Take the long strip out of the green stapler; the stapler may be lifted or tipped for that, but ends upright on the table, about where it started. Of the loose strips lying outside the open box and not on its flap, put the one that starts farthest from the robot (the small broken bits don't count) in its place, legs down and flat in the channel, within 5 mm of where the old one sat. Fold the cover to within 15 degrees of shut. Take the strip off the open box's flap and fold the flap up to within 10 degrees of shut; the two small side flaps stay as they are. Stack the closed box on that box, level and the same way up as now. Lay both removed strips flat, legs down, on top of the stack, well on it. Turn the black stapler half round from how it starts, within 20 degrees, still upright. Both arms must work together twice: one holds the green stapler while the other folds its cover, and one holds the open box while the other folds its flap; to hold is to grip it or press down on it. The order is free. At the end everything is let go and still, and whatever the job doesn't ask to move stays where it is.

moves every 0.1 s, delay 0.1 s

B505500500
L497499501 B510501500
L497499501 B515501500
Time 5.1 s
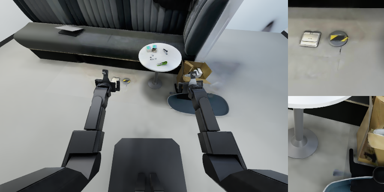C560 R574630350507552585599485501100e581606233 L441627351494551586599512500099e433607234

L497499500 B519501500
L497500500 B520501499
L497499501 B521502499
L498499500 B521502499
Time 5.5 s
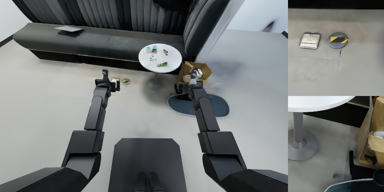C560 R572632356505552585599485503100e581608239 L439629355492551586599512501099e433609237

B521502500
B521502500
B521502499
B520502499
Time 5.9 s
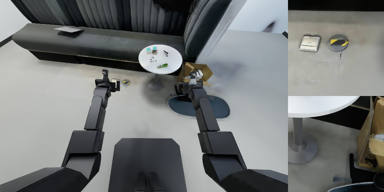C560 R570628351507552585599485501100e577604233 L437624352494551586599512500099e429604234

B520502499
B520502499
B521503499
B521503499
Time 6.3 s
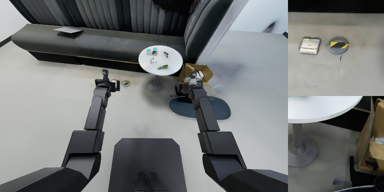C560 R576628350507552585599485501100e582604232 L443625352495551586599512499099e434605234

B521503499
B521502499
B521502499
B521502499
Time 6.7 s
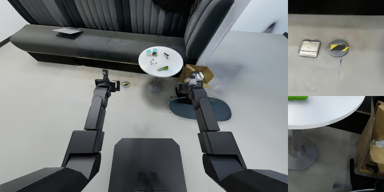C561 R572631349507552585599485501100e579607231 L440628351494551586599512499099e431608233

B521502499
B520502499
B520502499
B520502499
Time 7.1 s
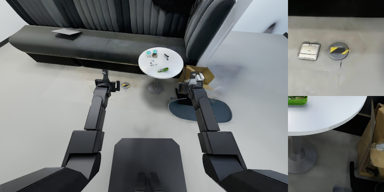C560 R573629353507552585599485501100e580605235 L440626354494551586599512500099e432606236

B520503499
B521503499
B521503499
B521502499
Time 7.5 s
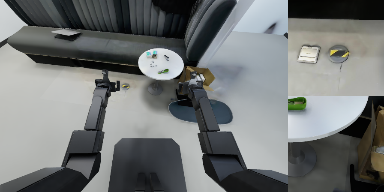C560 R571627355507552585599485501100e578603237 L438623356494551586599512500099e430604238

B521502499
B521502499
B521502499
B521502499
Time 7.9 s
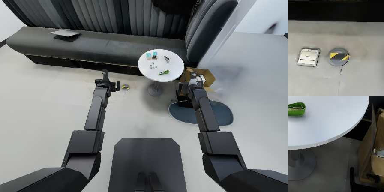C561 R574627354506552585599485502100e582603236 L441624355494551586599512500099e434604236

B521502499
B521502499
B520503499
B520503499
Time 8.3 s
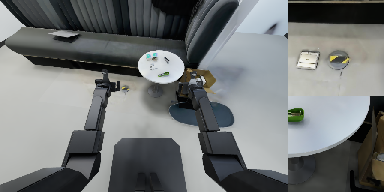C560 R575628351507552585599485501100e582604233 L442625353494551586599512500099e434605234

B520503499
B521502499
B521502499
B521502499
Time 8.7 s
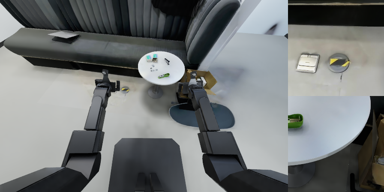C560 R576629349507552585599485502100e584605232 L444626351494550586599512500099e436606232

B521502499
B521502499
B521502499
B520502499
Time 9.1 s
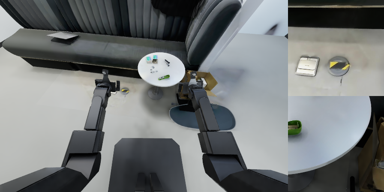C561 R575633350507552585599485501100e581609232 L442630352494550586599512499099e433610234

B520503499
B520503499
B520503499
B521502499
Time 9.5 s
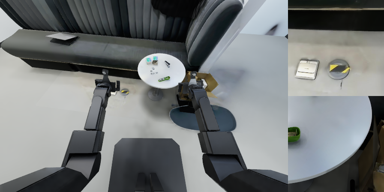C561 R577630352507552585599485501100e584606234 L445626354495550586599512499099e436607236

B521502500
B521502499
B521502499
B521502499
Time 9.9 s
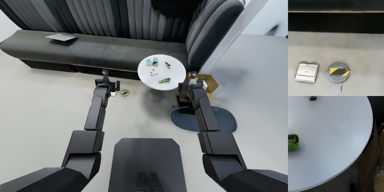C560 R575630349507552585599485502100e582606231 L442626350494550586599512500099e434606232

B521502499
B521502499
B521503499
B520503499
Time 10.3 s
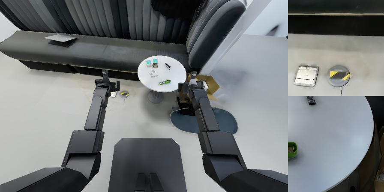C561 R573629351507552585599485501100e580605234 L440626353494550586599512499099e432606235

B520503499
B520502499
B521502499
B521502499
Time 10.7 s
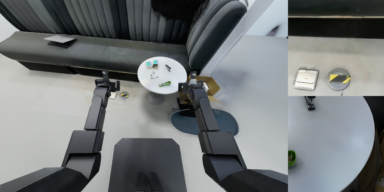C560 R577632347508552585599485500100e582608229 L444628351496550586599512498099e434608233

B521502499
B521502499
B521502499
B521502499
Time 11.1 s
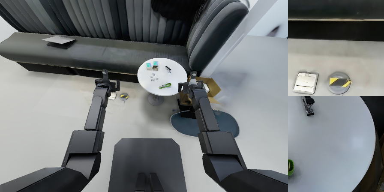C561 R575629350507552585599485501100e581605232 L442625352494550586599512499099e433606234

B521503499
B520503499
B520503499
B520502499
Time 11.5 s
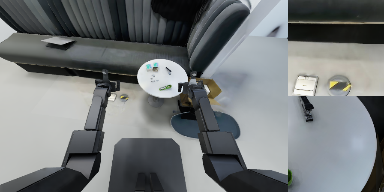C561 R572629354507552585599485501100e579605236 L439625356494550586599512499099e431605238

B520502499
B521502499
B521502499
B521502499
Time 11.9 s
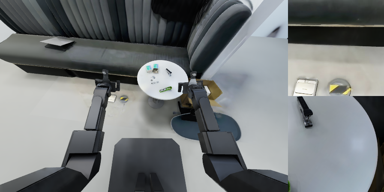C560 R578631350507552585599485501100e585607232 L445627352494550586599512499099e437608234

B521502499
B521502499
B521503499
B521503499
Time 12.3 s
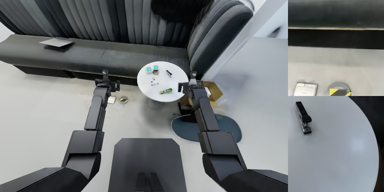C560 R576628353507552585599485501100e583604236 L443625355494550586599512499099e435605237

B521503499
B520502499
B520502499
B520502499
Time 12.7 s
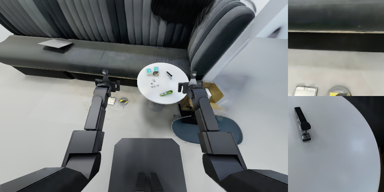C560 R578629351507552585599485501100e585606233 L445626353495550586599512499099e437606235

B521502499
B521502499
B521502499
B521502499
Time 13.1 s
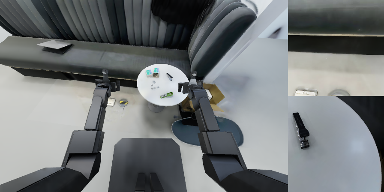C559 R573629353507552585599485501100e581605235 L441625354494550586599512500099e432606236

B521503499
B520503499
B520503499
B520502499
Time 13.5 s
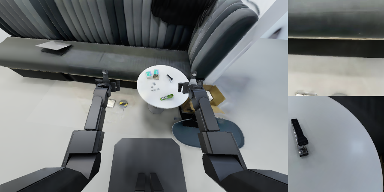C560 R573628348508552585599485500100e579604230 L441625351495550586599512499099e431605233

B521502499
B521502499
B521502499
B521502499
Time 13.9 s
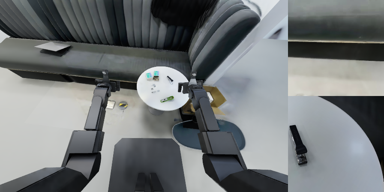C561 R575630350507552585599485501100e581606233 L442626353495550586599512499099e433607235

B521502499
B521502499
B521503499
B520503499
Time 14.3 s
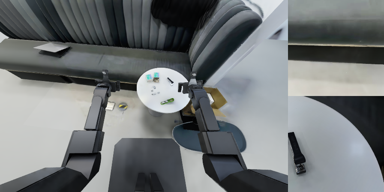C561 R576630345507552585599485501100e583606227 L443626347494550586599512499099e435606229

B520503499
B520502499
B521502499
B521502499
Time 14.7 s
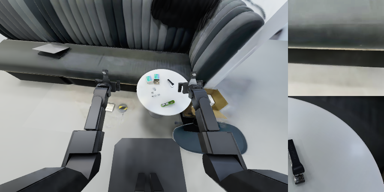C560 R576631351507552585599485501100e582607233 L443627353495550586599512499099e434608235

B521502499
B521502499
B521502499
B521502499
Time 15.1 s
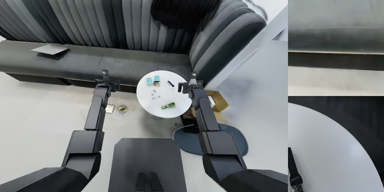C561 R574632351507552585599485502100e582608233 L442628352494550586599512500099e434609234

B520503499
B520503499
B520503499
B520502499
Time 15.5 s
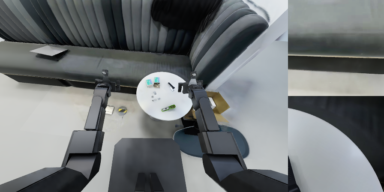C561 R572632352507552585599485501100e579608234 L440629354494550586599512500099e431609236

B521502499
B521502499
B521502499
B521502499
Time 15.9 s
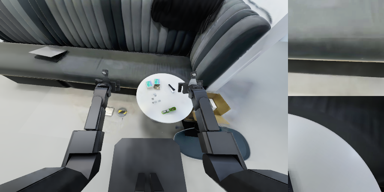C561 R575629350507552585599485502100e583605233 L443626352494550586599512500099e435606233

B521502499
B521502499
B521502499
B521503499
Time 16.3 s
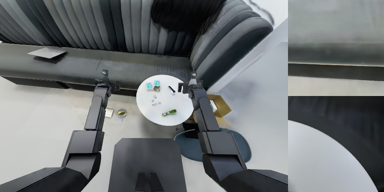C560 R576628351508552585599485500100e582604233 L443625354495550586599512498099e434605236

B520503499
B520503499
B520502499
B520502499
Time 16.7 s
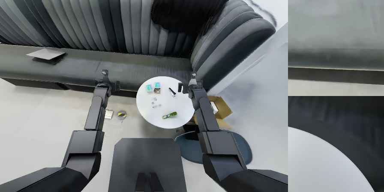C560 R578628349507552585599485501100e584604231 L445625351494550586599512499099e436605233

B521502499
B521502499
B521502499
B521502499
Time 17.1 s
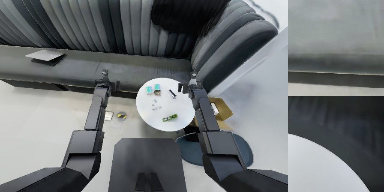C560 R573629351507552585599485501100e580605233 L440625353494550586599512499099e431605235

B521502499
B521503499
B521503499
B520503499
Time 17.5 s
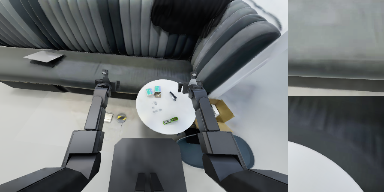C560 R576631352506552585599485502100e584607234 L443628352493550586599512501099e436608234

B520502499
B520502499
B520502499
B521502499
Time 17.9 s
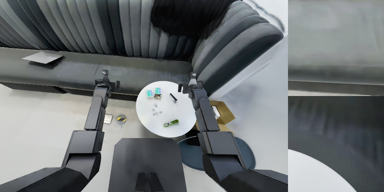C560 R573630353508552585599485500100e579606235 L440627356495550586599512499099e431607238

B521502499
B521502499
B521502499
B521502499
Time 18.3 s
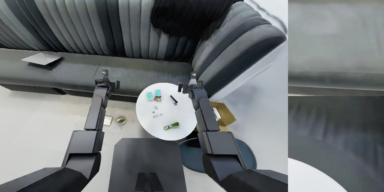C561 R574631349508552585599485500100e580607231 L441627352495550586599512499099e432608234

B521502499
B521502499
B520503499
B520503499
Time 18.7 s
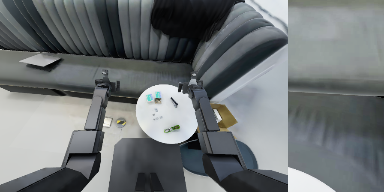C560 R577630353507552585599485502100e585606235 L444626354494550586599512500099e437606236

B520503499
B521502499
B521502499
B521502499
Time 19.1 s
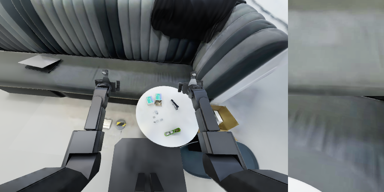C560 R573628350507552585599485501100e580604232 L441625352494550586599512499099e432605234

B521502499
B516502499
B511502499
B506501499
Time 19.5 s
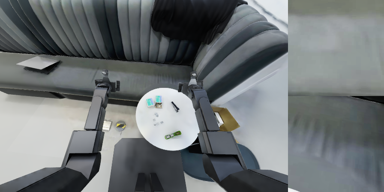C560 R577630349506552585599485502100e585606232 L445626350494550586599512500099e437606232

hold
hold
hold
hold
R498502492494498500460 L510501489500507499460
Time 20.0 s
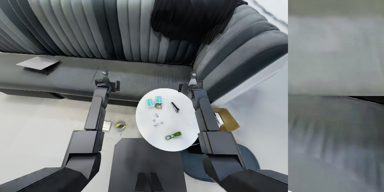C560 R577630349506552585599485502100e585606231 L445626350494550586599512500099e437606231

R495505484488495499460 L521502478499513499460
R496500486492495499466 L514503476498511500460
R497498484493495499486 L515503476498512500460
R494504479489495500500 L521500475499514499460
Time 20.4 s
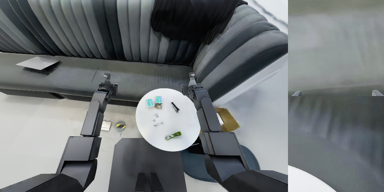C560 R576633345503564577599485508051e587605231 L451627344507551586598510486042e434606226

R495502483492495499500 L517501477499511500473
R495501484492495499500 L517504475499512500492
R494503480489494500500 L522501474499515499500
R495501483492495500500 L515502477499511500500
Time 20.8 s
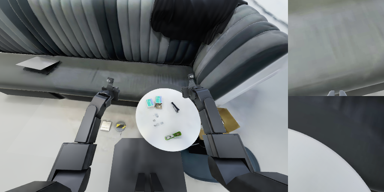C560 R574635338499576565598487517050e590604230 L460627335523552582594508468003e429605220

R496502483491495499500 L516503476499511500500
R493503480488494499500 L522502473499515499500
R495501485492495499500 L518503476498512499500
R495499485492495500500 L516503477498512500500
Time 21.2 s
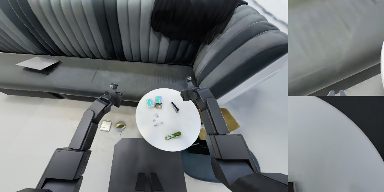C560 R573638331496585552596490525050e592604229 L468628326538552576587507452003e424602216

R494502480489494499500 L522501474499515499500
R495500486492495499500 L517503476499512500500
R495501485492495500500 L517505475498512499500
R494502482489494499500 L522503472498515498500
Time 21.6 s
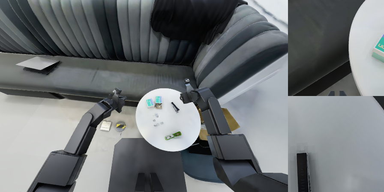C560 R571640324493592538595494532050e594603229 L475628317552553568577505437003e420600214

R496501487492495499500 L516503476498511500500
R495501490493495500500 L516503476498511500500
R496503488491495500500e514493506 L520502475499513499500
R497503491493496499500e516492508 L517503476498512499500
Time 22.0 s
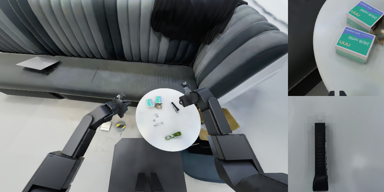C560 R568642316490597522592501540050e596602230 L485628307565553555563503423003e417599213

R502500497496497498500 L509503485498507500500
R500502503 L507502488499505500500
R499505505 L508502487499506500500
R499506504e509494507 L508502486499507500500
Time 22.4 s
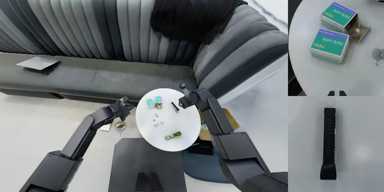C560 R568644314491598518591501541050e599600231 L488629303569553549557501418003e416598214

R499505504e511493508 L506502488499505500500
R502503504 L504501491499504500500
R502502505 L505501491499504500500
R500502504 L504501492499504500500
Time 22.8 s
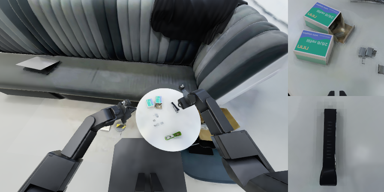C560 R568647314491598517591501542050e601599233 L491629299572553544552501414003e415598214

R500502504 L504501492500504499500
R499502504e509494508 L504500493500504499500
R499500504e509494508 L501502495
R502498504 L499502498
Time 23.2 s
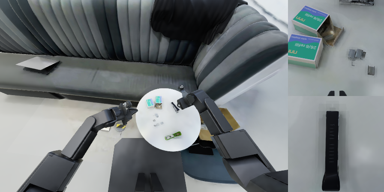C560 R567648314491598517591501542050e602599233 L493629297575552541548500412003e414597214

R502497505 L498502499
R502497505 L498502498
R502497505 L498502498
R502497505 L498502498
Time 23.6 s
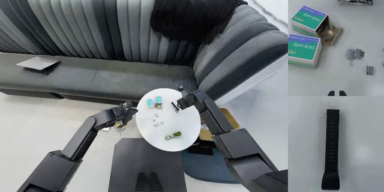C560 R567648315491598517591501542050e603598234 L493630296575552540547500412003e414597214

R502498504
R502499502
hold
hold
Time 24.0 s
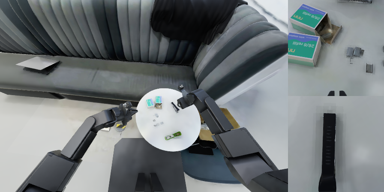C560 R568648316491598518591500542050e603598235 L493630296575552540547500412003e414597214

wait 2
R496512502494501497490
R492524504488502494490
R487532506487502494494
R483533502488501496500
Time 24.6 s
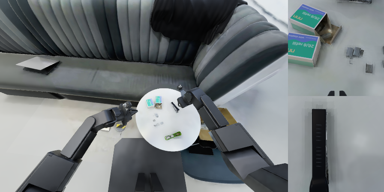C560 R567654318497600507592500539040e601598241 L493630296575552540547500412003e414597215

R491524497491501497500e493498518
R496520497496500498500e500497511
R498517499
R502518497
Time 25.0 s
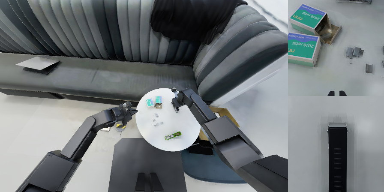C560 R564662318499600500592500539040e597598247 L493630296575552540547500412003e414597215

R501514497
R498511498
R498509500
R496509500
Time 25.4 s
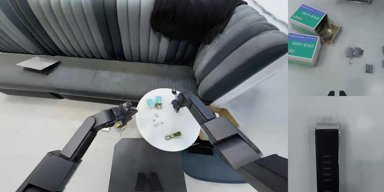C560 R566667317500600500593500538040e597598248 L493630296575552540547500412003e414597215

R495508499e500498506
R493508499e499498506
R495508499
R500506499
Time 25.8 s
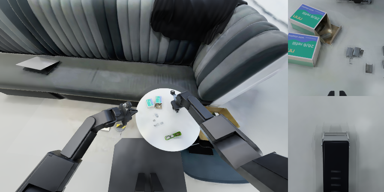C560 R565670317501600500592500539040e596597249 L493630296575552540547500412003e414597215

R498503499499500500469
R496500500500499500469
R496500500500499500483
R496500500500499500493
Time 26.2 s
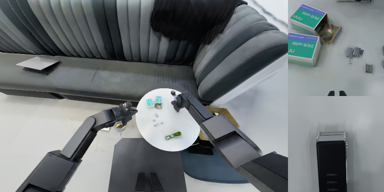C560 R566671317501600499592499538017e596597250 L493630296575552540547500412003e414597215

R495500500500499500493
R497500500500499500493
R497499500
R498499500
R498499500
R498499500
R498500500
R498500500
R498500500
hold
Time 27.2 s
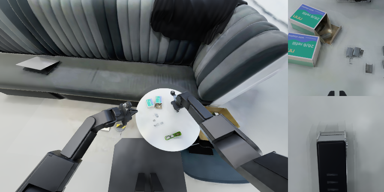C560 R565671317501600499592500539017e596597250 L493630296575552540547500412003e414597215

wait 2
R500494500
R500488500
R500490501501478500490
R501494502502456501490
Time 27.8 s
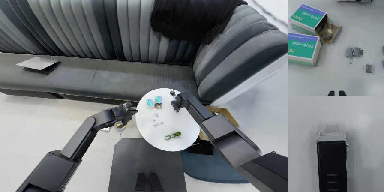C560 R563670316500600498589501546017e597596251 L493630296575552540547500412003e414597215

R512496503501450498490
R518497505501450497490
R516500504501450496490
R513502500500451496490
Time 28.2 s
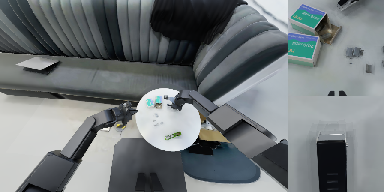C560 R562668317497600501523500597017e604585265 L493630296575552540547500412003e414597215

R513501501500450496490
R512499501500450496490
R511498502500450497490
R507497500500448498490
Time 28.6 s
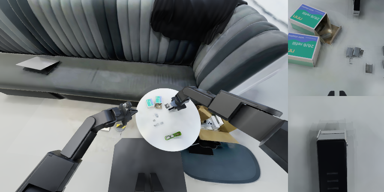C560 R564669318499600500459500591017e604574278 L493630296575552540547500412003e414597215

R504496498501446498490
R503497496501446498490
R505498494500447498490
R506499493499447498490
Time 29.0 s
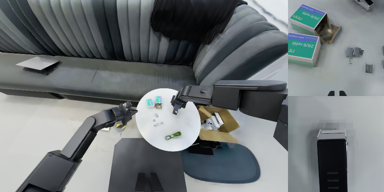C560 R564669320499600501406499535017e600561292 L493630296575552540547500412003e414597215

R505499494499448498490
R504499495499448498490e497488507
R500502495499470499490e503502498
R499507493498497502490
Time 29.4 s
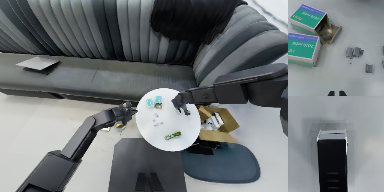C560 R565668321502600502409502459017e597554297 L493630296575552540547500412003e414597215

R500510493
R504513491
R504510492e507513490
R502506494e507511491
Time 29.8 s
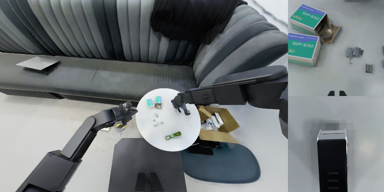C560 R564669320501600501408501460017e597555296 L493630296575552540547500412003e414597215

R500505493
R506504493
R507505493
R507505493
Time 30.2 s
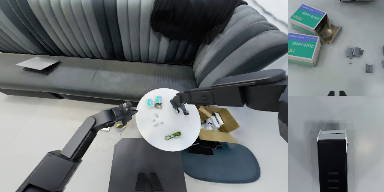C560 R563670320500600501408500460017e598557295 L493630296575552540547500412003e414597215

R505504494
R503502497
hold
hold
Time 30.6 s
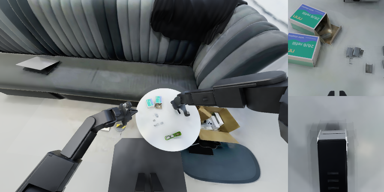C560 R564671319500600500408500461017e598558295 L493630296575552540547500412003e414597215

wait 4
R500500499500500499517
R500500500500500500517
R498500499500499500514
hold
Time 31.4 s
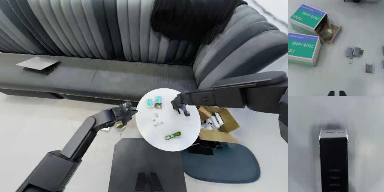C560 R564671319500600500408500461032e599558295 L493630296575552540547500412003e414597215

hold
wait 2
R498476500
R498451500
R494456504501520503500
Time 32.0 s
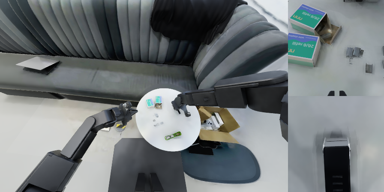C560 R566668317503600499407502463032e600557294 L493630296575552540547500412003e414597215

R493476510503541503500e518505486
R490496500501547503500e511527479
R488504488498548504500
R490500496500548503500
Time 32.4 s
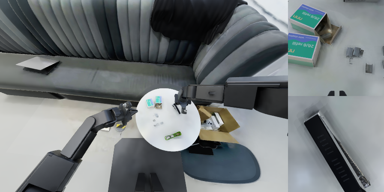C560 R568660317504600499404504529032e608560287 L493630296575552540547500412003e414597215

R490496505502550503500
R491498505502550503500
R493502502500551504500
R493503500500553505500
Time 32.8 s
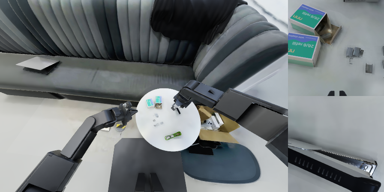C560 R567658319505600502445501584032e605579272 L493630296575552540547500412003e414597215

R493502500500556505500
R492502497499561506500e415566441
R492505492498567507500e402555448
R496509487497570507500e400541456
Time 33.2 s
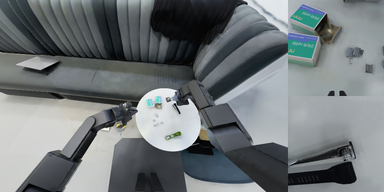C560 R567656322506600505504495600032e584599254 L493630296575552540547500412003e414597215

R494510483497570508500e407526465
R478505484501549511500e431515469
R466495492509524512500
R473487501513516507500
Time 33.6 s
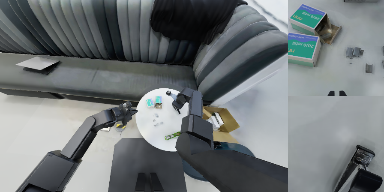C560 R559660316497600504568500574032e557608241 L493630296575552540547500412003e414597215

R475486501513516506500
R470487498512515507500
R469489496511515507500e483501469
R472489497511515506500e489501469
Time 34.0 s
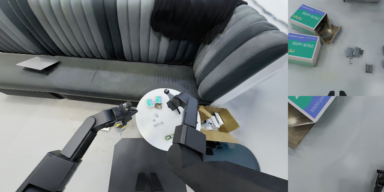C560 R549656316490597522585497553032e547608230 L493630296575552540547500412003e414597214

R471489496512512505500
R471487498512514506500
R476489499507508504500e493499483 Le500500500
R490493500e513502493 Le500500500
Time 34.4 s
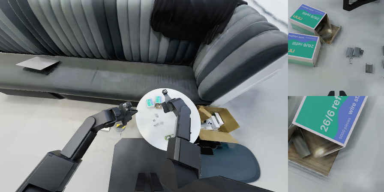C560 R537654314487592536593499537032e542608220 L493630296575552540547500412003e414597214

R494493502506504501500
R495494501505506502500
R489496496e508501492 Le500500500
R495495502e513502498
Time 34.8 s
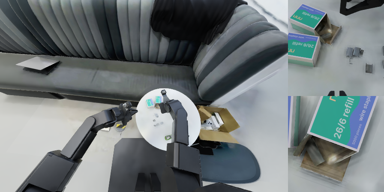C560 R535653314487591540595500531032e543608217 L493630296575552540547500412003e414597214

R502496502502498498500
R503498500
R502498500
R502498501
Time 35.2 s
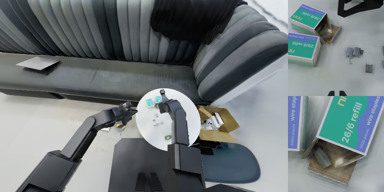C560 R535653314488590541594498533032e546609217 L493630296575552540547500412003e414597214

R501498501
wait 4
R500498501501501500500e502500500
R500495505503502500500e509501501
R498491509505502500500e520502503
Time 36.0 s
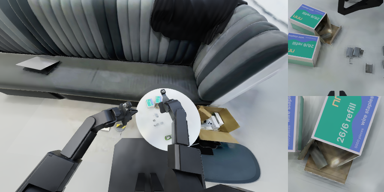C560 R536652315489590542595498531032e547609217 L493630296575552540547500412003e414597214

R497489511506502500500e531503505
R495489509506502500500e537503506
R493492503505502501500e539501506
R491497496504501501500e540499506
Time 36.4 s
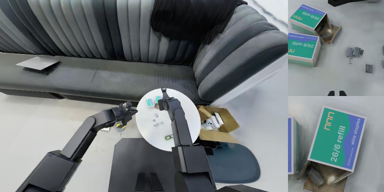C560 R535648319491586550597497523032e558610219 L493630296575552540547500412003e414597214

R492503489501501501500e539498505
R492507484499501501500e536497505
R494508483498501500500e530496505
R495508483e524496504
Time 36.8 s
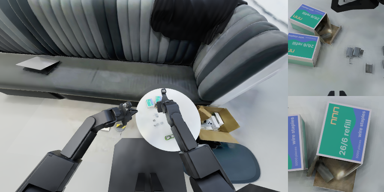C560 R533649314492585551599500517032e572609221 L493630296575552540547500412003e414597214

R498506488499499500500e515497502
R499503494e507498501
hold
hold
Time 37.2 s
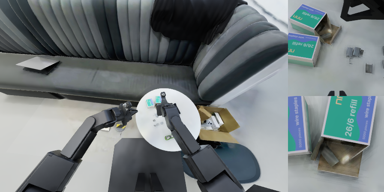C560 R532651311492586550599500517032e577608221 L493630296575552540547500412003e414597214

hold
hold
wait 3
R500504504
R499507506
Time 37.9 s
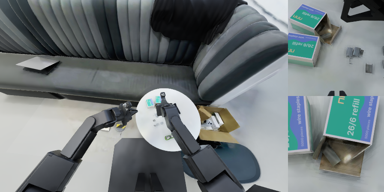C560 R532651311491586551598500517032e577608221 L493630296575552540547500412003e414597214

R500511504
R500510504
R499507506
R499506508
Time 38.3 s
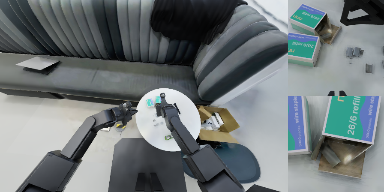C560 R532654311491586551599500517032e577608222 L493630296575552540547500412003e414597214

R499508508
R499509507499499499500
R498507506
R498504505
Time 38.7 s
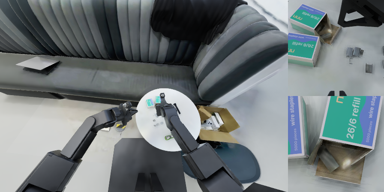C560 R532656313492586551598499518032e577608223 L493630296575552540547500412003e414597214

R498502504
R497502504
R497502504
R497501503
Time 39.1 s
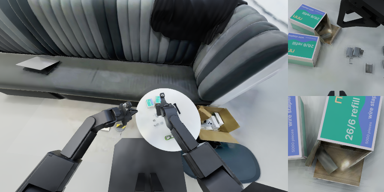C560 R533657313492586550598499518032e577608224 L493630296575552540547500412003e414597214

R498500501
hold
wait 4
R496506507
R494512512
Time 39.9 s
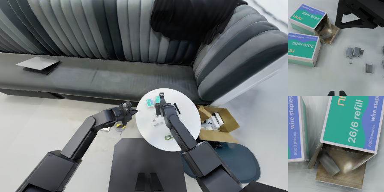C560 R532657314492586550598499518032e576608225 L493630296575552540547500412003e414597214

R495511511
R499512506
R500513503
R500513503
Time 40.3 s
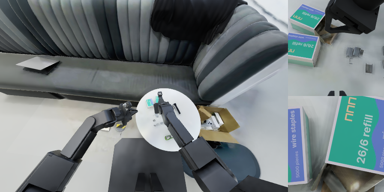C560 R530661318491586551598499518032e574609229 L493630296575552540547500412003e414597214

R500507503
R501505503
R501506503
R501507503
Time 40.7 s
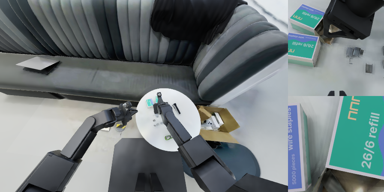C560 R529664319491586550598499519032e573609230 L493630296575552540547500412003e414597214

R501507503
R501508503
R501505502
R501502500
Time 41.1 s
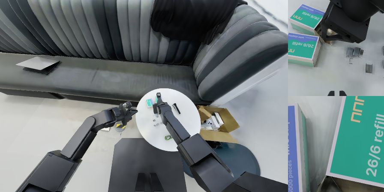C560 R529667320491586550598499519032e572608232 L493630296575552540547500412003e414597215

hold
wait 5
R501503502
R501506503
R501506502
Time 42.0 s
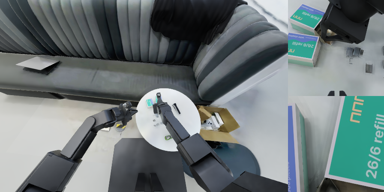C560 R529668320491586550598499519032e572608232 L493630296575552540547500412003e414597214

R501506502
R501506503
R501506503
R501506503
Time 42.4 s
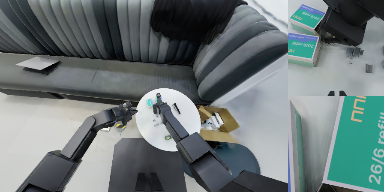C560 R529670321491586550598499519032e572608233 L493630296575552540547500412003e414597215

R500506503
R500505502
R501502501
hold
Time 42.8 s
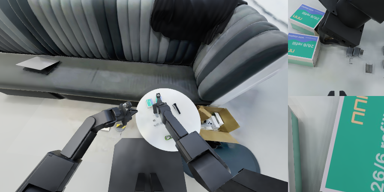C560 R529672322491586550598499519032e571608234 L493630296575552540547500412003e414597215

hold
R501501500499500500477
R501501500499500500477
R502502500500501500486
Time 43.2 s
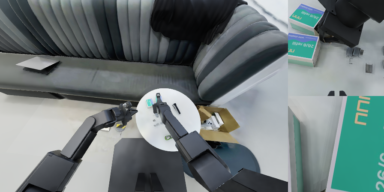C560 R529671322491586551598499519017e571608234 L493630296575552540547500412003e414597215

R502502499
R501503497
R501503497
R501495497
R501487497
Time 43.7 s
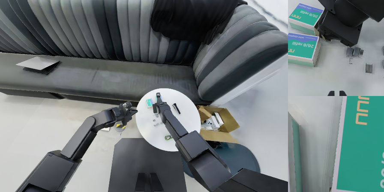C560 R529671322491586551598499518011e571608234 L493630296575552540547500412003e414597215

R500474495
R499463493
R490465497503497500500
R481471502502495500500
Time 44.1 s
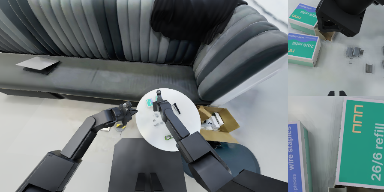C560 R528663322491587549598501517011e571608234 L493630296575552540547500412003e414597215

R472478511502494500500
R471481517504494500500
R472484518504494500500
R480493510501496499500
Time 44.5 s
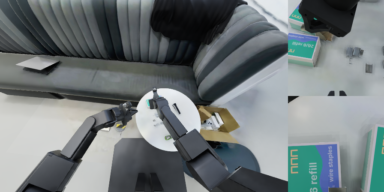C560 R520656325487586549597501524011e569608237 L493630296575552540547500412003e414597215

R486498505500497499500e499497515
R490497504e502497513
R492499505501497499500
R498504504
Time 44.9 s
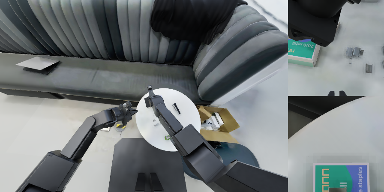C560 R514655327485586548596501527011e567607242 L493630296575552540547500412003e414597215

R497506502
R495504502501498499500
R493503503
R491502504501498500500
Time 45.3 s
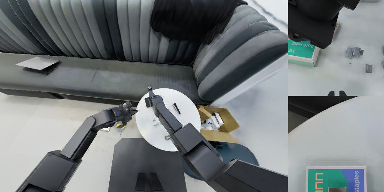C560 R514658328487587548596499527011e567607244 L493630296575552540547500412003e414597215

R492500502e502497509
R494498501e504497507
R498497502
R504499502
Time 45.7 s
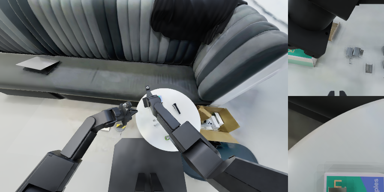C560 R510658328485586548596501529011e566606246 L493630296575552540547500412003e414597215

R504499502
R503499501
R501498501
R500498501
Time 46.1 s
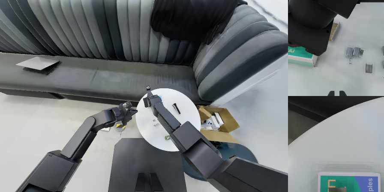C560 R512659328485586548596500529011e567606246 L493630296575552540547500412003e414597215

R499498501
R499498501
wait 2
R500503499
R500507499
R500509498
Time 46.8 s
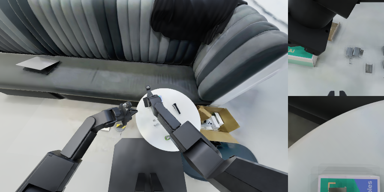C560 R511658329485586550596500529011e567606246 L493630296575552540547500412003e414597215

R500512496
R499511496
R498511496
R498510497e502498505
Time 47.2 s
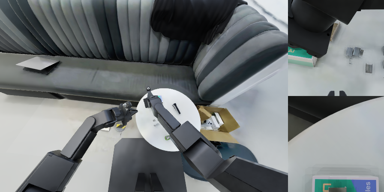C560 R512661329486585550596499529011e567606246 L493630296575552540547500412003e414597215

R498507496e502498505
R499503499
R502503500
R501503499
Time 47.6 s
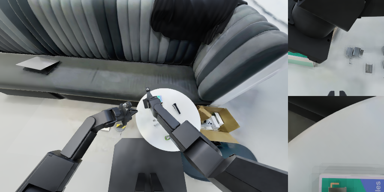C560 R511662328485586549596500530011e567606247 L493630296575552540547500412003e414597215

R501503499
R501502499
R501502499
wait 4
R500500500500500500512 L512507504500493500500
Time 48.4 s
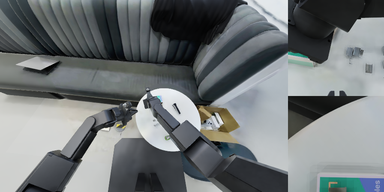C560 R511663328485586549596499530011e567606247 L493630296575552540547500412003e415598214

R500500500500500500512 L525515508500486501500
R500500500500500501508 L531512501498488498500
R500489500 L534514497497489497500
R501479500 L528520504499485500500
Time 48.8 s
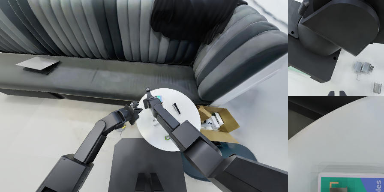C560 R511664327486587547596500529022e567606247 L501634300565553554562503422003e427603210

R500475503 L529516500498489497500
R506480507498501500540 L532517497497490497500
R516488510493504498540 L528521503498485500500
R518488516497504499535 L530517500497488498500
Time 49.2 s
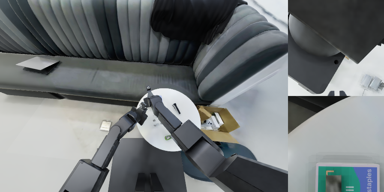C560 R514659328488590541596500528055e569605249 L509640304552552567578503437003e442607207

R522491519495505499516e511492519 L534517498497490498500
R527498514490506498506e511490521 L530520503498486500500
R525498516493504497500 L530519499497489498500
R524500515492505498500 L533519497497489498500e531501506
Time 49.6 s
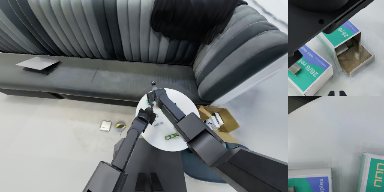C560 R524656335493594534598500521070e572602256 L521645306542552575587500451003e457608206

R515503506494504499500e502495509 L518515497498493501500e509501510
R509501505e501498504 L515511493497501500500e497502511
R514501505494503499500 L517507506500494500500
R512502504494503499500e502495508 L512505508501494501500e511501514
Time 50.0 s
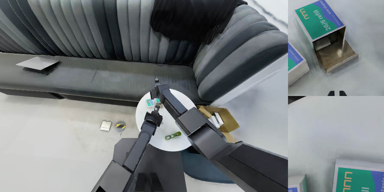C560 R528657335495597525599501516070e573600260 L524650306532553578592501462003e463609208

R513499510497503499500 L520508501498497499500
R506499504e502498504 L512503500e500501512
R504501501e501499501 L506503501e494501513
R503507501 L515505504501496500500
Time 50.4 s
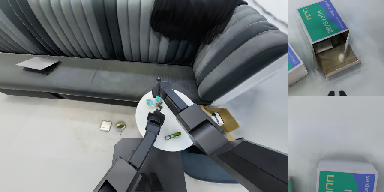C560 R531656338497597523599500514070e574599263 L529651306530554579594499465003e466609211

R503506501e500500500 L508507504500495501500e508500514
R502504499e500500500 L511507498e501501514
R500504501 L514504503500497500500
R500504501e499499501 L507504505501496501500e506500515
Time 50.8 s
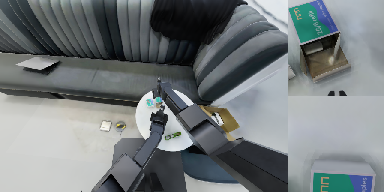C560 R532658338497597523599500514070e574599263 L532653308524553581596500471003e468609216

R501507500 L514510501498496500500
R500506501499500500500 L517505504501496500500
R500504500 L513509505500497500500
R498501501 L510510505e504499519
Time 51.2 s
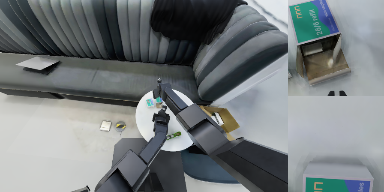C560 R533661338498598521599499513070e574599263 L535656308519553582597500477003e472609220

R497499501 L501510507e496500522
R497499500 L503505507501502502500
R497499501 L498509503
R496499501 L497511502
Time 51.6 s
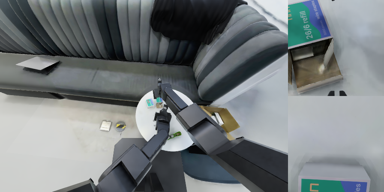C560 R534661338498598521599499513070e574599263 L537659310519554582598499478003e473609226

R497499501 L499509505e496499516
R497499500 L500505505e495499518
R497499500 L501500505502502502500
R498499500 L497502501
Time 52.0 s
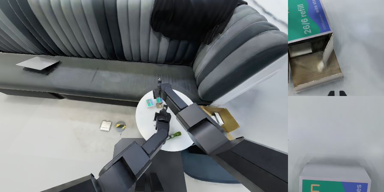C560 R533661338498598521599499513070e574599263 L537661311519554582598499479003e473609229

L497504499
L498503500
L498503500
L497502501
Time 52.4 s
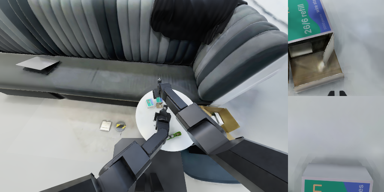C560 R533661338498598521599500513070e573599263 L537661311518554582598499479003e472609230

L498500501
hold
hold
hold
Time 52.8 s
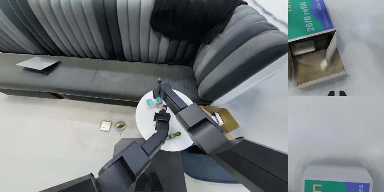C560 R533661338497598521599500513070e573599263 L536662311518554582598500479003e472609230

R500505499500502500500
R500510498500503500500
R500513496499504500500
R502514494499504499500
R503513494
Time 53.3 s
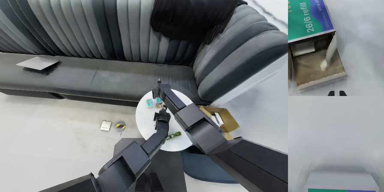C560 R532663339497597523599500510070e572599263 L536662311518554582598500479003e472609230

R503513494
R503514494
R503514493
R502510494
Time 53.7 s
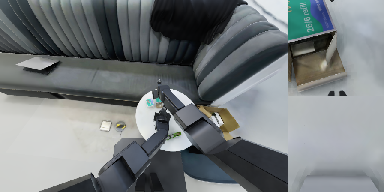C560 R532666339498597524600500509070e571599263 L536662311518554582598500479003e472609230

R502507495
R502505496
R501505496
R501504496
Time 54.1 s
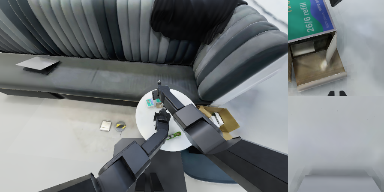C560 R533667339498597523600500508070e570599263 L536662311518554582598500479003e472609230

R502504496
R501504496
R502503497
R501502498
R501502498
R501501499
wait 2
R501501499499500500477 L498506503496502501500
R501501499499500500477 L497511505493503501500
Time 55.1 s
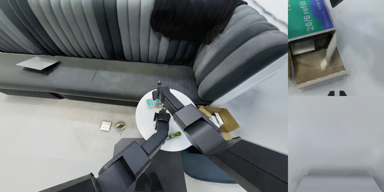C560 R533667338499597523600499508065e570599264 L537662311519555581598499478003e472609231

R500499501500500500488 L495507508496502501500
R500498502496499500494 L494508507497501502500
R500498502492499499494 L496509504496501501500e494498516
R500499503490500499494 L496509505496501501500e494498518
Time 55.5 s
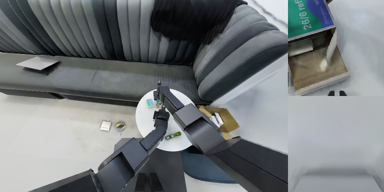C560 R533668338499598518600500509053e570599265 L536665313520561577597498476003e471608234

R500499503493500499504 L496506505499503503500
R500499503492500499500 L497507503
R500498502489500498500 L499509501
R500498504488500498500 L498509503
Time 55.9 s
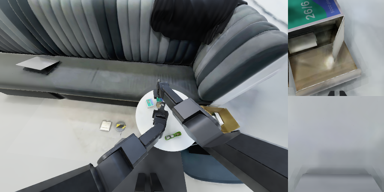C560 R533667338500600504600500509053e568595271 L535668315521563575597499474003e469608239

R500499504494500499500 L500505503e500498510
R500499503 L501502501e500498508
L502498501
L498501499
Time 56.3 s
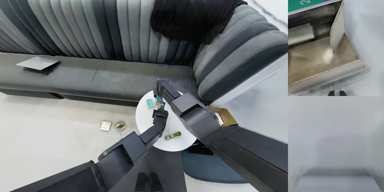C560 R533667339501600498600499509053e566592275 L536669316521564574597498474003e469607241

L498501499
L499501498
L499501499
L499501499
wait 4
L499499506501500500500
L499498513503499500500
L498494518506499499500
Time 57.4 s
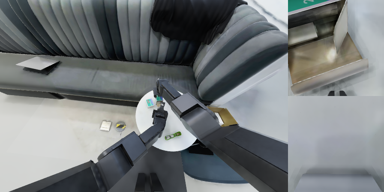C560 R533667339501600498600499509053e566592275 L535669316521563575597499474003e469607242

L501488519508500498500
L500486520509500497500
L501486521509499496500e499496514
L498491518507499497500e499496516
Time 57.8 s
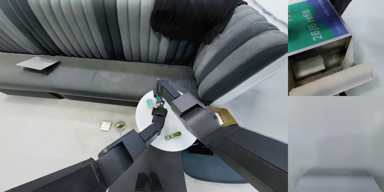C560 R533667339501600498600499509053e566592275 L534666322522553582597499474003e469607244

L499494515506501500500
L498498510503500500500
L499500507501500500500
L501498509502500499500
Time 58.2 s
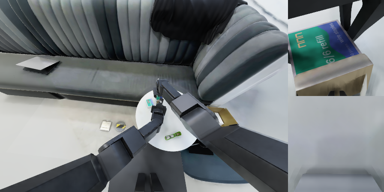C560 R533667339501600498600499509053e566592275 L533664327523547585597500474003e469606248

L501497511
L501498511
L502497510
L501497509e501496512
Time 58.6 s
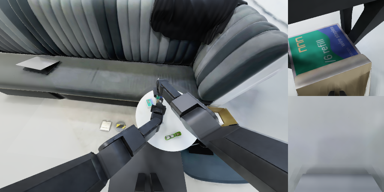C560 R533667340501600499600499509053e566592276 L533664328524544586596501473003e469605249

R500501496 L501498507e501496511
R500501496 L501497507
R498501496 L501496506
R498501497 L499496507
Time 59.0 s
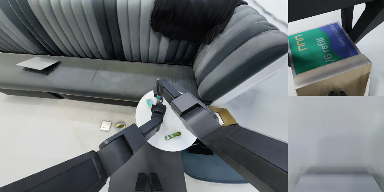C560 R533666340501600499600499508053e566592276 L534664329524545586596500474003e467605250

R498501496 L500496507
R498501496 L499496507
R498501496 L499496507
R498501496 L496493494
R498501496 L492489480
R500502496503500501500 L490478476
R503502497507500501500 L497470476
R503503494507500501500 L505463486503501496500
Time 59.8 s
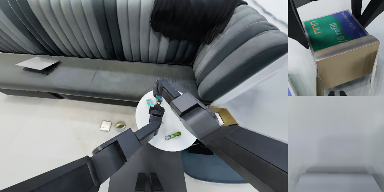C560 R532666340500600501600500509053e566593275 L529661322521548585597502475003e462607245

R508504492508500500500 L499463489503507496524
R510502495511500500500 L487470483500512499524
R509502494508500499500 L483478488501509500515
R508503492507500499500 L485478489501511498500
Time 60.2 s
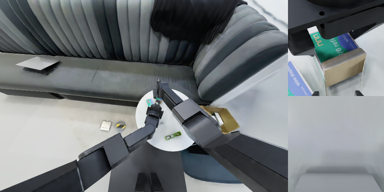C560 R532667338498599513600501509053e569597268 L522650317529547583594502466027e446606242

R507501496509500500500 L488477483500516498500
R508502493507500500500e513506486 L481480488501512499500
R508502494503500499500 L476484490500511500500
R506501497 L483480485499516499500
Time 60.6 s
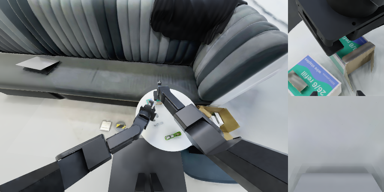C560 R533667337498598521600500509053e571599263 L516646311545549575585501448027e429602242

R505501498 L484479489500512499500
R504501498501500500518 L478479494500511500500
R504501498501500500518 L482476489500516498500
R504501497500500500513 L482478493502512499500
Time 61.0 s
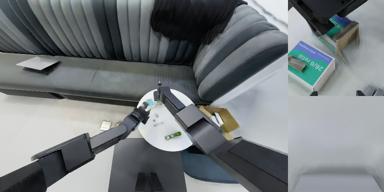C560 R534667337498598522600500509068e573599263 L509640304560550562572500431027e414595243

R502487497 L476482494500511501500
R500471499 L483479486499516499500
R498471504 L482478493502511500500
R497475506503496500525 L477482495500510501500
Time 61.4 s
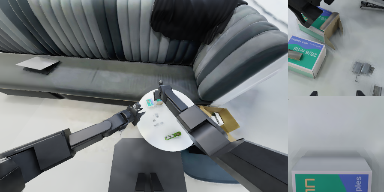C560 R534662336498598520600501508070e575599262 L500636300568552552561501420027e402585245

R499479501501493499525 L482479486499516499500
R501483503502494499514 L481481493501512500500
R500488504503489499500 L488490502501503501500
R496493501501483499500 L504494500
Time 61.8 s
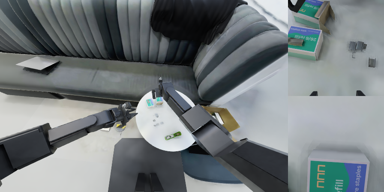C560 R533656335496598520599501517094e578598262 L491631296574554540548501412027e392575246

R497493502501481498500 L508494498
R498492504501481499500 L508495499
R496487508502482500500 L508495499
R497485510503482499500 L507495499
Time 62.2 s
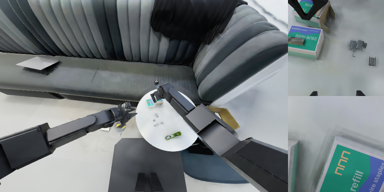C560 R531656332491598516589501546094e583596264 L491631296574554540547501412027e392574246

R496487508503481499500 L507496499
R496488507502482499500 L505497500
R496488507502482499500 L503498500
R496488508502482500500 L501499500
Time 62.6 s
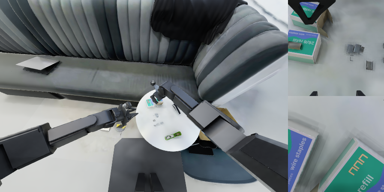C560 R528654331487598513572500569094e587592268 L492630296575553540547500412027e392574246

R498490508502482499500e509482521
R500491507501482498500e508481521
R502492507501482498500
R501493508501483499500
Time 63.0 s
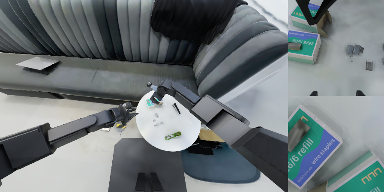C560 R526651330483598510552500585094e590588273 L492630296575553540547500412027e392575246

R501495507501483498500
R501494508501483498500
R501493507501483498500
R502493508501483498500
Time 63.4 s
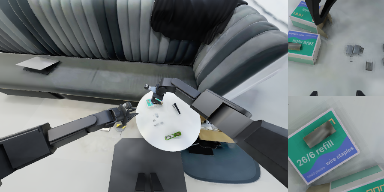C560 R523650329481598504523501597094e590582280 L492630296575553540547500412027e392575246

R502494508501483498500
R502494509501483497500
R500494509502482497500
R498493509502482498500
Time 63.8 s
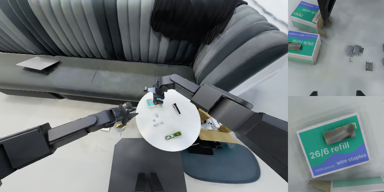C560 R523649328481598498499502600094e589578285 L492630296575553540547500412027e392575246

R495492507501482498500
R494492508501482498500
R496497510502490498500
R498501510502497498500
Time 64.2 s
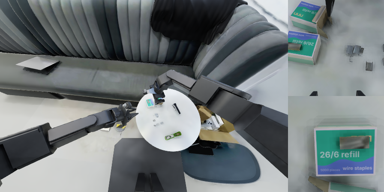C560 R520648327482598493473502596094e585572291 L493630296575553540547500412027e392575246

R499505507
R499505506
R497504506501499499500
R497505506
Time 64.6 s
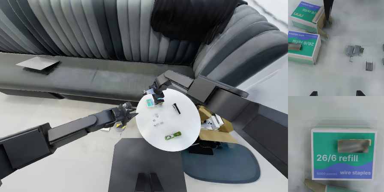C560 R520650327483598493472502596094e583572292 L493630296575553540547500412027e392575246

R498503506
R500499507
R500497507
R500497507
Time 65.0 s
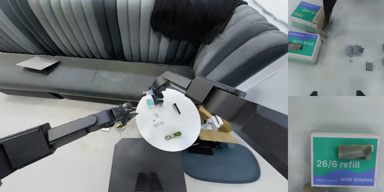C560 R520652327483598493471502596094e582572292 L493630296575553540547500412027e392575246

R500497507
R500497507
R500497507
R499497506
R500497504
R500499502
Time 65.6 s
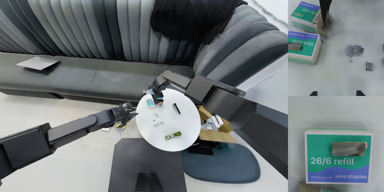C560 R520651329484598494471501596094e581572293 L493630296575553540547500412027e392575246

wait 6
R496513499
R493525498
R493525495
R496523494
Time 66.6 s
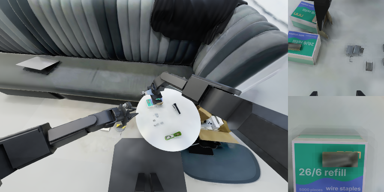C560 R517656330483598495471500596094e577572294 L493630296575553540547500412027e392575246

R500521495
R501520493
R500516493
R499513493
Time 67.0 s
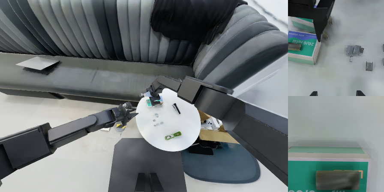C560 R516662330483598495471500596094e572572295 L493630296575553540547500412027e392575246

R499512494
R500512494
R500512494
R500512493
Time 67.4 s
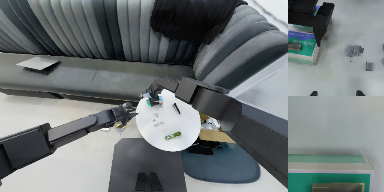C560 R515665330483598495471500596094e569573295 L493630296575553540547500412027e392575246

R500512493
R500509493
R501507493
R501506493
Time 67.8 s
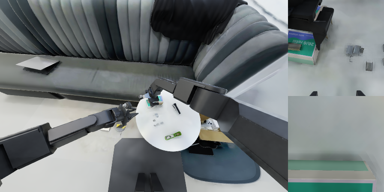C560 R515667330483599495471500596094e567573295 L493630296575553540547500412027e392575246

R501505493
R501505493
R501505493
R501505493
R501505493
R501503495
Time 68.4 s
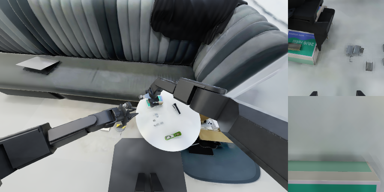C560 R515668329484598495471501596094e567573295 L493630296575553540547500412027e392575246

hold
hold
hold
R499499500500499500460
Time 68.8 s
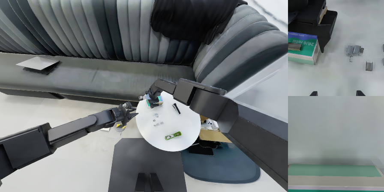C560 R515668328484598494471501596094e567574294 L493630296575553540547500412027e392575246

R499499500500499500460
R501500501501500500473
R501499502501500500492
R499499501500500500494
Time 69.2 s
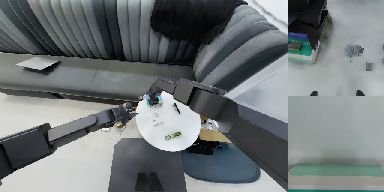C560 R515668328484599494471501596059e567574294 L493630296575553540547500412027e392575246

R499499501500500500494
R500499501501500500494
R501480501501500500504
R499460500
R496452501499501504500
R494454503501502504500
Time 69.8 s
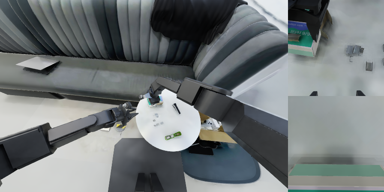C560 R517660328487599494472502596059e573574293 L493630296575553540547500412027e392575246

R494470504501509504500
R497484503501515504500
R505497499499518502500
R506500498498519502500
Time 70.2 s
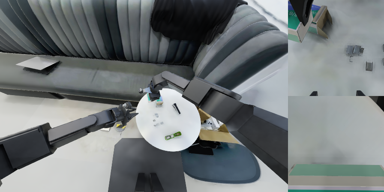C560 R517651330486599499487499599059e580575290 L493630296575553540547500412027e392575246

R504497502499519503500
R502494503500518503500
R504495502500518503500
R504496501500518503500
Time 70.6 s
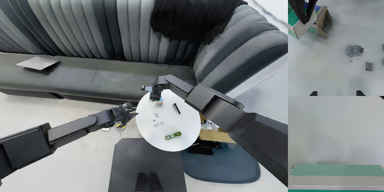C560 R520651331486599503516499599059e584581284 L493630296575553540547500412027e392575246

R504496501499518503500
R503495502500518503500
R503495503500519502500
R504495502500518502500
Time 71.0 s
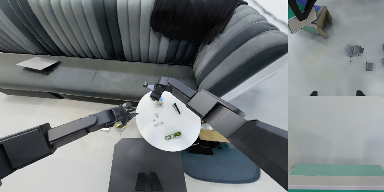C560 R523651333487599507543499590059e586585278 L493630296575553540547500412027e392575246

R503496502500518503500
R502495503500518503500
R502495503500518502500
R500495504501518502500
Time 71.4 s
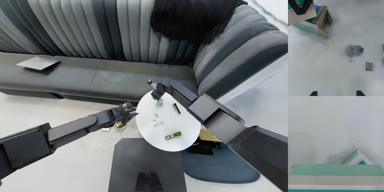C560 R527651334489599511567499575059e586589273 L493630296575553540547500412027e392575246

R497495503501517503500
R497495502500517502500
R499495503500518502500
R499495504501518503500
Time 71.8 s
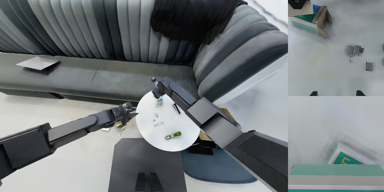C560 R530651336494599514586498550059e584593269 L493630296575553540547500412027e392575246

R499495503501517502500e493503497
R500496503500518502500e493502499
R500496504500517502500
R497496503500516502500
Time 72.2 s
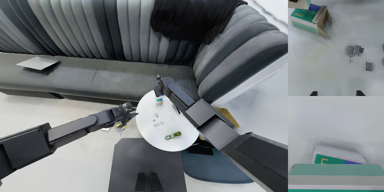C560 R533650337497599517596498527059e582594268 L493630296575553540547500412027e392575246

R496497501500510502500
R496503499499505502500
R499506499499504501500
R498508500499505501500
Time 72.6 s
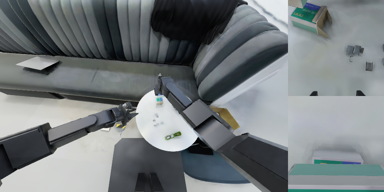C560 R533649338498598518599499514059e579596267 L493630296575553540547500412027e392575246

R499510500499505500500
R499508498499503500500e499498503
R499505498e502497503
R497502498
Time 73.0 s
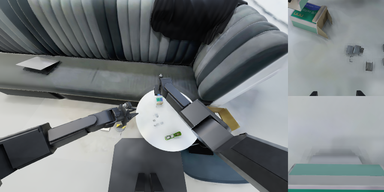C560 R532652337499598518600499509059e577596267 L493630296575553540547500412027e392575246

R502500501
R503500501
R503500502
R502500501
hold
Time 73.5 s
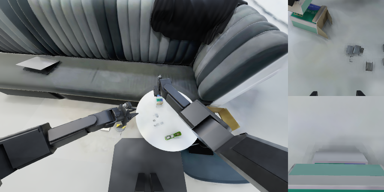C560 R532653337499598517600499509059e577596267 L493630296575553540547500412027e392575246

R500498502
R500498502
R500498502
R500498502
R500498502
R500498502
R500498502
hold
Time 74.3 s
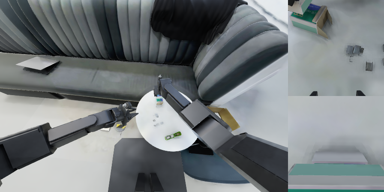C560 R533652337499599517600499509059e577596267 L493630296575553540547500412027e392575246

hold
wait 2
R501505497
R502508496
R503510494
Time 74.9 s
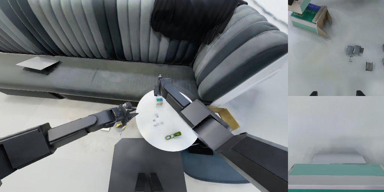C560 R533652338499598518600499509059e577596268 L493630296575553540547500412027e392575246

R502511492
R501512492
R500513492
R500514491
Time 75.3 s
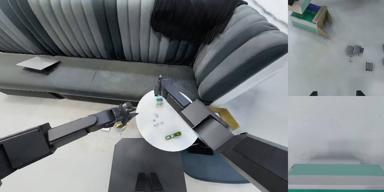C560 R534654339500598519600499509059e578595268 L493630296575553540547500412027e392575246

R499513491
R497510491
R497508491
R497507491
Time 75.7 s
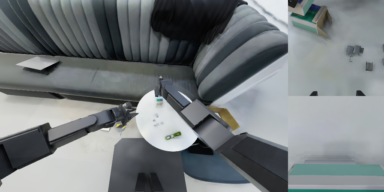C560 R535656339500598519600498509059e578596267 L493630296575553540547500412027e392575246

R497507491
R497507492
R497505493
R497502496
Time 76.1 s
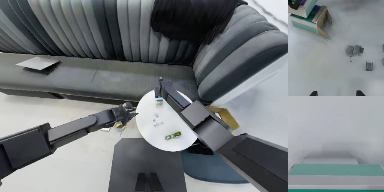C560 R535657337500598518600498509059e578596267 L493630296575553540547500412027e392575246

R497500498
R497500499
R498500499
hold
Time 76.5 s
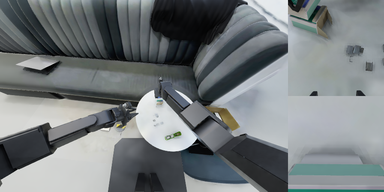C560 R534658337500598517600499509059e577596266 L493630296575553540547500412027e392575246

hold
hold
R500503500
R500505500
R500507499
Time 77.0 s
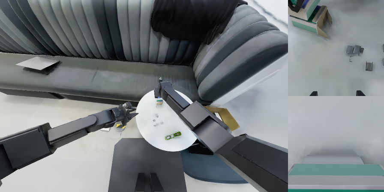C560 R534658337500598518600499509059e577596266 L493630296575553540547500412027e392575246

R500508499
R501506499499500500527
R501504499499500500527
R501501500500500500518
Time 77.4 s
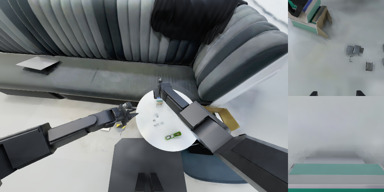C560 R534660337499598518600499509075e577597266 L493630296575553540547500412027e392575246

hold
R501502499
R501502499
R501502499
R501487499
R500471499
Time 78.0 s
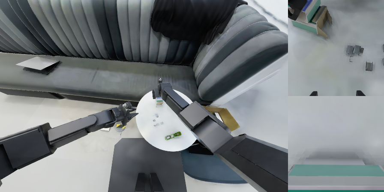C560 R534660336499599517600499509085e577596266 L493630296575553540547500412027e392575246

R498467504
R505468504506496501466
R511470497506493501466
R518478488509488502479
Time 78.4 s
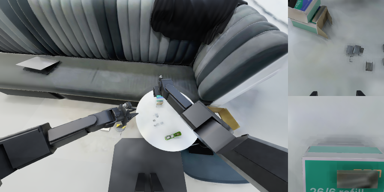C560 R534649335496598518599502512052e583596264 L493630296575553540547500412027e392575246

R519488480510484504500e547496475
R521494473509484505500e549493472
R523493476510483503500
R519490477510483504500
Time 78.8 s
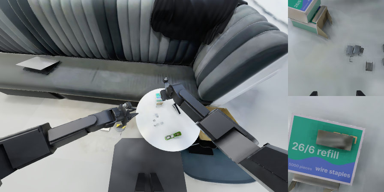C560 R541647328486595527595505532050e597594256 L493630296575553540547500412027e392575246

R518491476510483504500
R520492475510483504500
R522493476509484504500
R522492476509484504500
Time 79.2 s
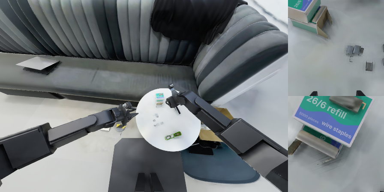C560 R547646319471589534583507555050e613589246 L493630296575553540547500412027e392575246

R522492477509484504500
R522493476509484504500
R522494477509484504500
R521497476508483503500
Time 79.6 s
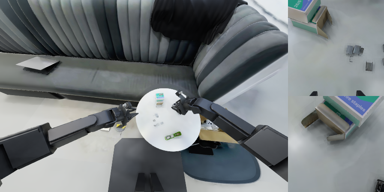C560 R554643310454581537567505574050e625579239 L493630296575553540547500412027e392575246

R522500477507483503500
R521505477503484504500
R525512476500485504500
R526514479500484505500
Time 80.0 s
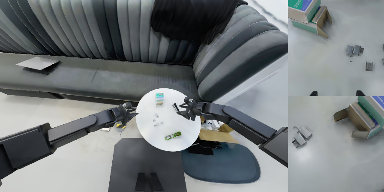C560 R559641301436571530546504589050e633571236 L493630296575553540547500412027e392575246

R526513483501484504500
R527511490502485504500
R525508491503485506500
R525510490502485505500
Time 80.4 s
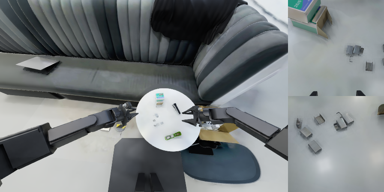C560 R566646291420559511519506598050e635567239 L493630296575553540547500412027e392575246

R525510487501485505500
R522508491501487504500 L508512502500503500500
R519507493501489503500 L516525505500505500500
R515505493502489503500 L519533508499505501500
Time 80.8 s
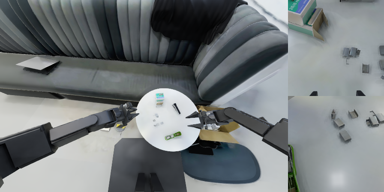C560 R572649284413550495498507600050e635565245 L496633296577552537543499410027e395577248

R515506493502489503500 L516535509500505501500
R514506493502488504500 L514535509501506502500
R513506494502489503500 L513536509500505503500
R510506494502489503500 L514533509500505502500
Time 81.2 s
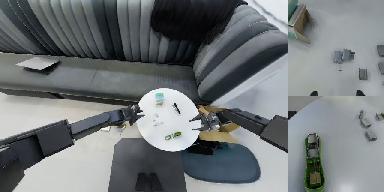C560 R577650279411543483483504599050e633565249 L503644297580551531536499407027e403582254

R510505494502490503500 L512530508500504502500
R508505496501492502500 L509526507500503502500
R507504498501493501500 L507521505500503502500
R505503501502495501500 L503516505
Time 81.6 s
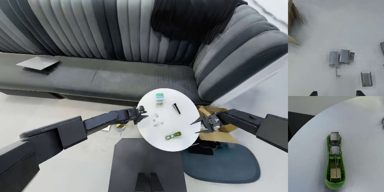C560 R579652275411537473471502596050e631566252 L509653299582551526531498405027e411586259

R500504503502497500500 L504511505
R497505502 L505509504
R495505502 L507507503
R496505501 L506506503
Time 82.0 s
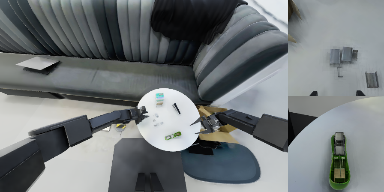C560 R579653274411536471469501595050e630567253 L511657300582552525530498405027e415588261

R497506499 L505506504
R496506498 L505506504
R496505498 L506506504
R497504497 L503504502
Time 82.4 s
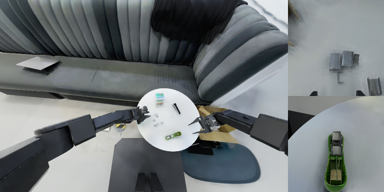C560 R576655275412537471469500595050e629569254 L514659301582552525530498405027e418589261

R500503497 L500503502
R501503497 L499501502
R501502497 L499501502
R501502497
R501502497
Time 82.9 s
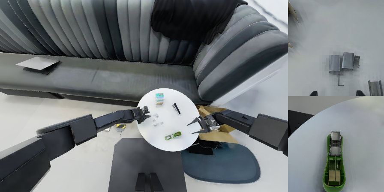C560 R576655275412537471469500595050e629569254 L514660302581552525530499405027e419590262

R501502497
R501501498
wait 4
R490508496500501499500 L509505503
R480516494500502499500 L518510506
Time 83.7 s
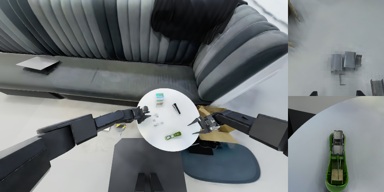C560 R576656274413538470468500595050e628570254 L514661302581553525530499405027e420590262

R472517492499503502500 L522512506
R474513497500504503500 L517511505
R485508501500504501500 L508511504
R490507502500503500500 L502510504
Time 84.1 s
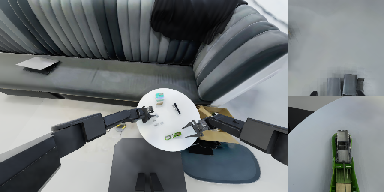C560 R567664270412539471469501595050e624575253 L522664304582552525529499404027e428592265

R490506502 L501508503
R489505501 L500507501
R492502502 L500505500
R495502502 L501504500
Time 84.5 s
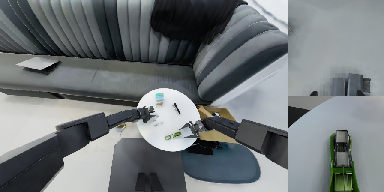C560 R564666269412539472470501595050e622578253 L523667305581552525530499405027e431593266

R495502503 L501504501
R493502502 L502504500
R492502501 L501504501
R493503501 L501504501
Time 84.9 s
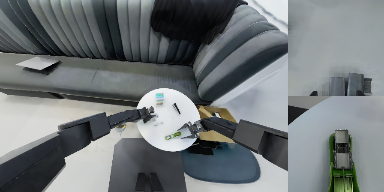C560 R562668269412539472470501595050e621579253 L524669305581552525530499405027e432593266

R495502502 L500503501
R497500503
R499498503
R500498503
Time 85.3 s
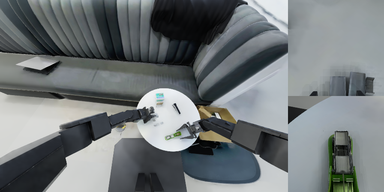C560 R561669268412539472470501595050e619580253 L524670305581553525530499405027e433593266

R500498503
R500499502
R500499502
R500499502
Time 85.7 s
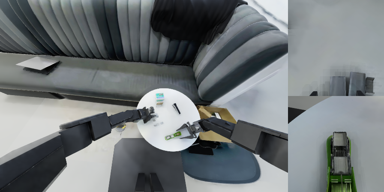C560 R561669269412538473471501596050e619580253 L524670305581553525530499405027e433593266

hold
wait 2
L500501500
L501503500
L502504500
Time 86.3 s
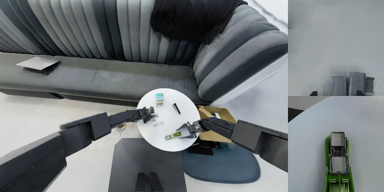C560 R561669269412538473471501596050e619580253 L524670305581552525530499405027e433594266

L503504500
L502504500
L502505501
L500500500
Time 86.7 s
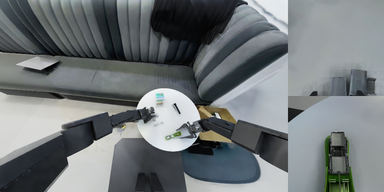C560 R561669269412538473471501596050e619580253 L525671305582551525530499405027e435594267

L500500500500500500500
L499499499
L498501499
L499501499
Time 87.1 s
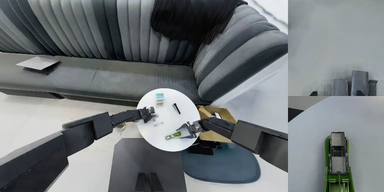C560 R561669269412538473471501596050e619580253 L525671306582552525529499404027e435594267

L501500499
L504499499
L506498499
L506498499
L505498499
L503498500
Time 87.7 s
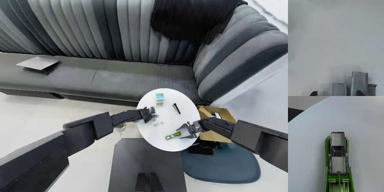C560 R561669269412538473471501596050e619580253 L526671305582552525529499404027e435594267

L502499500
L502499500
L502499500
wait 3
L502499500
L504499501
L503500501
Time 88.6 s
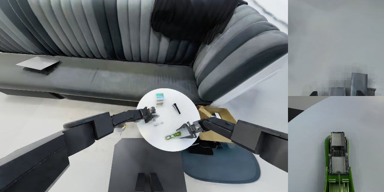C560 R561669269412538473471501596050e619580253 L527670305582551525529499404027e436594267

hold
L498501501
L498501501
L498500501
L498500501
L498500501
L498500501
L498500501
L498500501
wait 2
L497499499
L495499498
L495499498
L495500498
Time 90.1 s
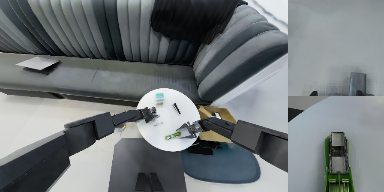C560 R561669269412538473471501596050e619580253 L527670305582551525529499404027e436594267

L497500498
L498500498
L498500498
L498500498
L498500498
L498501498
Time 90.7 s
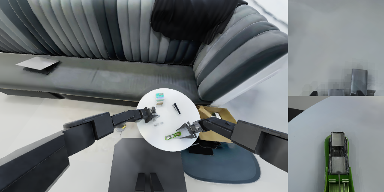C560 R561669269412538473471501596050e619580253 L526670305582551525529500404027e436594267

L500500499
hold
hold
R500500500500500500472 L500500500500500500482
R500500500500500500472 L500500500500500500482
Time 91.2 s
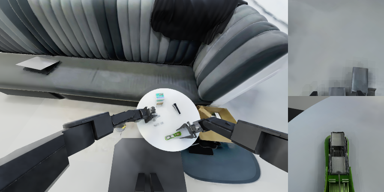C560 R561669269412538473471501596038e619580253 L526670305582551525529500404019e435594267

R500500500500500500484 L500500500500500500490
hold
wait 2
R500486500500500500507 L497486499
R500471499 L495473498
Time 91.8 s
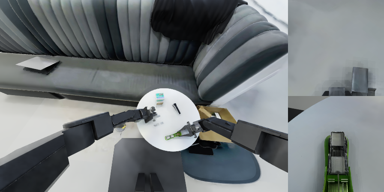C560 R560668269412539474472502596026e621578252 L526669305581553524529500404011e433593267

R511466506502504502500 L496464493
R522472511502508502500 L501465489501500499500
R516488503500505501500 L505477487
R517494503499506501500 L510486477500501501500
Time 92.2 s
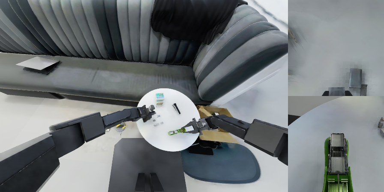C560 R567659274410539482480500598026e627573250 L523659304580554526529502404011e426592264

R522496508499509501500 L509493470501500506500
R532497512499512500500 L512490459501501506500
R529500506499508498500 L510492471
R529501506499508498500 L511492470500502502500
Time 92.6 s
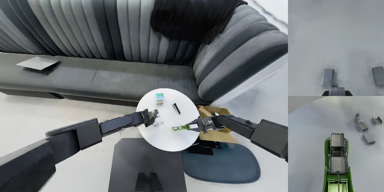C560 R574657279408537492492500600026e630571248 L526656295575560528531506405011e424593259

R528499510499510500500 L508495470502501507500
R535499514500513499500 L513493457501502506500
R527501507500509498500 L511494466500502502500e503509481
R528500506499508498500 L512493470500502503500e504509481
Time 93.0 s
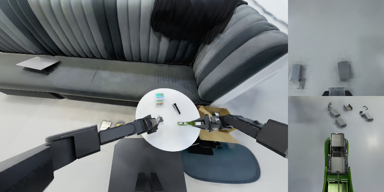C560 R584656285407537505505499600026e632569247 L528655284569566529530511405011e424596254

R529499509498510500500 L511493469501500507500
R534499513499512499500 L516489465501500504500
R527499510500509498500 L519488471501502500500
R514498504492507501500 L517491474500502501500
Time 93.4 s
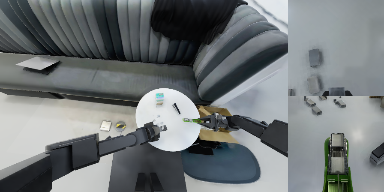C560 R594656289409538517519500598026e632568247 L528654274562572531529516406011e425599248

R505498501485507503500 L512493480501501503500
R503500503486506502500 L514492478500501501500
R499498508490504503500 L514493479500501500500
R497499506492503503500 L512494483500501500500
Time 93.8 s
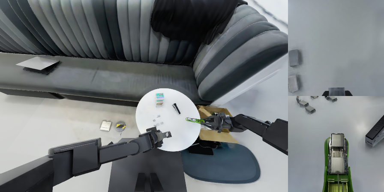C560 R597655288410538519528520594026e632567248 L530653268558575532528519406011e427601245

R498499504493503501500 L511495486500501500500
R499499503494503501500 L511494487500501500500
R499498504495502502500 L511495487500501500500
R499498505494502501500 L511494487
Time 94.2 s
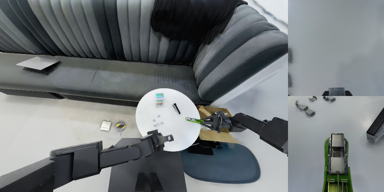C560 R597656287410539519532531590026e631568249 L531653265555577533528520406011e428602243

R497497507495502502500 L511495487500501500500
R498498505477510506500 L509495491
R498499504458517509500 L510495494
R501503509454520508500 L508496496
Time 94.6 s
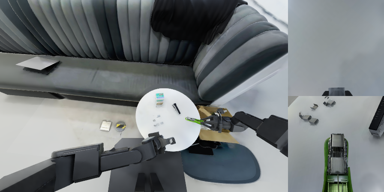C560 R596654286409537517537558573026e628570253 L532652262554577533527521406011e429602242

R507502508462523504500 L508479496
R513491493461508501500e479491549 L508479495
R518491492468506500500e489492535 L510484497501501496500
R523493493475505499500e496494525 L508503499501501497500e502513496
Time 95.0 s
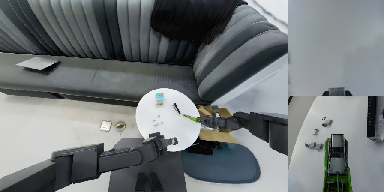C560 R590653291408532523539580546026e620572265 L533645261554578532527520406011e429602242

R523504488480503498500e498503514 L503519500e502515495
R516516479485499497500e498511505 L500522501
R506524478492496497500 L502522500
R497512490485511498500e522485498 L501500499e501512497
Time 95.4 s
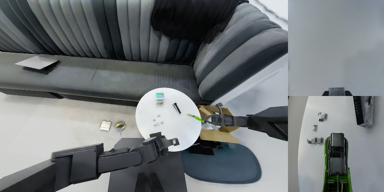C560 R594649292410538520543586528026e617567271 L530645262556577532526520406011e426602244

R495491491484509500500e534462504 L502491498e500514498
R492473492490504507500 L509488500501501495500e500516499
R496485499496503505500e519485501 L505504500e501517499
R492504494497500504500e507505500 L503508501e501518499
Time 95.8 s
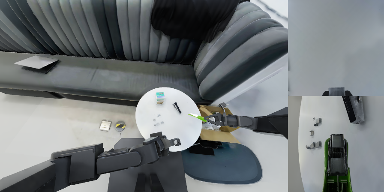C560 R596645289413543524547587513026e624558268 L531641260556577531525520405011e426602241

R489508494498499504500e503511500 L503507500e501518500
R495507500e504509501 L504506500e501518500
R500506500e505507499 L503507500e502517500
R500505499499499501500e506506499 L503506501e502517501
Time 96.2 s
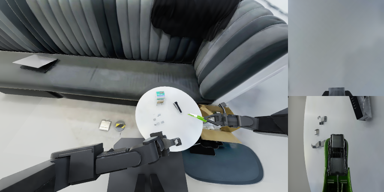C560 R594641290412541522544589512026e627554270 L532637261555577531526520405011e427601242

R498505498e506506499 L503506501e502517501
R497505499e506507499 L503505501e502517501
R497505498499500502500e506507498 L503505501e502517501
R498506497e504507499 L502506501e501514501
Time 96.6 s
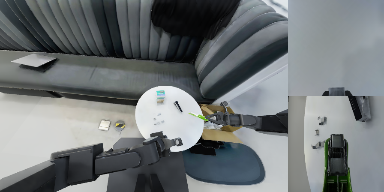C561 R593634286412541523544589511026e628547265 L531631258556577530524520405011e426598241

R499506499e502507499 L501506501e501511500
R500505500 L501505501
R500502500 L500503500
hold
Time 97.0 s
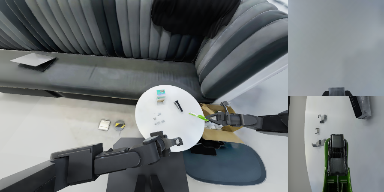C560 R591637289411540521543590511026e627550269 L529634261556577531526520405011e425602242

R501502498
R501502497
R502502497
R502502496
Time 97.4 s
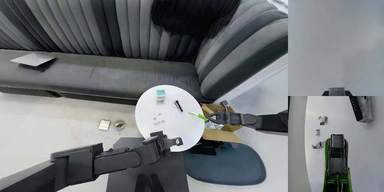C560 R591637290411540521543589512026e627550269 L529634261556577531526520405011e425602242

R501502497
R498501499
R498501500e498502504
Re498502505
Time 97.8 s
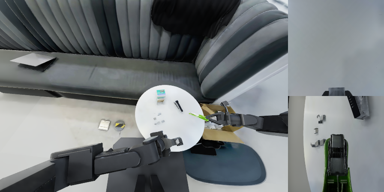C560 R592637289411540522543589511026e628550268 L529634261556577531526520405011e425602242

R499502499
R499499506
R499499506
R499499504
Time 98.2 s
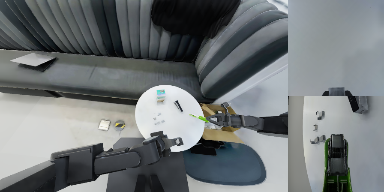C560 R592638288411541521543589510026e628550268 L530634261556577531526520405011e425602242

R500500503
R500500502
R500500502
hold
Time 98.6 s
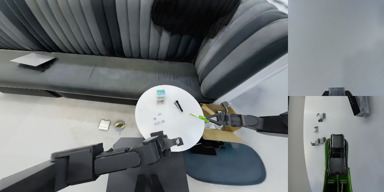C560 R592637289411541521543589511026e628550268 L530634261556577531526520405011e425602242

Re498502504
R500502499e498503504
R500502499e498503504
R500502498
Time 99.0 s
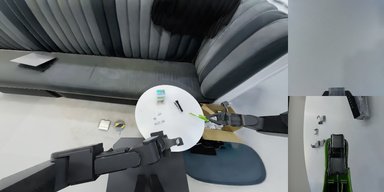C560 R592637289411541521544589510026e628550268 L530634261556577531526520405011e425602242

R499501501
hold
hold
hold
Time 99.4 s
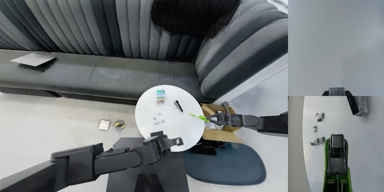C560 R592637288411541521544589510026e628550268 L530634261556577531526520405011e425602242

hold
hold
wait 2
R499488500497502500500
R500505501495501502500
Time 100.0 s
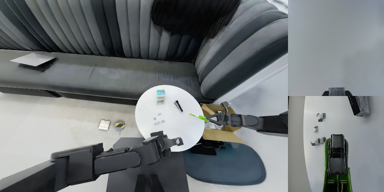C560 R592638289412542521545589509026e628550267 L530634261556577531526520405011e425602242

R500506501494502506500e530533407
R503521501491506506500e519555400 L505503501501500496500
R503528493486507507500e507561409 L498512500
R511520498486509506500e502553418 L498506500
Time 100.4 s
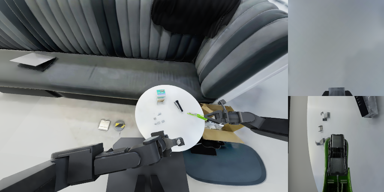C560 R586637290409539515540591505026e634553253 L530632261556576532526520405011e425602242

R522515500485511505500e499545427 L499504500
R525513496487510504500e498535441 L499504500
R520510493481512505500e498526449 L499504500
R512507494477514504500 L499503500
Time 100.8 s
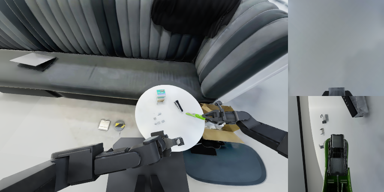C560 R589640291409537517535593487026e633563238 L530632261556576532526520406011e425602242

R504500496478511504500 L499502500
R496496498480508506500e499509477 L499502499
R496497498480508506500e497512478 L499502499
R494501495479508506500 L499502499
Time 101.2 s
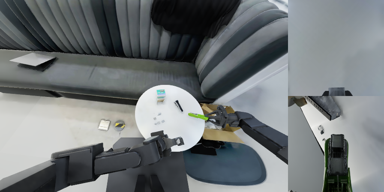C560 R592641292410538520523582447026e632567227 L530632261556576532526520406011e425602242

R495501494478508506500 L499502499
R498499495478509505500e496511486 L499502499
R498499496488505503500e497510488 L499502500
R496501494
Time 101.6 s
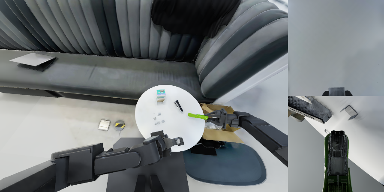C560 R592640292410538520511566426026e631570224 L530632261556576532526520406011e425602242

R499504493
R499504492
R499504492
R499504493
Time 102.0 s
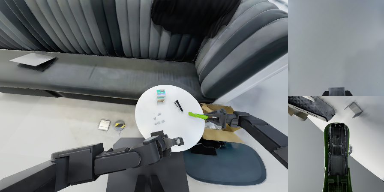C560 R591640292409537520510566425026e630571223 L530632261556576532526520406011e425602242

R500504494
R500503496
R501502497
R500502498
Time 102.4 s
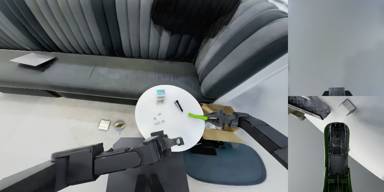C560 R591641290409537519511565425026e630571223 L530632261556576532526520406011e425602242

R500502499
hold
hold
R489498493506497496500
R477495487511494491500
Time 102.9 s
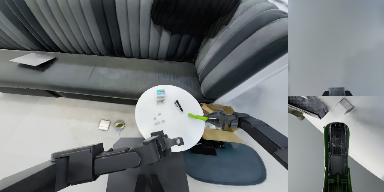C560 R590641290410538519512566426026e630570221 L530632261556576532526520406011e425602242

R469489481512491491500
R469485484513491491500e494505468
R470484487514492490500e490509467
R464483490515495494500
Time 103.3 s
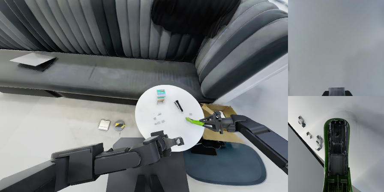C560 R582639283416552516533572439026e631569213 L530632261556576532526520406011e425602242

R474490490528482493500
R489493497541473493500
R501502501541474492500
R506510500540476491500e490516501
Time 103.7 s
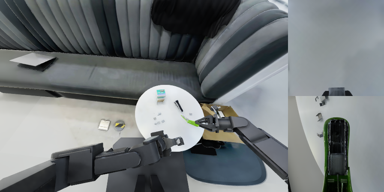C560 R572633280417553516553585494026e628570207 L530632261556576532526520406011e425602242

R506510503540477492500e487519503
R506504513543478494500
R509502516544477493500
R509501516543478493500
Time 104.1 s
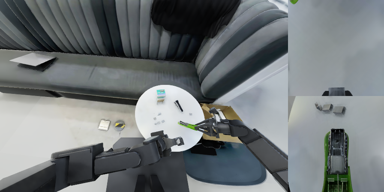C560 R572637276417555512548558566026e623576206 L530632261556576532526520406011e425602242

R505498517544479495500
R501493522546480498500
R494493506533474500500
R483494490522467503500e544462538
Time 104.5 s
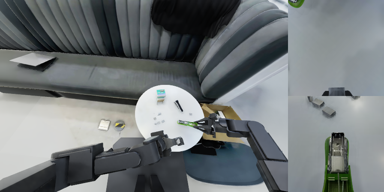C560 R574640281417552520527505596026e617583210 L530632261556576532526520406011e425602242

R472506479504471506500
R469514490501479507500
R473515492499482507500
R480518492498483505500
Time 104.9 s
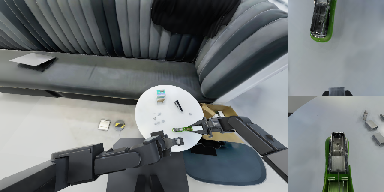C560 R563642273411544493492501600026e626576222 L530632261556576532526520406011e425602242

R483519495499485505500
R484520497499488504500
R490522501499494502500 L510509508500499504500
R497521504 L519517516501498508500
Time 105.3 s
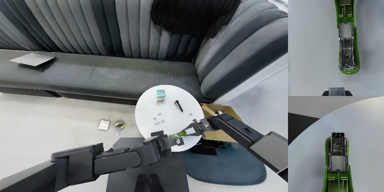C560 R556649268411538474471500596026e623578233 L530633261555577532526520406011e426602243

R503518506 L524515518501498507500
R503512507 L520513518502499506500
R502508509 L514515514502499506500
R501506509 L513514513502499505500
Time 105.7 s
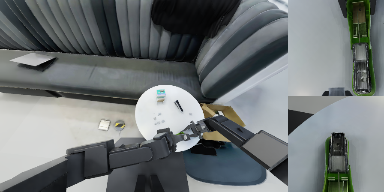C560 R556654267411538473471501596026e621580235 L537640267545583533526523406011e437604246

R501505509 L513510510501499504500
R501504508 L507505508
R501503508 L505505503
R500502508 L503506501
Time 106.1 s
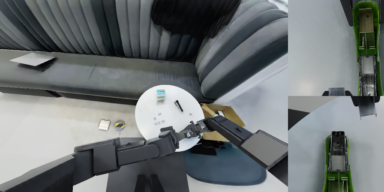C560 R556655268411538473471501596026e620581236 L540643268542584534526524407011e441605247

R500502508 L503508499
R501502508 L503507498
R501502506 L504506497
R501502503 L505507495
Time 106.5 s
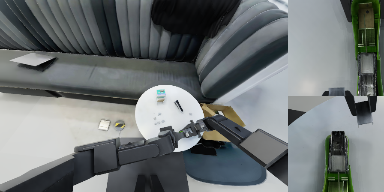C560 R556655269411538473471500596026e620581237 L539645269541584535526526407011e441605247

L505506494
L504503494
L504501496
L504500496
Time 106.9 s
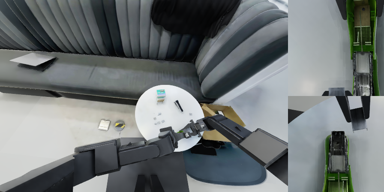C560 R556655270411538473472501596026e620581237 L540647269541584535526526407011e442605247

L504500496
L504500496
L503501497
L502501499
hold
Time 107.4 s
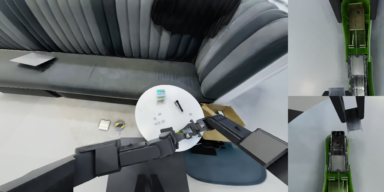C560 R556655270411538474472501596026e620581237 L540647268541584535526526407011e442605246

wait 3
L500504496
L501506493
L501506492
L501506494
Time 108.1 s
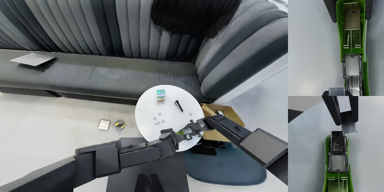C560 R556655270411538474472501596026e620581237 L541648267541584535526526407011e443605245

L500506496
L500506496
L500507497
L500507500
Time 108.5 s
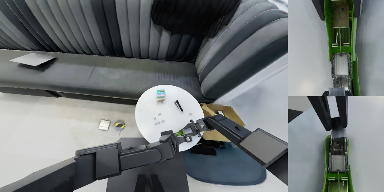C560 R556655270411538474472501596026e620581237 L541649265541584535526526407011e443606244

L500505500
L499503500
hold
hold
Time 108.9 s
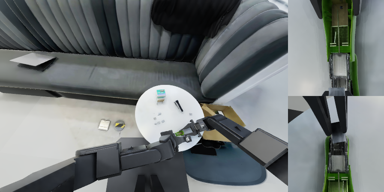C560 R556655270411538474472501596026e620581237 L541651265541584535526526407011e443606244

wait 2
L500503499
L500504499
L500505497
L500504496
L501503497
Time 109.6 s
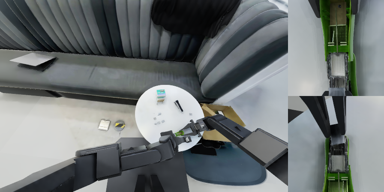C560 R556655270411538473472501596026e620581237 L541651265541584535526526407011e443606244

L501503498
L501503498
L500503498
L500503498
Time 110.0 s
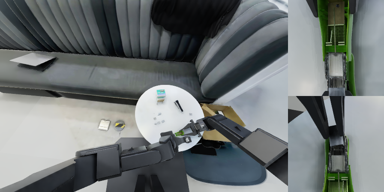C560 R556655270411538473472501596026e620581237 L541652264541584535527526407011e443606243

L500503498
L500503498
L500502498
L500502498
L500502498
L500502498
L500502499
L500502499
L500502499
L500502499
L500502499
hold
hold
hold
L500500500
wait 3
L500500501
L500499502
L500499502500500500523
L500500503501500500523
L499500505501499499515
L499499506
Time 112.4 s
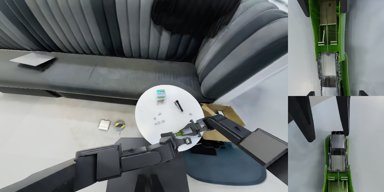C560 R556655270411538473472501596026e620581237 L541652263541584534525526407033e443606243

L498499507
L498500505
L499500504
L495493503
L491484502
L491487501499501492513
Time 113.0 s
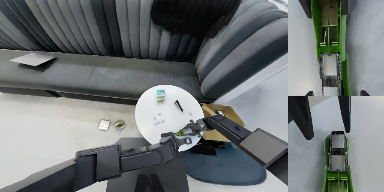C560 R556655270411538473472501596026e620581237 L541649263542584534526525407033e441606243

L490497501498502485513
L484507502497502485508
L485508501496502484500
L487507500496502484500
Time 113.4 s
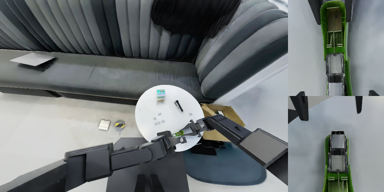C560 R556655270411538473472501596026e620581237 L540647263561573530527517405045e433604243

L486510499496502485500
L485512499496502485500
L483515499496501486500
L487518501497500493500
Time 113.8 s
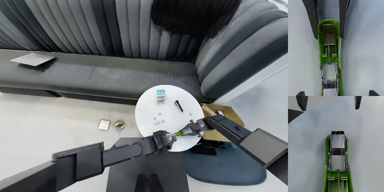C560 R556655270411538473472501596026e620581237 L538646263581554524525505403045e425602242

L492519501498500500500
L498515501498500499500
L501512502
L502512503499500499500
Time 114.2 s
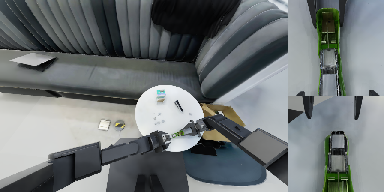C560 R556655270411538473472501596026e620581237 L536651262584550522524501403045e423601242

L504507502
L503504502
L501503502
L502502502
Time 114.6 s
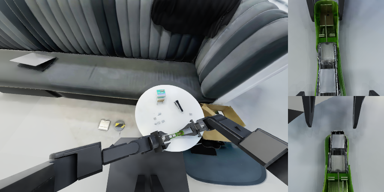C560 R556655270411538473472501596026e620581237 L536653262584549521524501403045e424602242

L502502502
L502501502
L501501502
L500501502
hold
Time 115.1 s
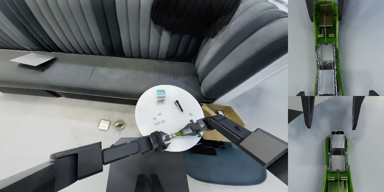C560 R556655270411538473472501596026e620581237 L536653262584549521524500403045e425602242

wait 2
L505496502498500507461
L510491504496499515461
L518478506497500513474
L525472502496501511495
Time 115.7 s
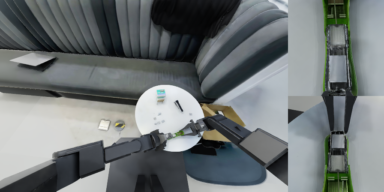C560 R556655270411538473472501596026e620581237 L535655264572566520526500404006e427602244

L527473501497501510506
L520480502498501510506
L508495500499501506505
L506501498500501500505
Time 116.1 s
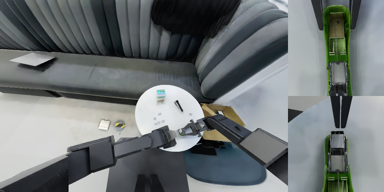C560 R556655270411538474472501596026e620581237 L542648266560578516526500404001e436604248

L499509496
L499511495
L499511495
L500508495
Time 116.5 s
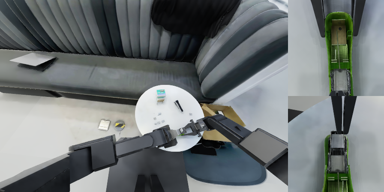C560 R556655270411538474472501596026e620581237 L543649267561578517526500404002e437604248

L500505495
L501503494
L501502494
L500502494
L501502495
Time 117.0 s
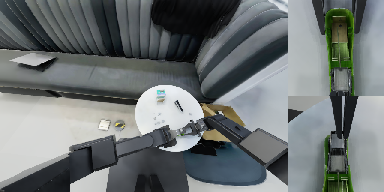C560 R556655270411538474472500596026e620581237 L543650267560578517526500404002e437604248

L500502496
L500502497
hold
hold
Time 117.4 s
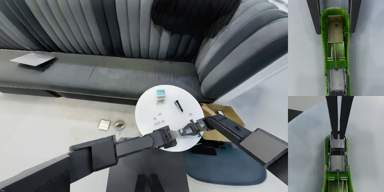C560 R556655270411538474472500596026e620581237 L543650266560578516526500403002e437604248

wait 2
L499505500
L497508500
L494512499
L492513498
L489512497
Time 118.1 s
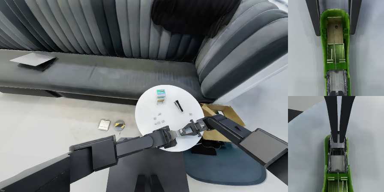C560 R556655270411538474472500596026e620581237 L544651266562577516526500403002e437604248

L487510496
L483510495
L482509494
L485498495
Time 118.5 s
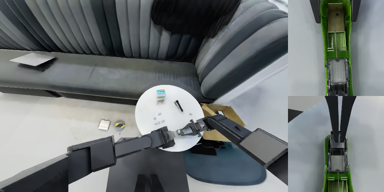C560 R556655270411538474472500596026e620581237 L541653266561578516526500403002e435603248

L488486495
L491487497502500493540
L491496498504499486540
L484508496503499488530
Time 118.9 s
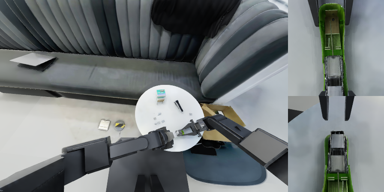C560 R556655270411538474472500596026e620581237 L540647264568571517525500403025e431603247

L484511496503500489511
L485511500504499489500
L484513500504499489500
L487516500501499495500
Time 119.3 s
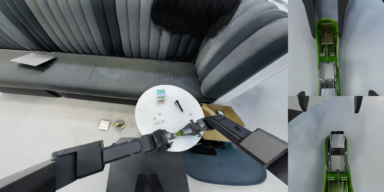C560 R556655270411538474472500596026e620581237 L538646263583552520524499403044e425602243

L490520502
L496514504500499501500
L498512504501499500500
L500511504501499499500
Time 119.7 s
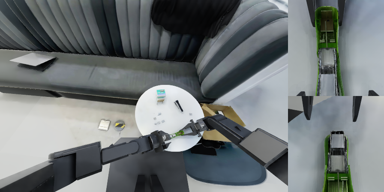C560 R556655270411538474472500596026e620581237 L536651262584550521525499403044e424601242

L501508503
L500506502
L499504502
L499503502
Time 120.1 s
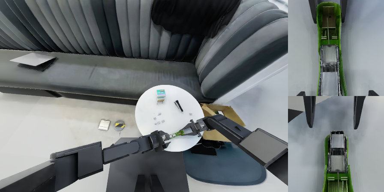C560 R556655270411538474472500596026e620581237 L537653263585549521525499403044e424602242

L499503502
L499503502
L500502502
hold
hold
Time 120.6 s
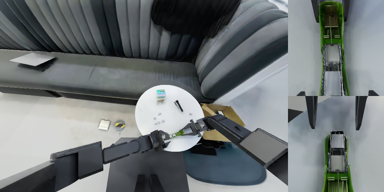C560 R556655270411538474472500596026e620581237 L537653263584549522525500403044e425602242

L499502499
L499502499
L499502499
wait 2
L500493500498500508500
L500485501496500515500
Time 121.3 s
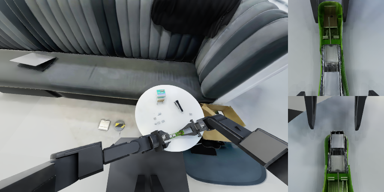C560 R556655270411538474472500596026e620581237 L536654263582553521525499403044e425602242

L514475510497500511500
L522480517498500509500
L521485519499499504500
L515491517499499503500
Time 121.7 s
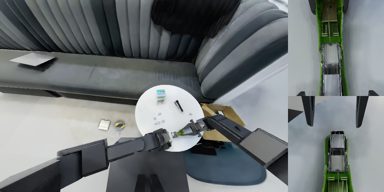C560 R556655270411538474472500596026e620581237 L540649266570569518525500403044e430603245

L509499512498500506500
L513496514499500505500
L512496513499500504500
L508498510499500503500
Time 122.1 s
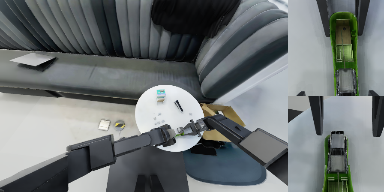C560 R556655270411538474472500596026e620581237 L544649269563575517525500403044e436603249

L505499510499500503500
L504502509
L503504508500500501500
L500507506
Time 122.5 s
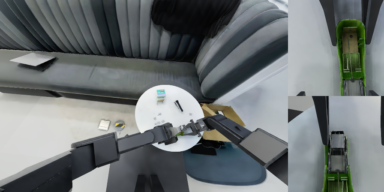C560 R556655270411538474472500596026e620581237 L545650270560578516525500403044e439603251

L501504505
L502501504
L503498504
L502498504
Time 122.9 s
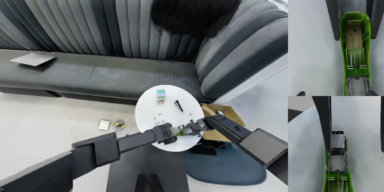C560 R556655270411538474472500596026e620581237 L544652271560579516525500403044e439603251

L502498504
L502499502
hold
hold
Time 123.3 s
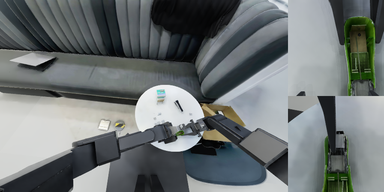C560 R556655270411538474472500596026e620581237 L545651272560578516525500403044e439603252

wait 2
L498503502
L497506503
L496507503
L494509501
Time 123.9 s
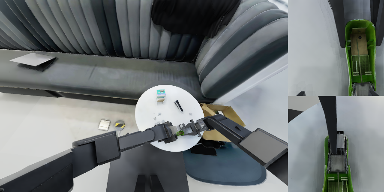C560 R556655270411538474472500596026e620581237 L545651272561578516525500403044e439603252

L494509500
L492510499
L492509499
L491508498
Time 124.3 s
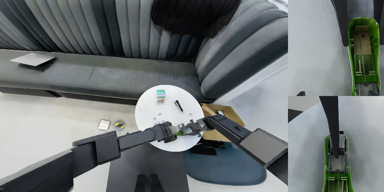C560 R556655270411538474472500596026e620581237 L545652272561577516525500403044e439603252

L489508498
L489508498
L490507497
L492506497
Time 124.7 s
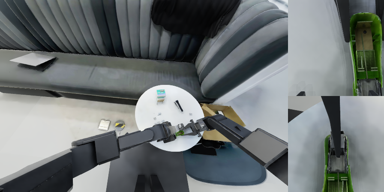C560 R556655270411538474472500596026e620581237 L544653273561577516525500403044e438603252

L492506498
L492506498
L492506497
L494505498
L498503499
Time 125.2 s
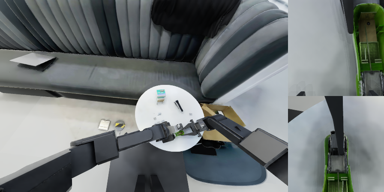C560 R556655270411538474472500596026e620581237 L542654273560578516525500403044e437602252

L498502499
L498502499
L499502499
L500502498
L500502498
L500502499
L500502499
L500502499
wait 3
L498494499
L496486497500500499500
L491486490503500490500
L489490486505499484500
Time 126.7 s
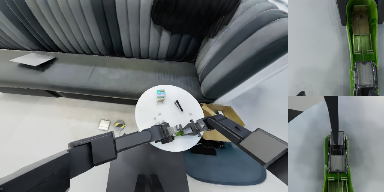C560 R556655270411538474472501596026e620581237 L541651271563576516525500403044e435602251

L486501488502499492500
L490501491502500492500
L497495495505500487500
L491500492504500491500
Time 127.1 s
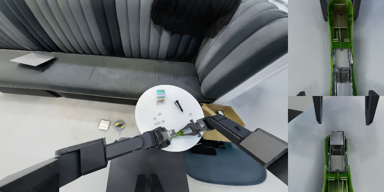C560 R556655270411538474472501596026e620581237 L537650266575563520526499403044e427602245

L491505492501500496500
L499504499502500496500
L505505503503500496500
L504510501502500497500
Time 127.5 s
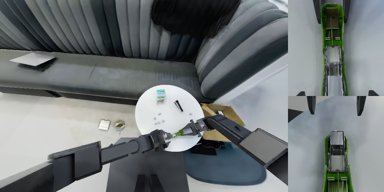C560 R556655270411538474472501596026e620581237 L535650264581554522526499403044e423601242

L505510501501500497500
L506509501501500496500
L508506501502501496500
L508504500
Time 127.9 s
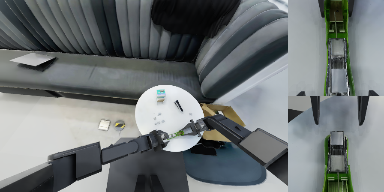C560 R556655270411538474472501596026e620581237 L535653264583551523527499404044e423601241

L507500501
L508498500
L508498500
L508498500
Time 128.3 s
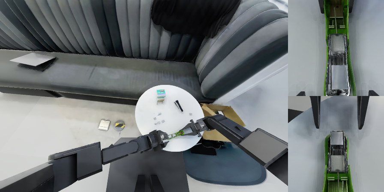C560 R556655270411538474472501596026e620581237 L535654264583550523527500404044e424602241

L506498501
L503500501
L501501502
hold
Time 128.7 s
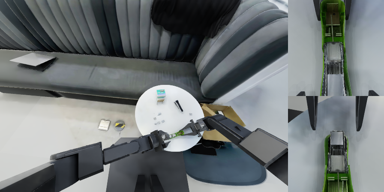C560 R556655270411538474472501596026e620581237 L536653264584549522526499403044e425602241

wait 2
L502503501
L504506501
L504506502
L503507503
L503507504
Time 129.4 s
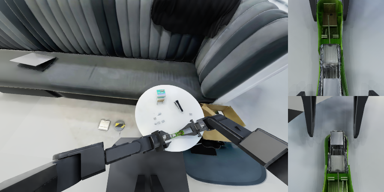C560 R556655270411538474472501596026e620581237 L538655263584549522526499403044e427603241

L503507504
L502504504500500501474
L500502504500500501474
L500500504501499500485
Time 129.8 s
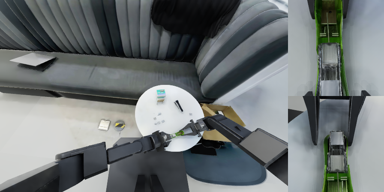C560 R556655270411538473472501596026e620581237 L539657264584550522526499403030e428603242

L500500502500500499493
L500500501500500500493
L500501501500500500493
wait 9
R498494499
R496487498
R492482498
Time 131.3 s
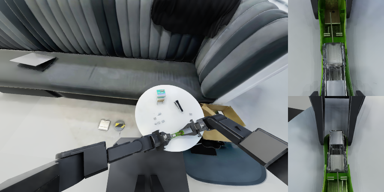C560 R556655270412541474472501596026e620580236 L539657265584550522526500403026e428603242

R488478495
R485478494500499503500 L500502499
R481478493500499504500 L500502499
R483484494501499504527
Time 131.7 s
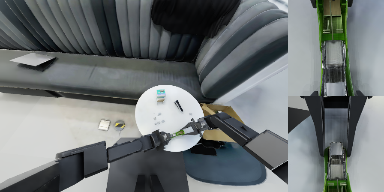C560 R555649270413542474473502596026e622579234 L539656265584549522526500403026e428603242

R486490494501499505527
R493497496500499503517 L500502499
R498500496 L500502499
R499501496
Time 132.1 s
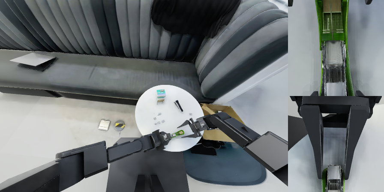C560 R551646269412539474472500596052e622580233 L539656265584549522526500403026e428603242

R499501496
R499501496
R511505501
R521508505
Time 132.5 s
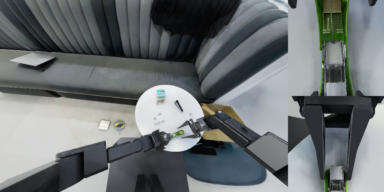C560 R551645269411537474472500596052e622580233 L539656265584549522526500403026e428603242

R529516507499500496500
R531514513500501495500
R520509513501501496500
R515511509501500496500
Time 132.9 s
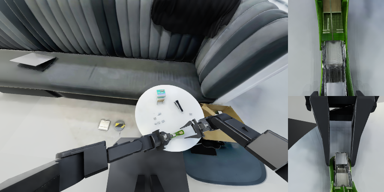C560 R556648269410535473472500596052e623578235 L539656265584549522526500403026e428603242

R513513507501500497500
R513513508500501497500
R511511508
R509511508
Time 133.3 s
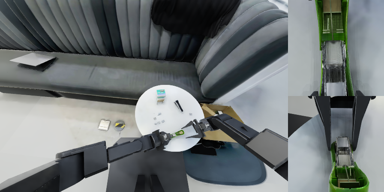C560 R560651269411536473472501596052e623578236 L539656265584549522526500403026e428603242

R508510509
R507511509
R506509508
R505507507
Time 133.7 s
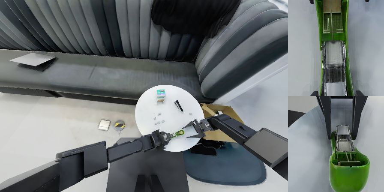C560 R561654270411536473472501596052e622578237 L539656265584549522526500403026e428603242

R504504507
R503503507e501498508
R503503507
R505502508
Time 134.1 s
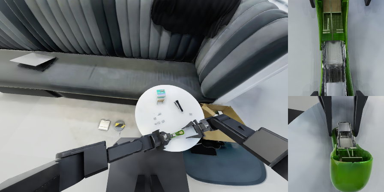C560 R561655270411537473471501596052e622578238 L539656265584549522526500403026e428603242

R505502507
R503502503
R502501501
R501501501
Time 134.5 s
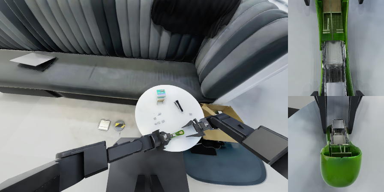C560 R562655271411537474472501596052e622578239 L539656265584549522526500403026e428603242

R502501501
R502501500
R502502500
R501502499
hold
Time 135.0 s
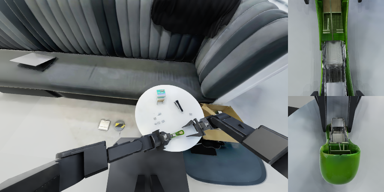C560 R562655271411538473472501596052e622578240 L539656265584549522526500403026e428603242

hold
hold
R499501500500500500460
R499501500500500500460
R499501500500500500474
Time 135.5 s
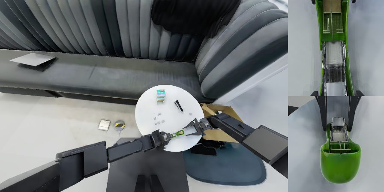C560 R562655271411538473472501596028e622578240 L539656265584549522526500403026e428603242

R499501500500500501494
hold
hold
hold
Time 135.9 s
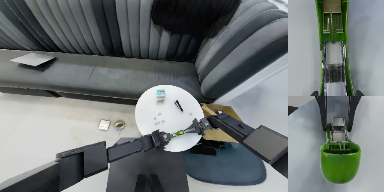C560 R562655271411538474472501596011e622578240 L539656265584549522526500403026e428603242

hold
R489500497
R479499495
R472488493
R468479490501499503500
R469480486501498503500
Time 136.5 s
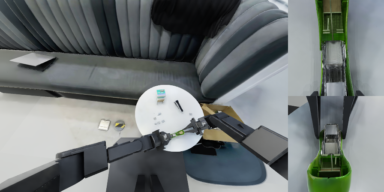C560 R556653271412541474473502596011e621579238 L539656265584549522526500403026e428603242

R470482488501498504500
R478489491500499503500
R478492491500499503500
R480495490
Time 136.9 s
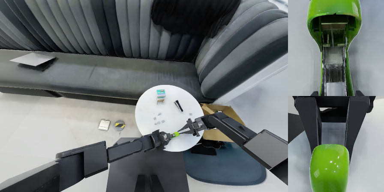C560 R550648270412540474472501596011e621580235 L539656265584549522526500403026e428603242

R479495489500500503500
R481497490500500503500
R484499491
R486500492
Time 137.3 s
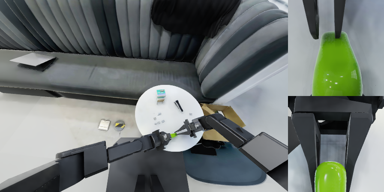C560 R545648268412541474472501596011e619582233 L539656265584549522526500403026e428603242

R486499491499500503500
R484500491499499503500
R481501491500499503500
R479502490500499504500
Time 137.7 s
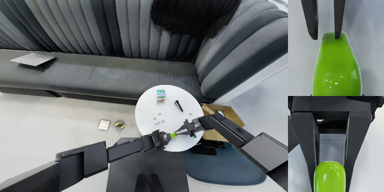C560 R545648268413541474472501596012e619583232 L539656265584549522526500403026e428603242

R479502489500499504500
R479502489499499504500
R479501489499499504500
R479501489499499504500
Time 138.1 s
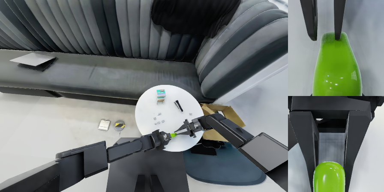C560 R545648268413542475473501596012e619583232 L539656265584549523526500403026e428603242

R479501489499499504500
R480501489499499504500
R480501488499499505500
R480501488499499505500
R480501488499499504500
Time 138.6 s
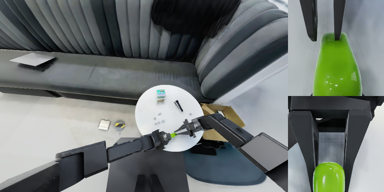C560 R545648269413542475473501596012e619583232 L539656265584549523526500403026e428603242

R480501488499499504500
R480501488499499504500
R489496490499499504500
R497491493499498504500
R491491491499498504500
R488494492
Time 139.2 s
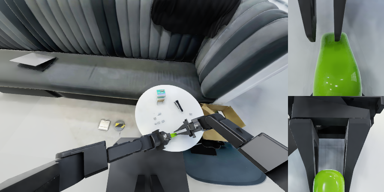C560 R544647268412539474472501596012e619583232 L539656265584549523526500403026e428603242

R489495493
R490499492
R489503492
R490505492
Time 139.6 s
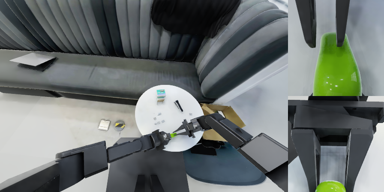C560 R542646268412539473471500596012e618584232 L539656265584549523526500403026e428603242

R493508492
R496510492
R498512492
R498510492
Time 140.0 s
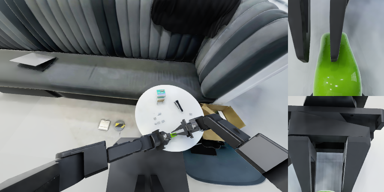C560 R540646268411537474472499596012e617584232 L539656265584549523526500403026e428603242

R498510492
R498509492
R498509492
R498509492
R498509492
R498509492
R498509492
R498509492 L500500499500500500518
R498509492 L500501499500500500518
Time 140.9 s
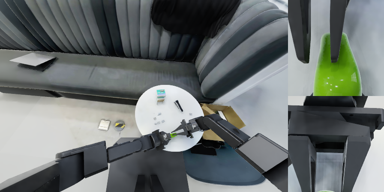C560 R540646267411537474472499596012e617585232 L539656265584549522526500403028e428603242

R497506493 L500500501500499500513
R498503495 L499500503
R500503496 L500500502
R500502498
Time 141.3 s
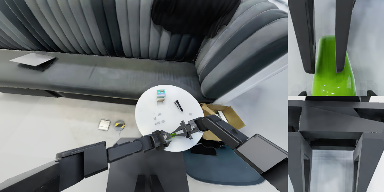C560 R539648266411538473471500596012e616585232 L539657264584550522526500403042e428603242

hold
R507490502 L491493498
R514479504 L483485495
R525480513501503500525 L475477493
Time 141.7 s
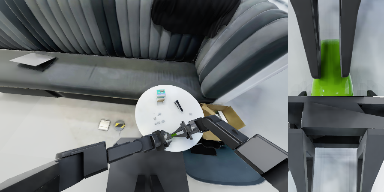C560 R540647265411537472471502596012e617585231 L539654264584549522526500403042e427602242

R534488521503505499525 L468476495
R532494521501505499514 L473475497
R533498523501506499500 L479475507
R535498528502507499500 L481477516500498500500
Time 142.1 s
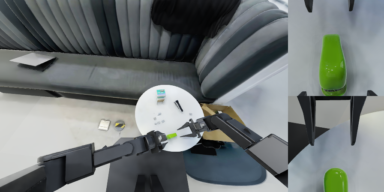C560 R550643269410538476475502597036e622579231 L530645262584550522525500403042e417599240

R538498530502507498500 L479479523
R539498530502507498500 L480478530501497500500
R539498531502507498500 L481479535502497501500
R539500529501506497500 L482480535502497501500
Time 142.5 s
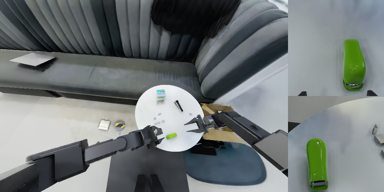C560 R562643276408537484484502599036e626575233 L524637268583550523528498404042e411595242

R539500528501506497500 L482480534501497502500
R539500527501506497500 L481481535502497502500
R539500526501506497500 L482480535502498501500
R540499527501507497500 L481481535501497502500
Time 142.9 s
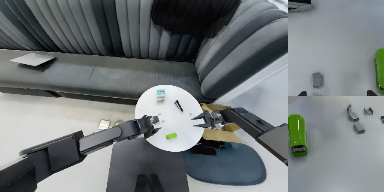C560 R575643284408538491491502600036e628571238 L520630280582551526531498405042e407591247

R540498527501507497500e506485520 L480480536502497502500e488489509
R540498526501506497500e505485522 L481480534502497501500e489490508
R540497527501507498500 L481480534501496501500
R540499527501507498500 L481480534502497502500
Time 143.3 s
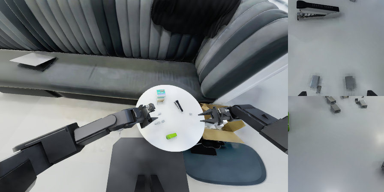C560 R587643292408539498499501600036e629567244 L515623291580553528535497406042e404588251

R538499525501507498500 L481479535502497502500
R521503521501505497500 L481480534501497502500
R502507515501503499500e495500516 L481480534502497502500
R490508510e494502514 L481482533502497501500
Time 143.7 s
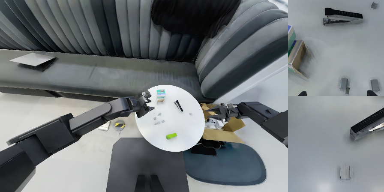C560 R598645298409541505506501600036e628566250 L510614304578554531538498407042e401583257

R494503509 L485489523502498501500
R500498510 L485494520501498503500
R502495510 L486495518500498503500
R501495510 L485492522501497502500
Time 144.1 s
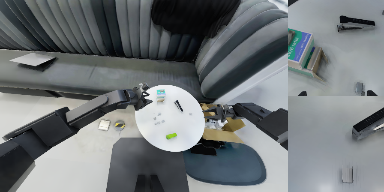C560 R596647298409541504506502600036e627566252 L508610309578554531538498408042e400580260

R501495510 L486494519501497501500
R501495510 L487497515
R501496508 L488498513
R501499504e502494505 L488497513
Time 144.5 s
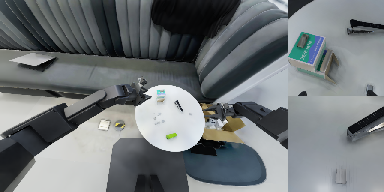C560 R597646300409541505506501600036e627566253 L506607314578554533539499408042e400578262

Re502494505 L488497514500498502500
R504502498 L488498513500498502500
R505500499 L488497513501498502500e497498500
R503500500 L489499509
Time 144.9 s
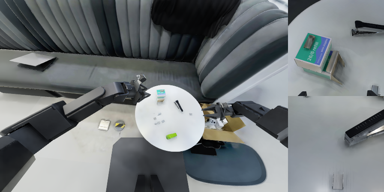C560 R596646301408540505506500600036e626565255 L505605316577555533540499408042e399577263

L492500507
R498501499 L494503504
R499501500 L494503504
L494503504
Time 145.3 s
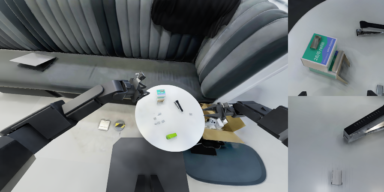C560 R597646301409541505506500600036e627565254 L504605318577555534541500409042e399577263

L495502503
L496502502
L497502501
L498502500
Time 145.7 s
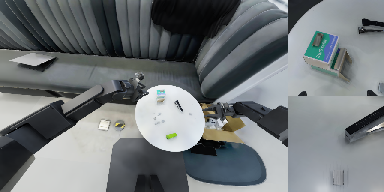C560 R596646300409541505506501600036e627565255 L503605318576555534541500409042e399577263

L499501501
hold
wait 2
R490506501500501499500
R481511502
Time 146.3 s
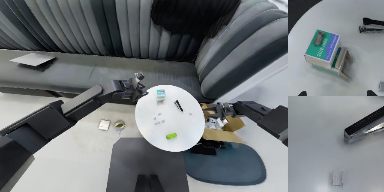C560 R597646301409542506507500600036e627565255 L502605318576555534541500409042e399577263

R471512500500501502500
R465514498499501503500
R472512493498499503500
R478512493499499503500
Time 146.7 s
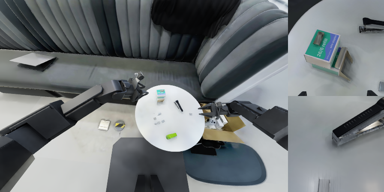C560 R590649304410543509510499600036e625567254 L502605318576555534541500409042e399577263

R482513495
R482513494
R484515493
R491515493
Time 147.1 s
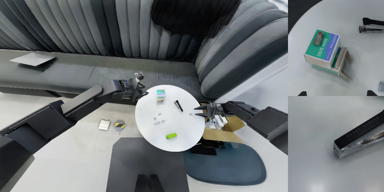C560 R585651304410542509509498600036e623570255 L502605318576555534541500409042e399577263

R494517492
R495514492
R495514492
R495514493
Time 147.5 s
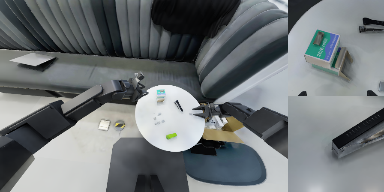C560 R584654305409541510510498599036e621572256 L502605318576555534541500409042e398577263

R494514493
R494513493
R495510494
R496509495
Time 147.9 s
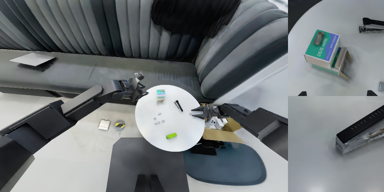C560 R583657304409541510510499599036e620573257 L502605318576555534541500409042e398577263

R496507495
R496506496
R496506496
R496506496
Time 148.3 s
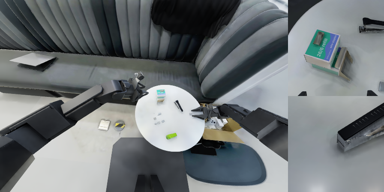C560 R583657303409541509510500599036e619574257 L502605318576555534541500409042e398577263

R496504497
R498503497
R499503497
R500502499
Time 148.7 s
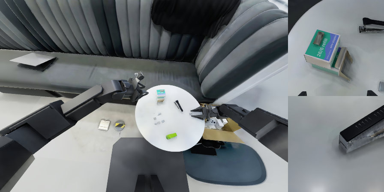C560 R582658303409541509510500600036e619574257 L502605318576555534541500409042e398577263

R500502499
R499502499
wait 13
R500502499500500500474
R500502499499500500474
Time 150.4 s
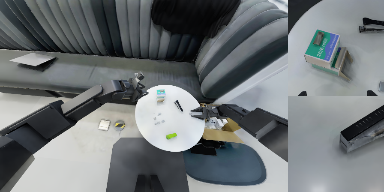C560 R582658303409541509509500600030e619574257 L502605318576555534541500409042e399577263

R500501501500500499486
R501501502
R501501501
R502501501
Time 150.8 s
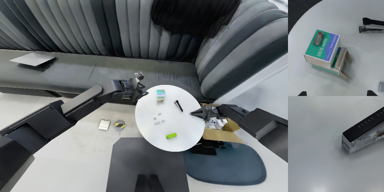C560 R582658303409541508510501600011e619574256 L502605318576555534541500409042e399577263

R502488501
R501474501
R497467497501504501500
R497468497503509501500
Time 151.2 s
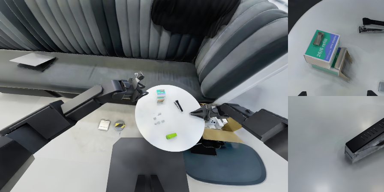C560 R581652302410543511513502599011e623573250 L502605318576555534541500409042e398577263

R490474491503512502500
R484479487502515502500
R482480487502516501500
R484479488502516501500
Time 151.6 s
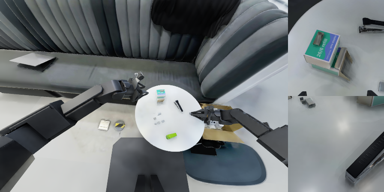C560 R576647299415543529533502594011e628572233 L502605318576555534541500409042e399577263

R484477490503516501500
R482477490503516501500
R478478487503516502500
R474478487503516503500
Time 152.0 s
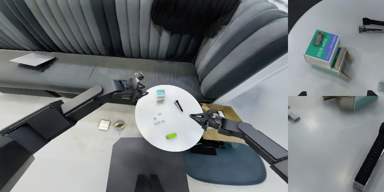C560 R572642294427545551557500582011e627573213 L502605318576555534541500409042e399577263

R474477487503516503500
R476477489503516503500
R477476490503516503500
R478477490503517503500
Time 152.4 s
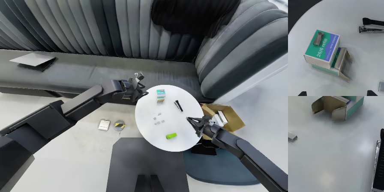C560 R563637288445545571579500562011e618577193 L502605318576555534541500409042e399577263

R477477490503517502500
R477479489503517501500
R484483495512499484500
R493489500520482465500
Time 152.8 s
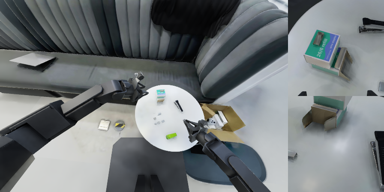C560 R556632283461544581589494546011e608580181 L502605318576555534541500409042e398577263

R502493505521477459500
R500494505521477459500
R495493506522477460500
R497492508522477460500
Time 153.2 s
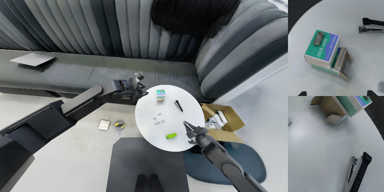C560 R557632282463544582548434557011e612577183 L502605318576555534541500409042e399577263

R498494508521477459500e526492530
R499495508521477458500e527490532
R498495508521476458500
R499496507520477459500
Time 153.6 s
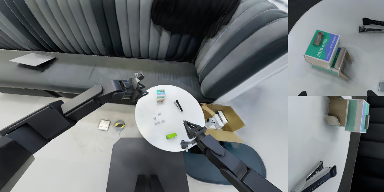C560 R556631282463542583478410537011e620574192 L502605318576555534541500409042e399577263

R499495507520477459500
R499493508521477459500
R498493508521477459500
R497493507521477459500
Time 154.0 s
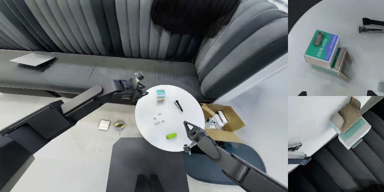C560 R557631282463543582421439496011e627571202 L502605318576555534541500409042e399577263

R497494506521477459500e518489552
R498495506520477459500e521477614
R490494519512484476500
R485494531506492488500e496497577
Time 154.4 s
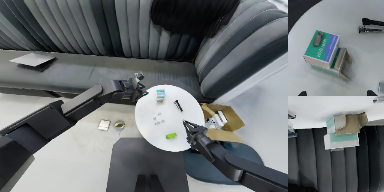C560 R555631285464543583408497461011e631569224 L502605318576555534541500409042e398577263

R480494536503497497500
R486497524
R486499524
R489500534501501498500e488503536
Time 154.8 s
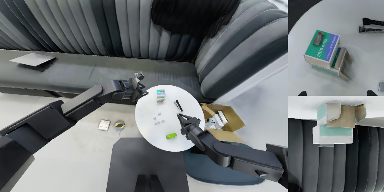C560 R548630293462543582409498459011e627571242 L502605318576555534541500409042e399577263

R487498545503502498500e483503545
R487496533503500499500
R492500528
R492505530e485500531
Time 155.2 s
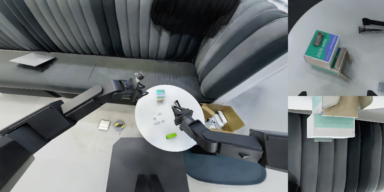C560 R542628304463541583408498460011e622572253 L502605318576555534541500409042e399577263

R488501542502503498500e480499541
R490494536504501498500
R491498531
R492503532500502498500
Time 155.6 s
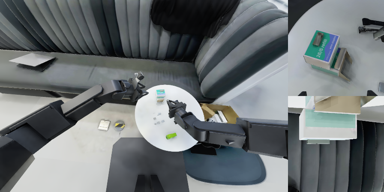C560 R535630314464542583408498461011e614573264 L502605318576555534541500409042e398577263

R489500542502503498500e478496535
R490495535503502499500e482493531
R493496534503501497500
R496503530501503497500
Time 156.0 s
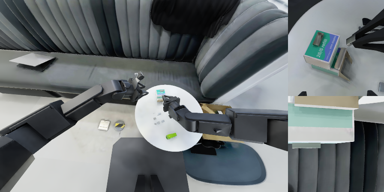C560 R529630325465541584407498463011e608574272 L502605318576555534541500409042e398577263

R494503532501503498500
R495497531502502499500
R503496526502502499500
R507502519502502498500
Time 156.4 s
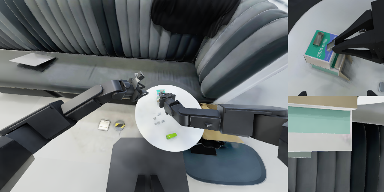C560 R525632331466542584407499463011e603575276 L502605318576555534541500409042e398577263

R507506515502502498500
R505507513
R505507511
R507508510e497498506
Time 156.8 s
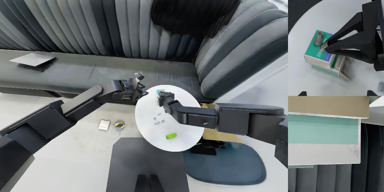C560 R525634334467541585407500463011e602575276 L502605318576555534541500409042e398577263

R506507510
R505507509
R505503511
R506501510
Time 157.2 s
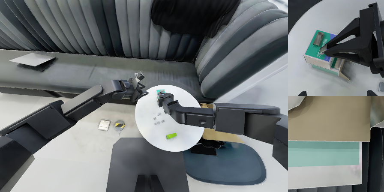C560 R525637334467541585407499464011e600576277 L502605318576555534541500409042e398577263

R507500509
R506499508
R506499508
R506498508
R506498508
R505498508
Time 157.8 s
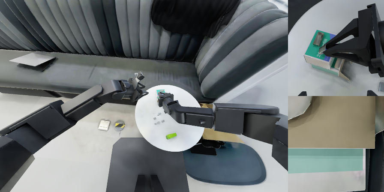C560 R525638335467541585407500464011e600576277 L502605318576555534541500409042e398577263

R505499506
R503501502
R502501501
hold
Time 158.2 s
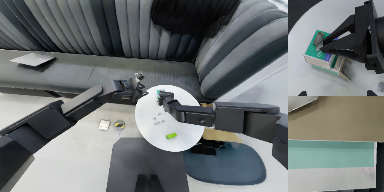C560 R526637336468541586406500465011e600575278 L502605318576555534541500409042e398577263

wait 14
R499504501
R499507502
R498509502
R498508501
R494509500
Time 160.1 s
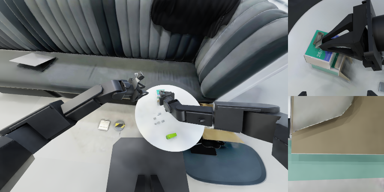C560 R527639338469541586406502465011e600575278 L502605318576555534541500409042e398577263

R493510499
R495508498
R496506497
R496505497
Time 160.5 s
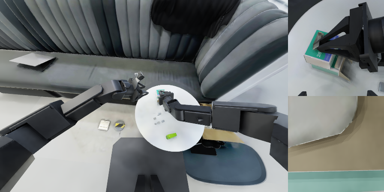C560 R527640339469540586406502465011e598576278 L502605318576555534541500409042e398577263

R496505497
R496505496
R496505496
R497504497
R498504496
R499504496
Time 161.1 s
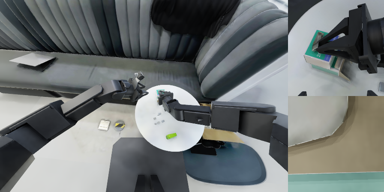C560 R526640339469540586406501465011e598576278 L502605318576555534541500409042e398577263

R499504497
R499503498
R499502499
R499502499
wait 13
R500501500500500500516
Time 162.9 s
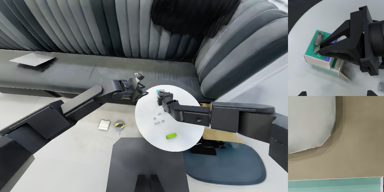C560 R526641338468541586406501465011e598577278 L502605318576555534541500409042e398577263

R500501500500500500516
R500502500499500500510
hold
hold
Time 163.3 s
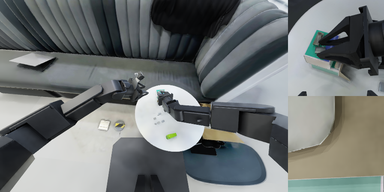C560 R526641338468541586406501465025e598577278 L502605318576555534541500409042e398577263

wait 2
R501492498
R502483495
R502474490
R505470487
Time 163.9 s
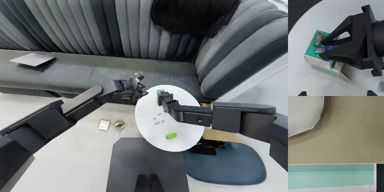C560 R526639336470543585406500466025e599576278 L502605318576555534541500409042e398577263

R508469481502499501500
R507467476503498501500
R507468471503498502500
R508470469502498502500
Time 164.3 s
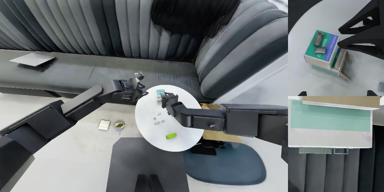C560 R530629328471542586406501467025e606573275 L502605318576555534541500409042e398577263

R503482478
R499492489e505495501
R499495499e501496504
R499495500
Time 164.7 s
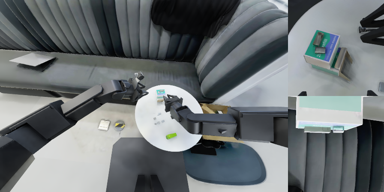C560 R532626321469543585406500466025e610571273 L502605318576555534541500409042e398577263

R499490505
R499490505
R499492505
R500495504
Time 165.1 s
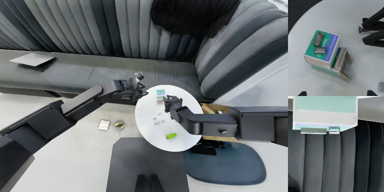C560 R531625321469542585406500466025e610571273 L502605318576555534541500409042e398577263

hold
hold
hold
hold
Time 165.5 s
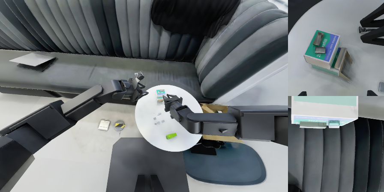C560 R531624321468542585406499466025e610570274 L502605318576555534541500409042e398577263

hold
R501502500
hold
hold
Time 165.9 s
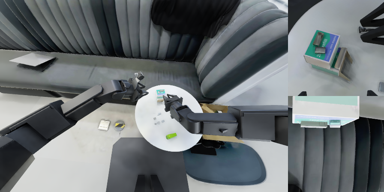C560 R531624321468541585406500466025e610570274 L502605318576555534541500409042e398577263

hold
hold
hold
hold
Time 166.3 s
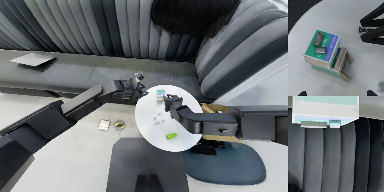C560 R531624321468541585406500466025e610570274 L502605318576555534541500409042e398577263

hold
hold
hold
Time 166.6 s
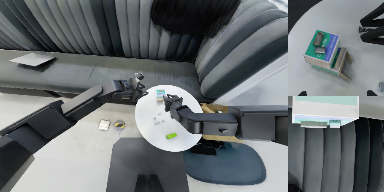C560 R531624321468541585406500466025e610570274 L502605318576555534541500409042e398577263

hold
hold
hold
hold
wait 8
done
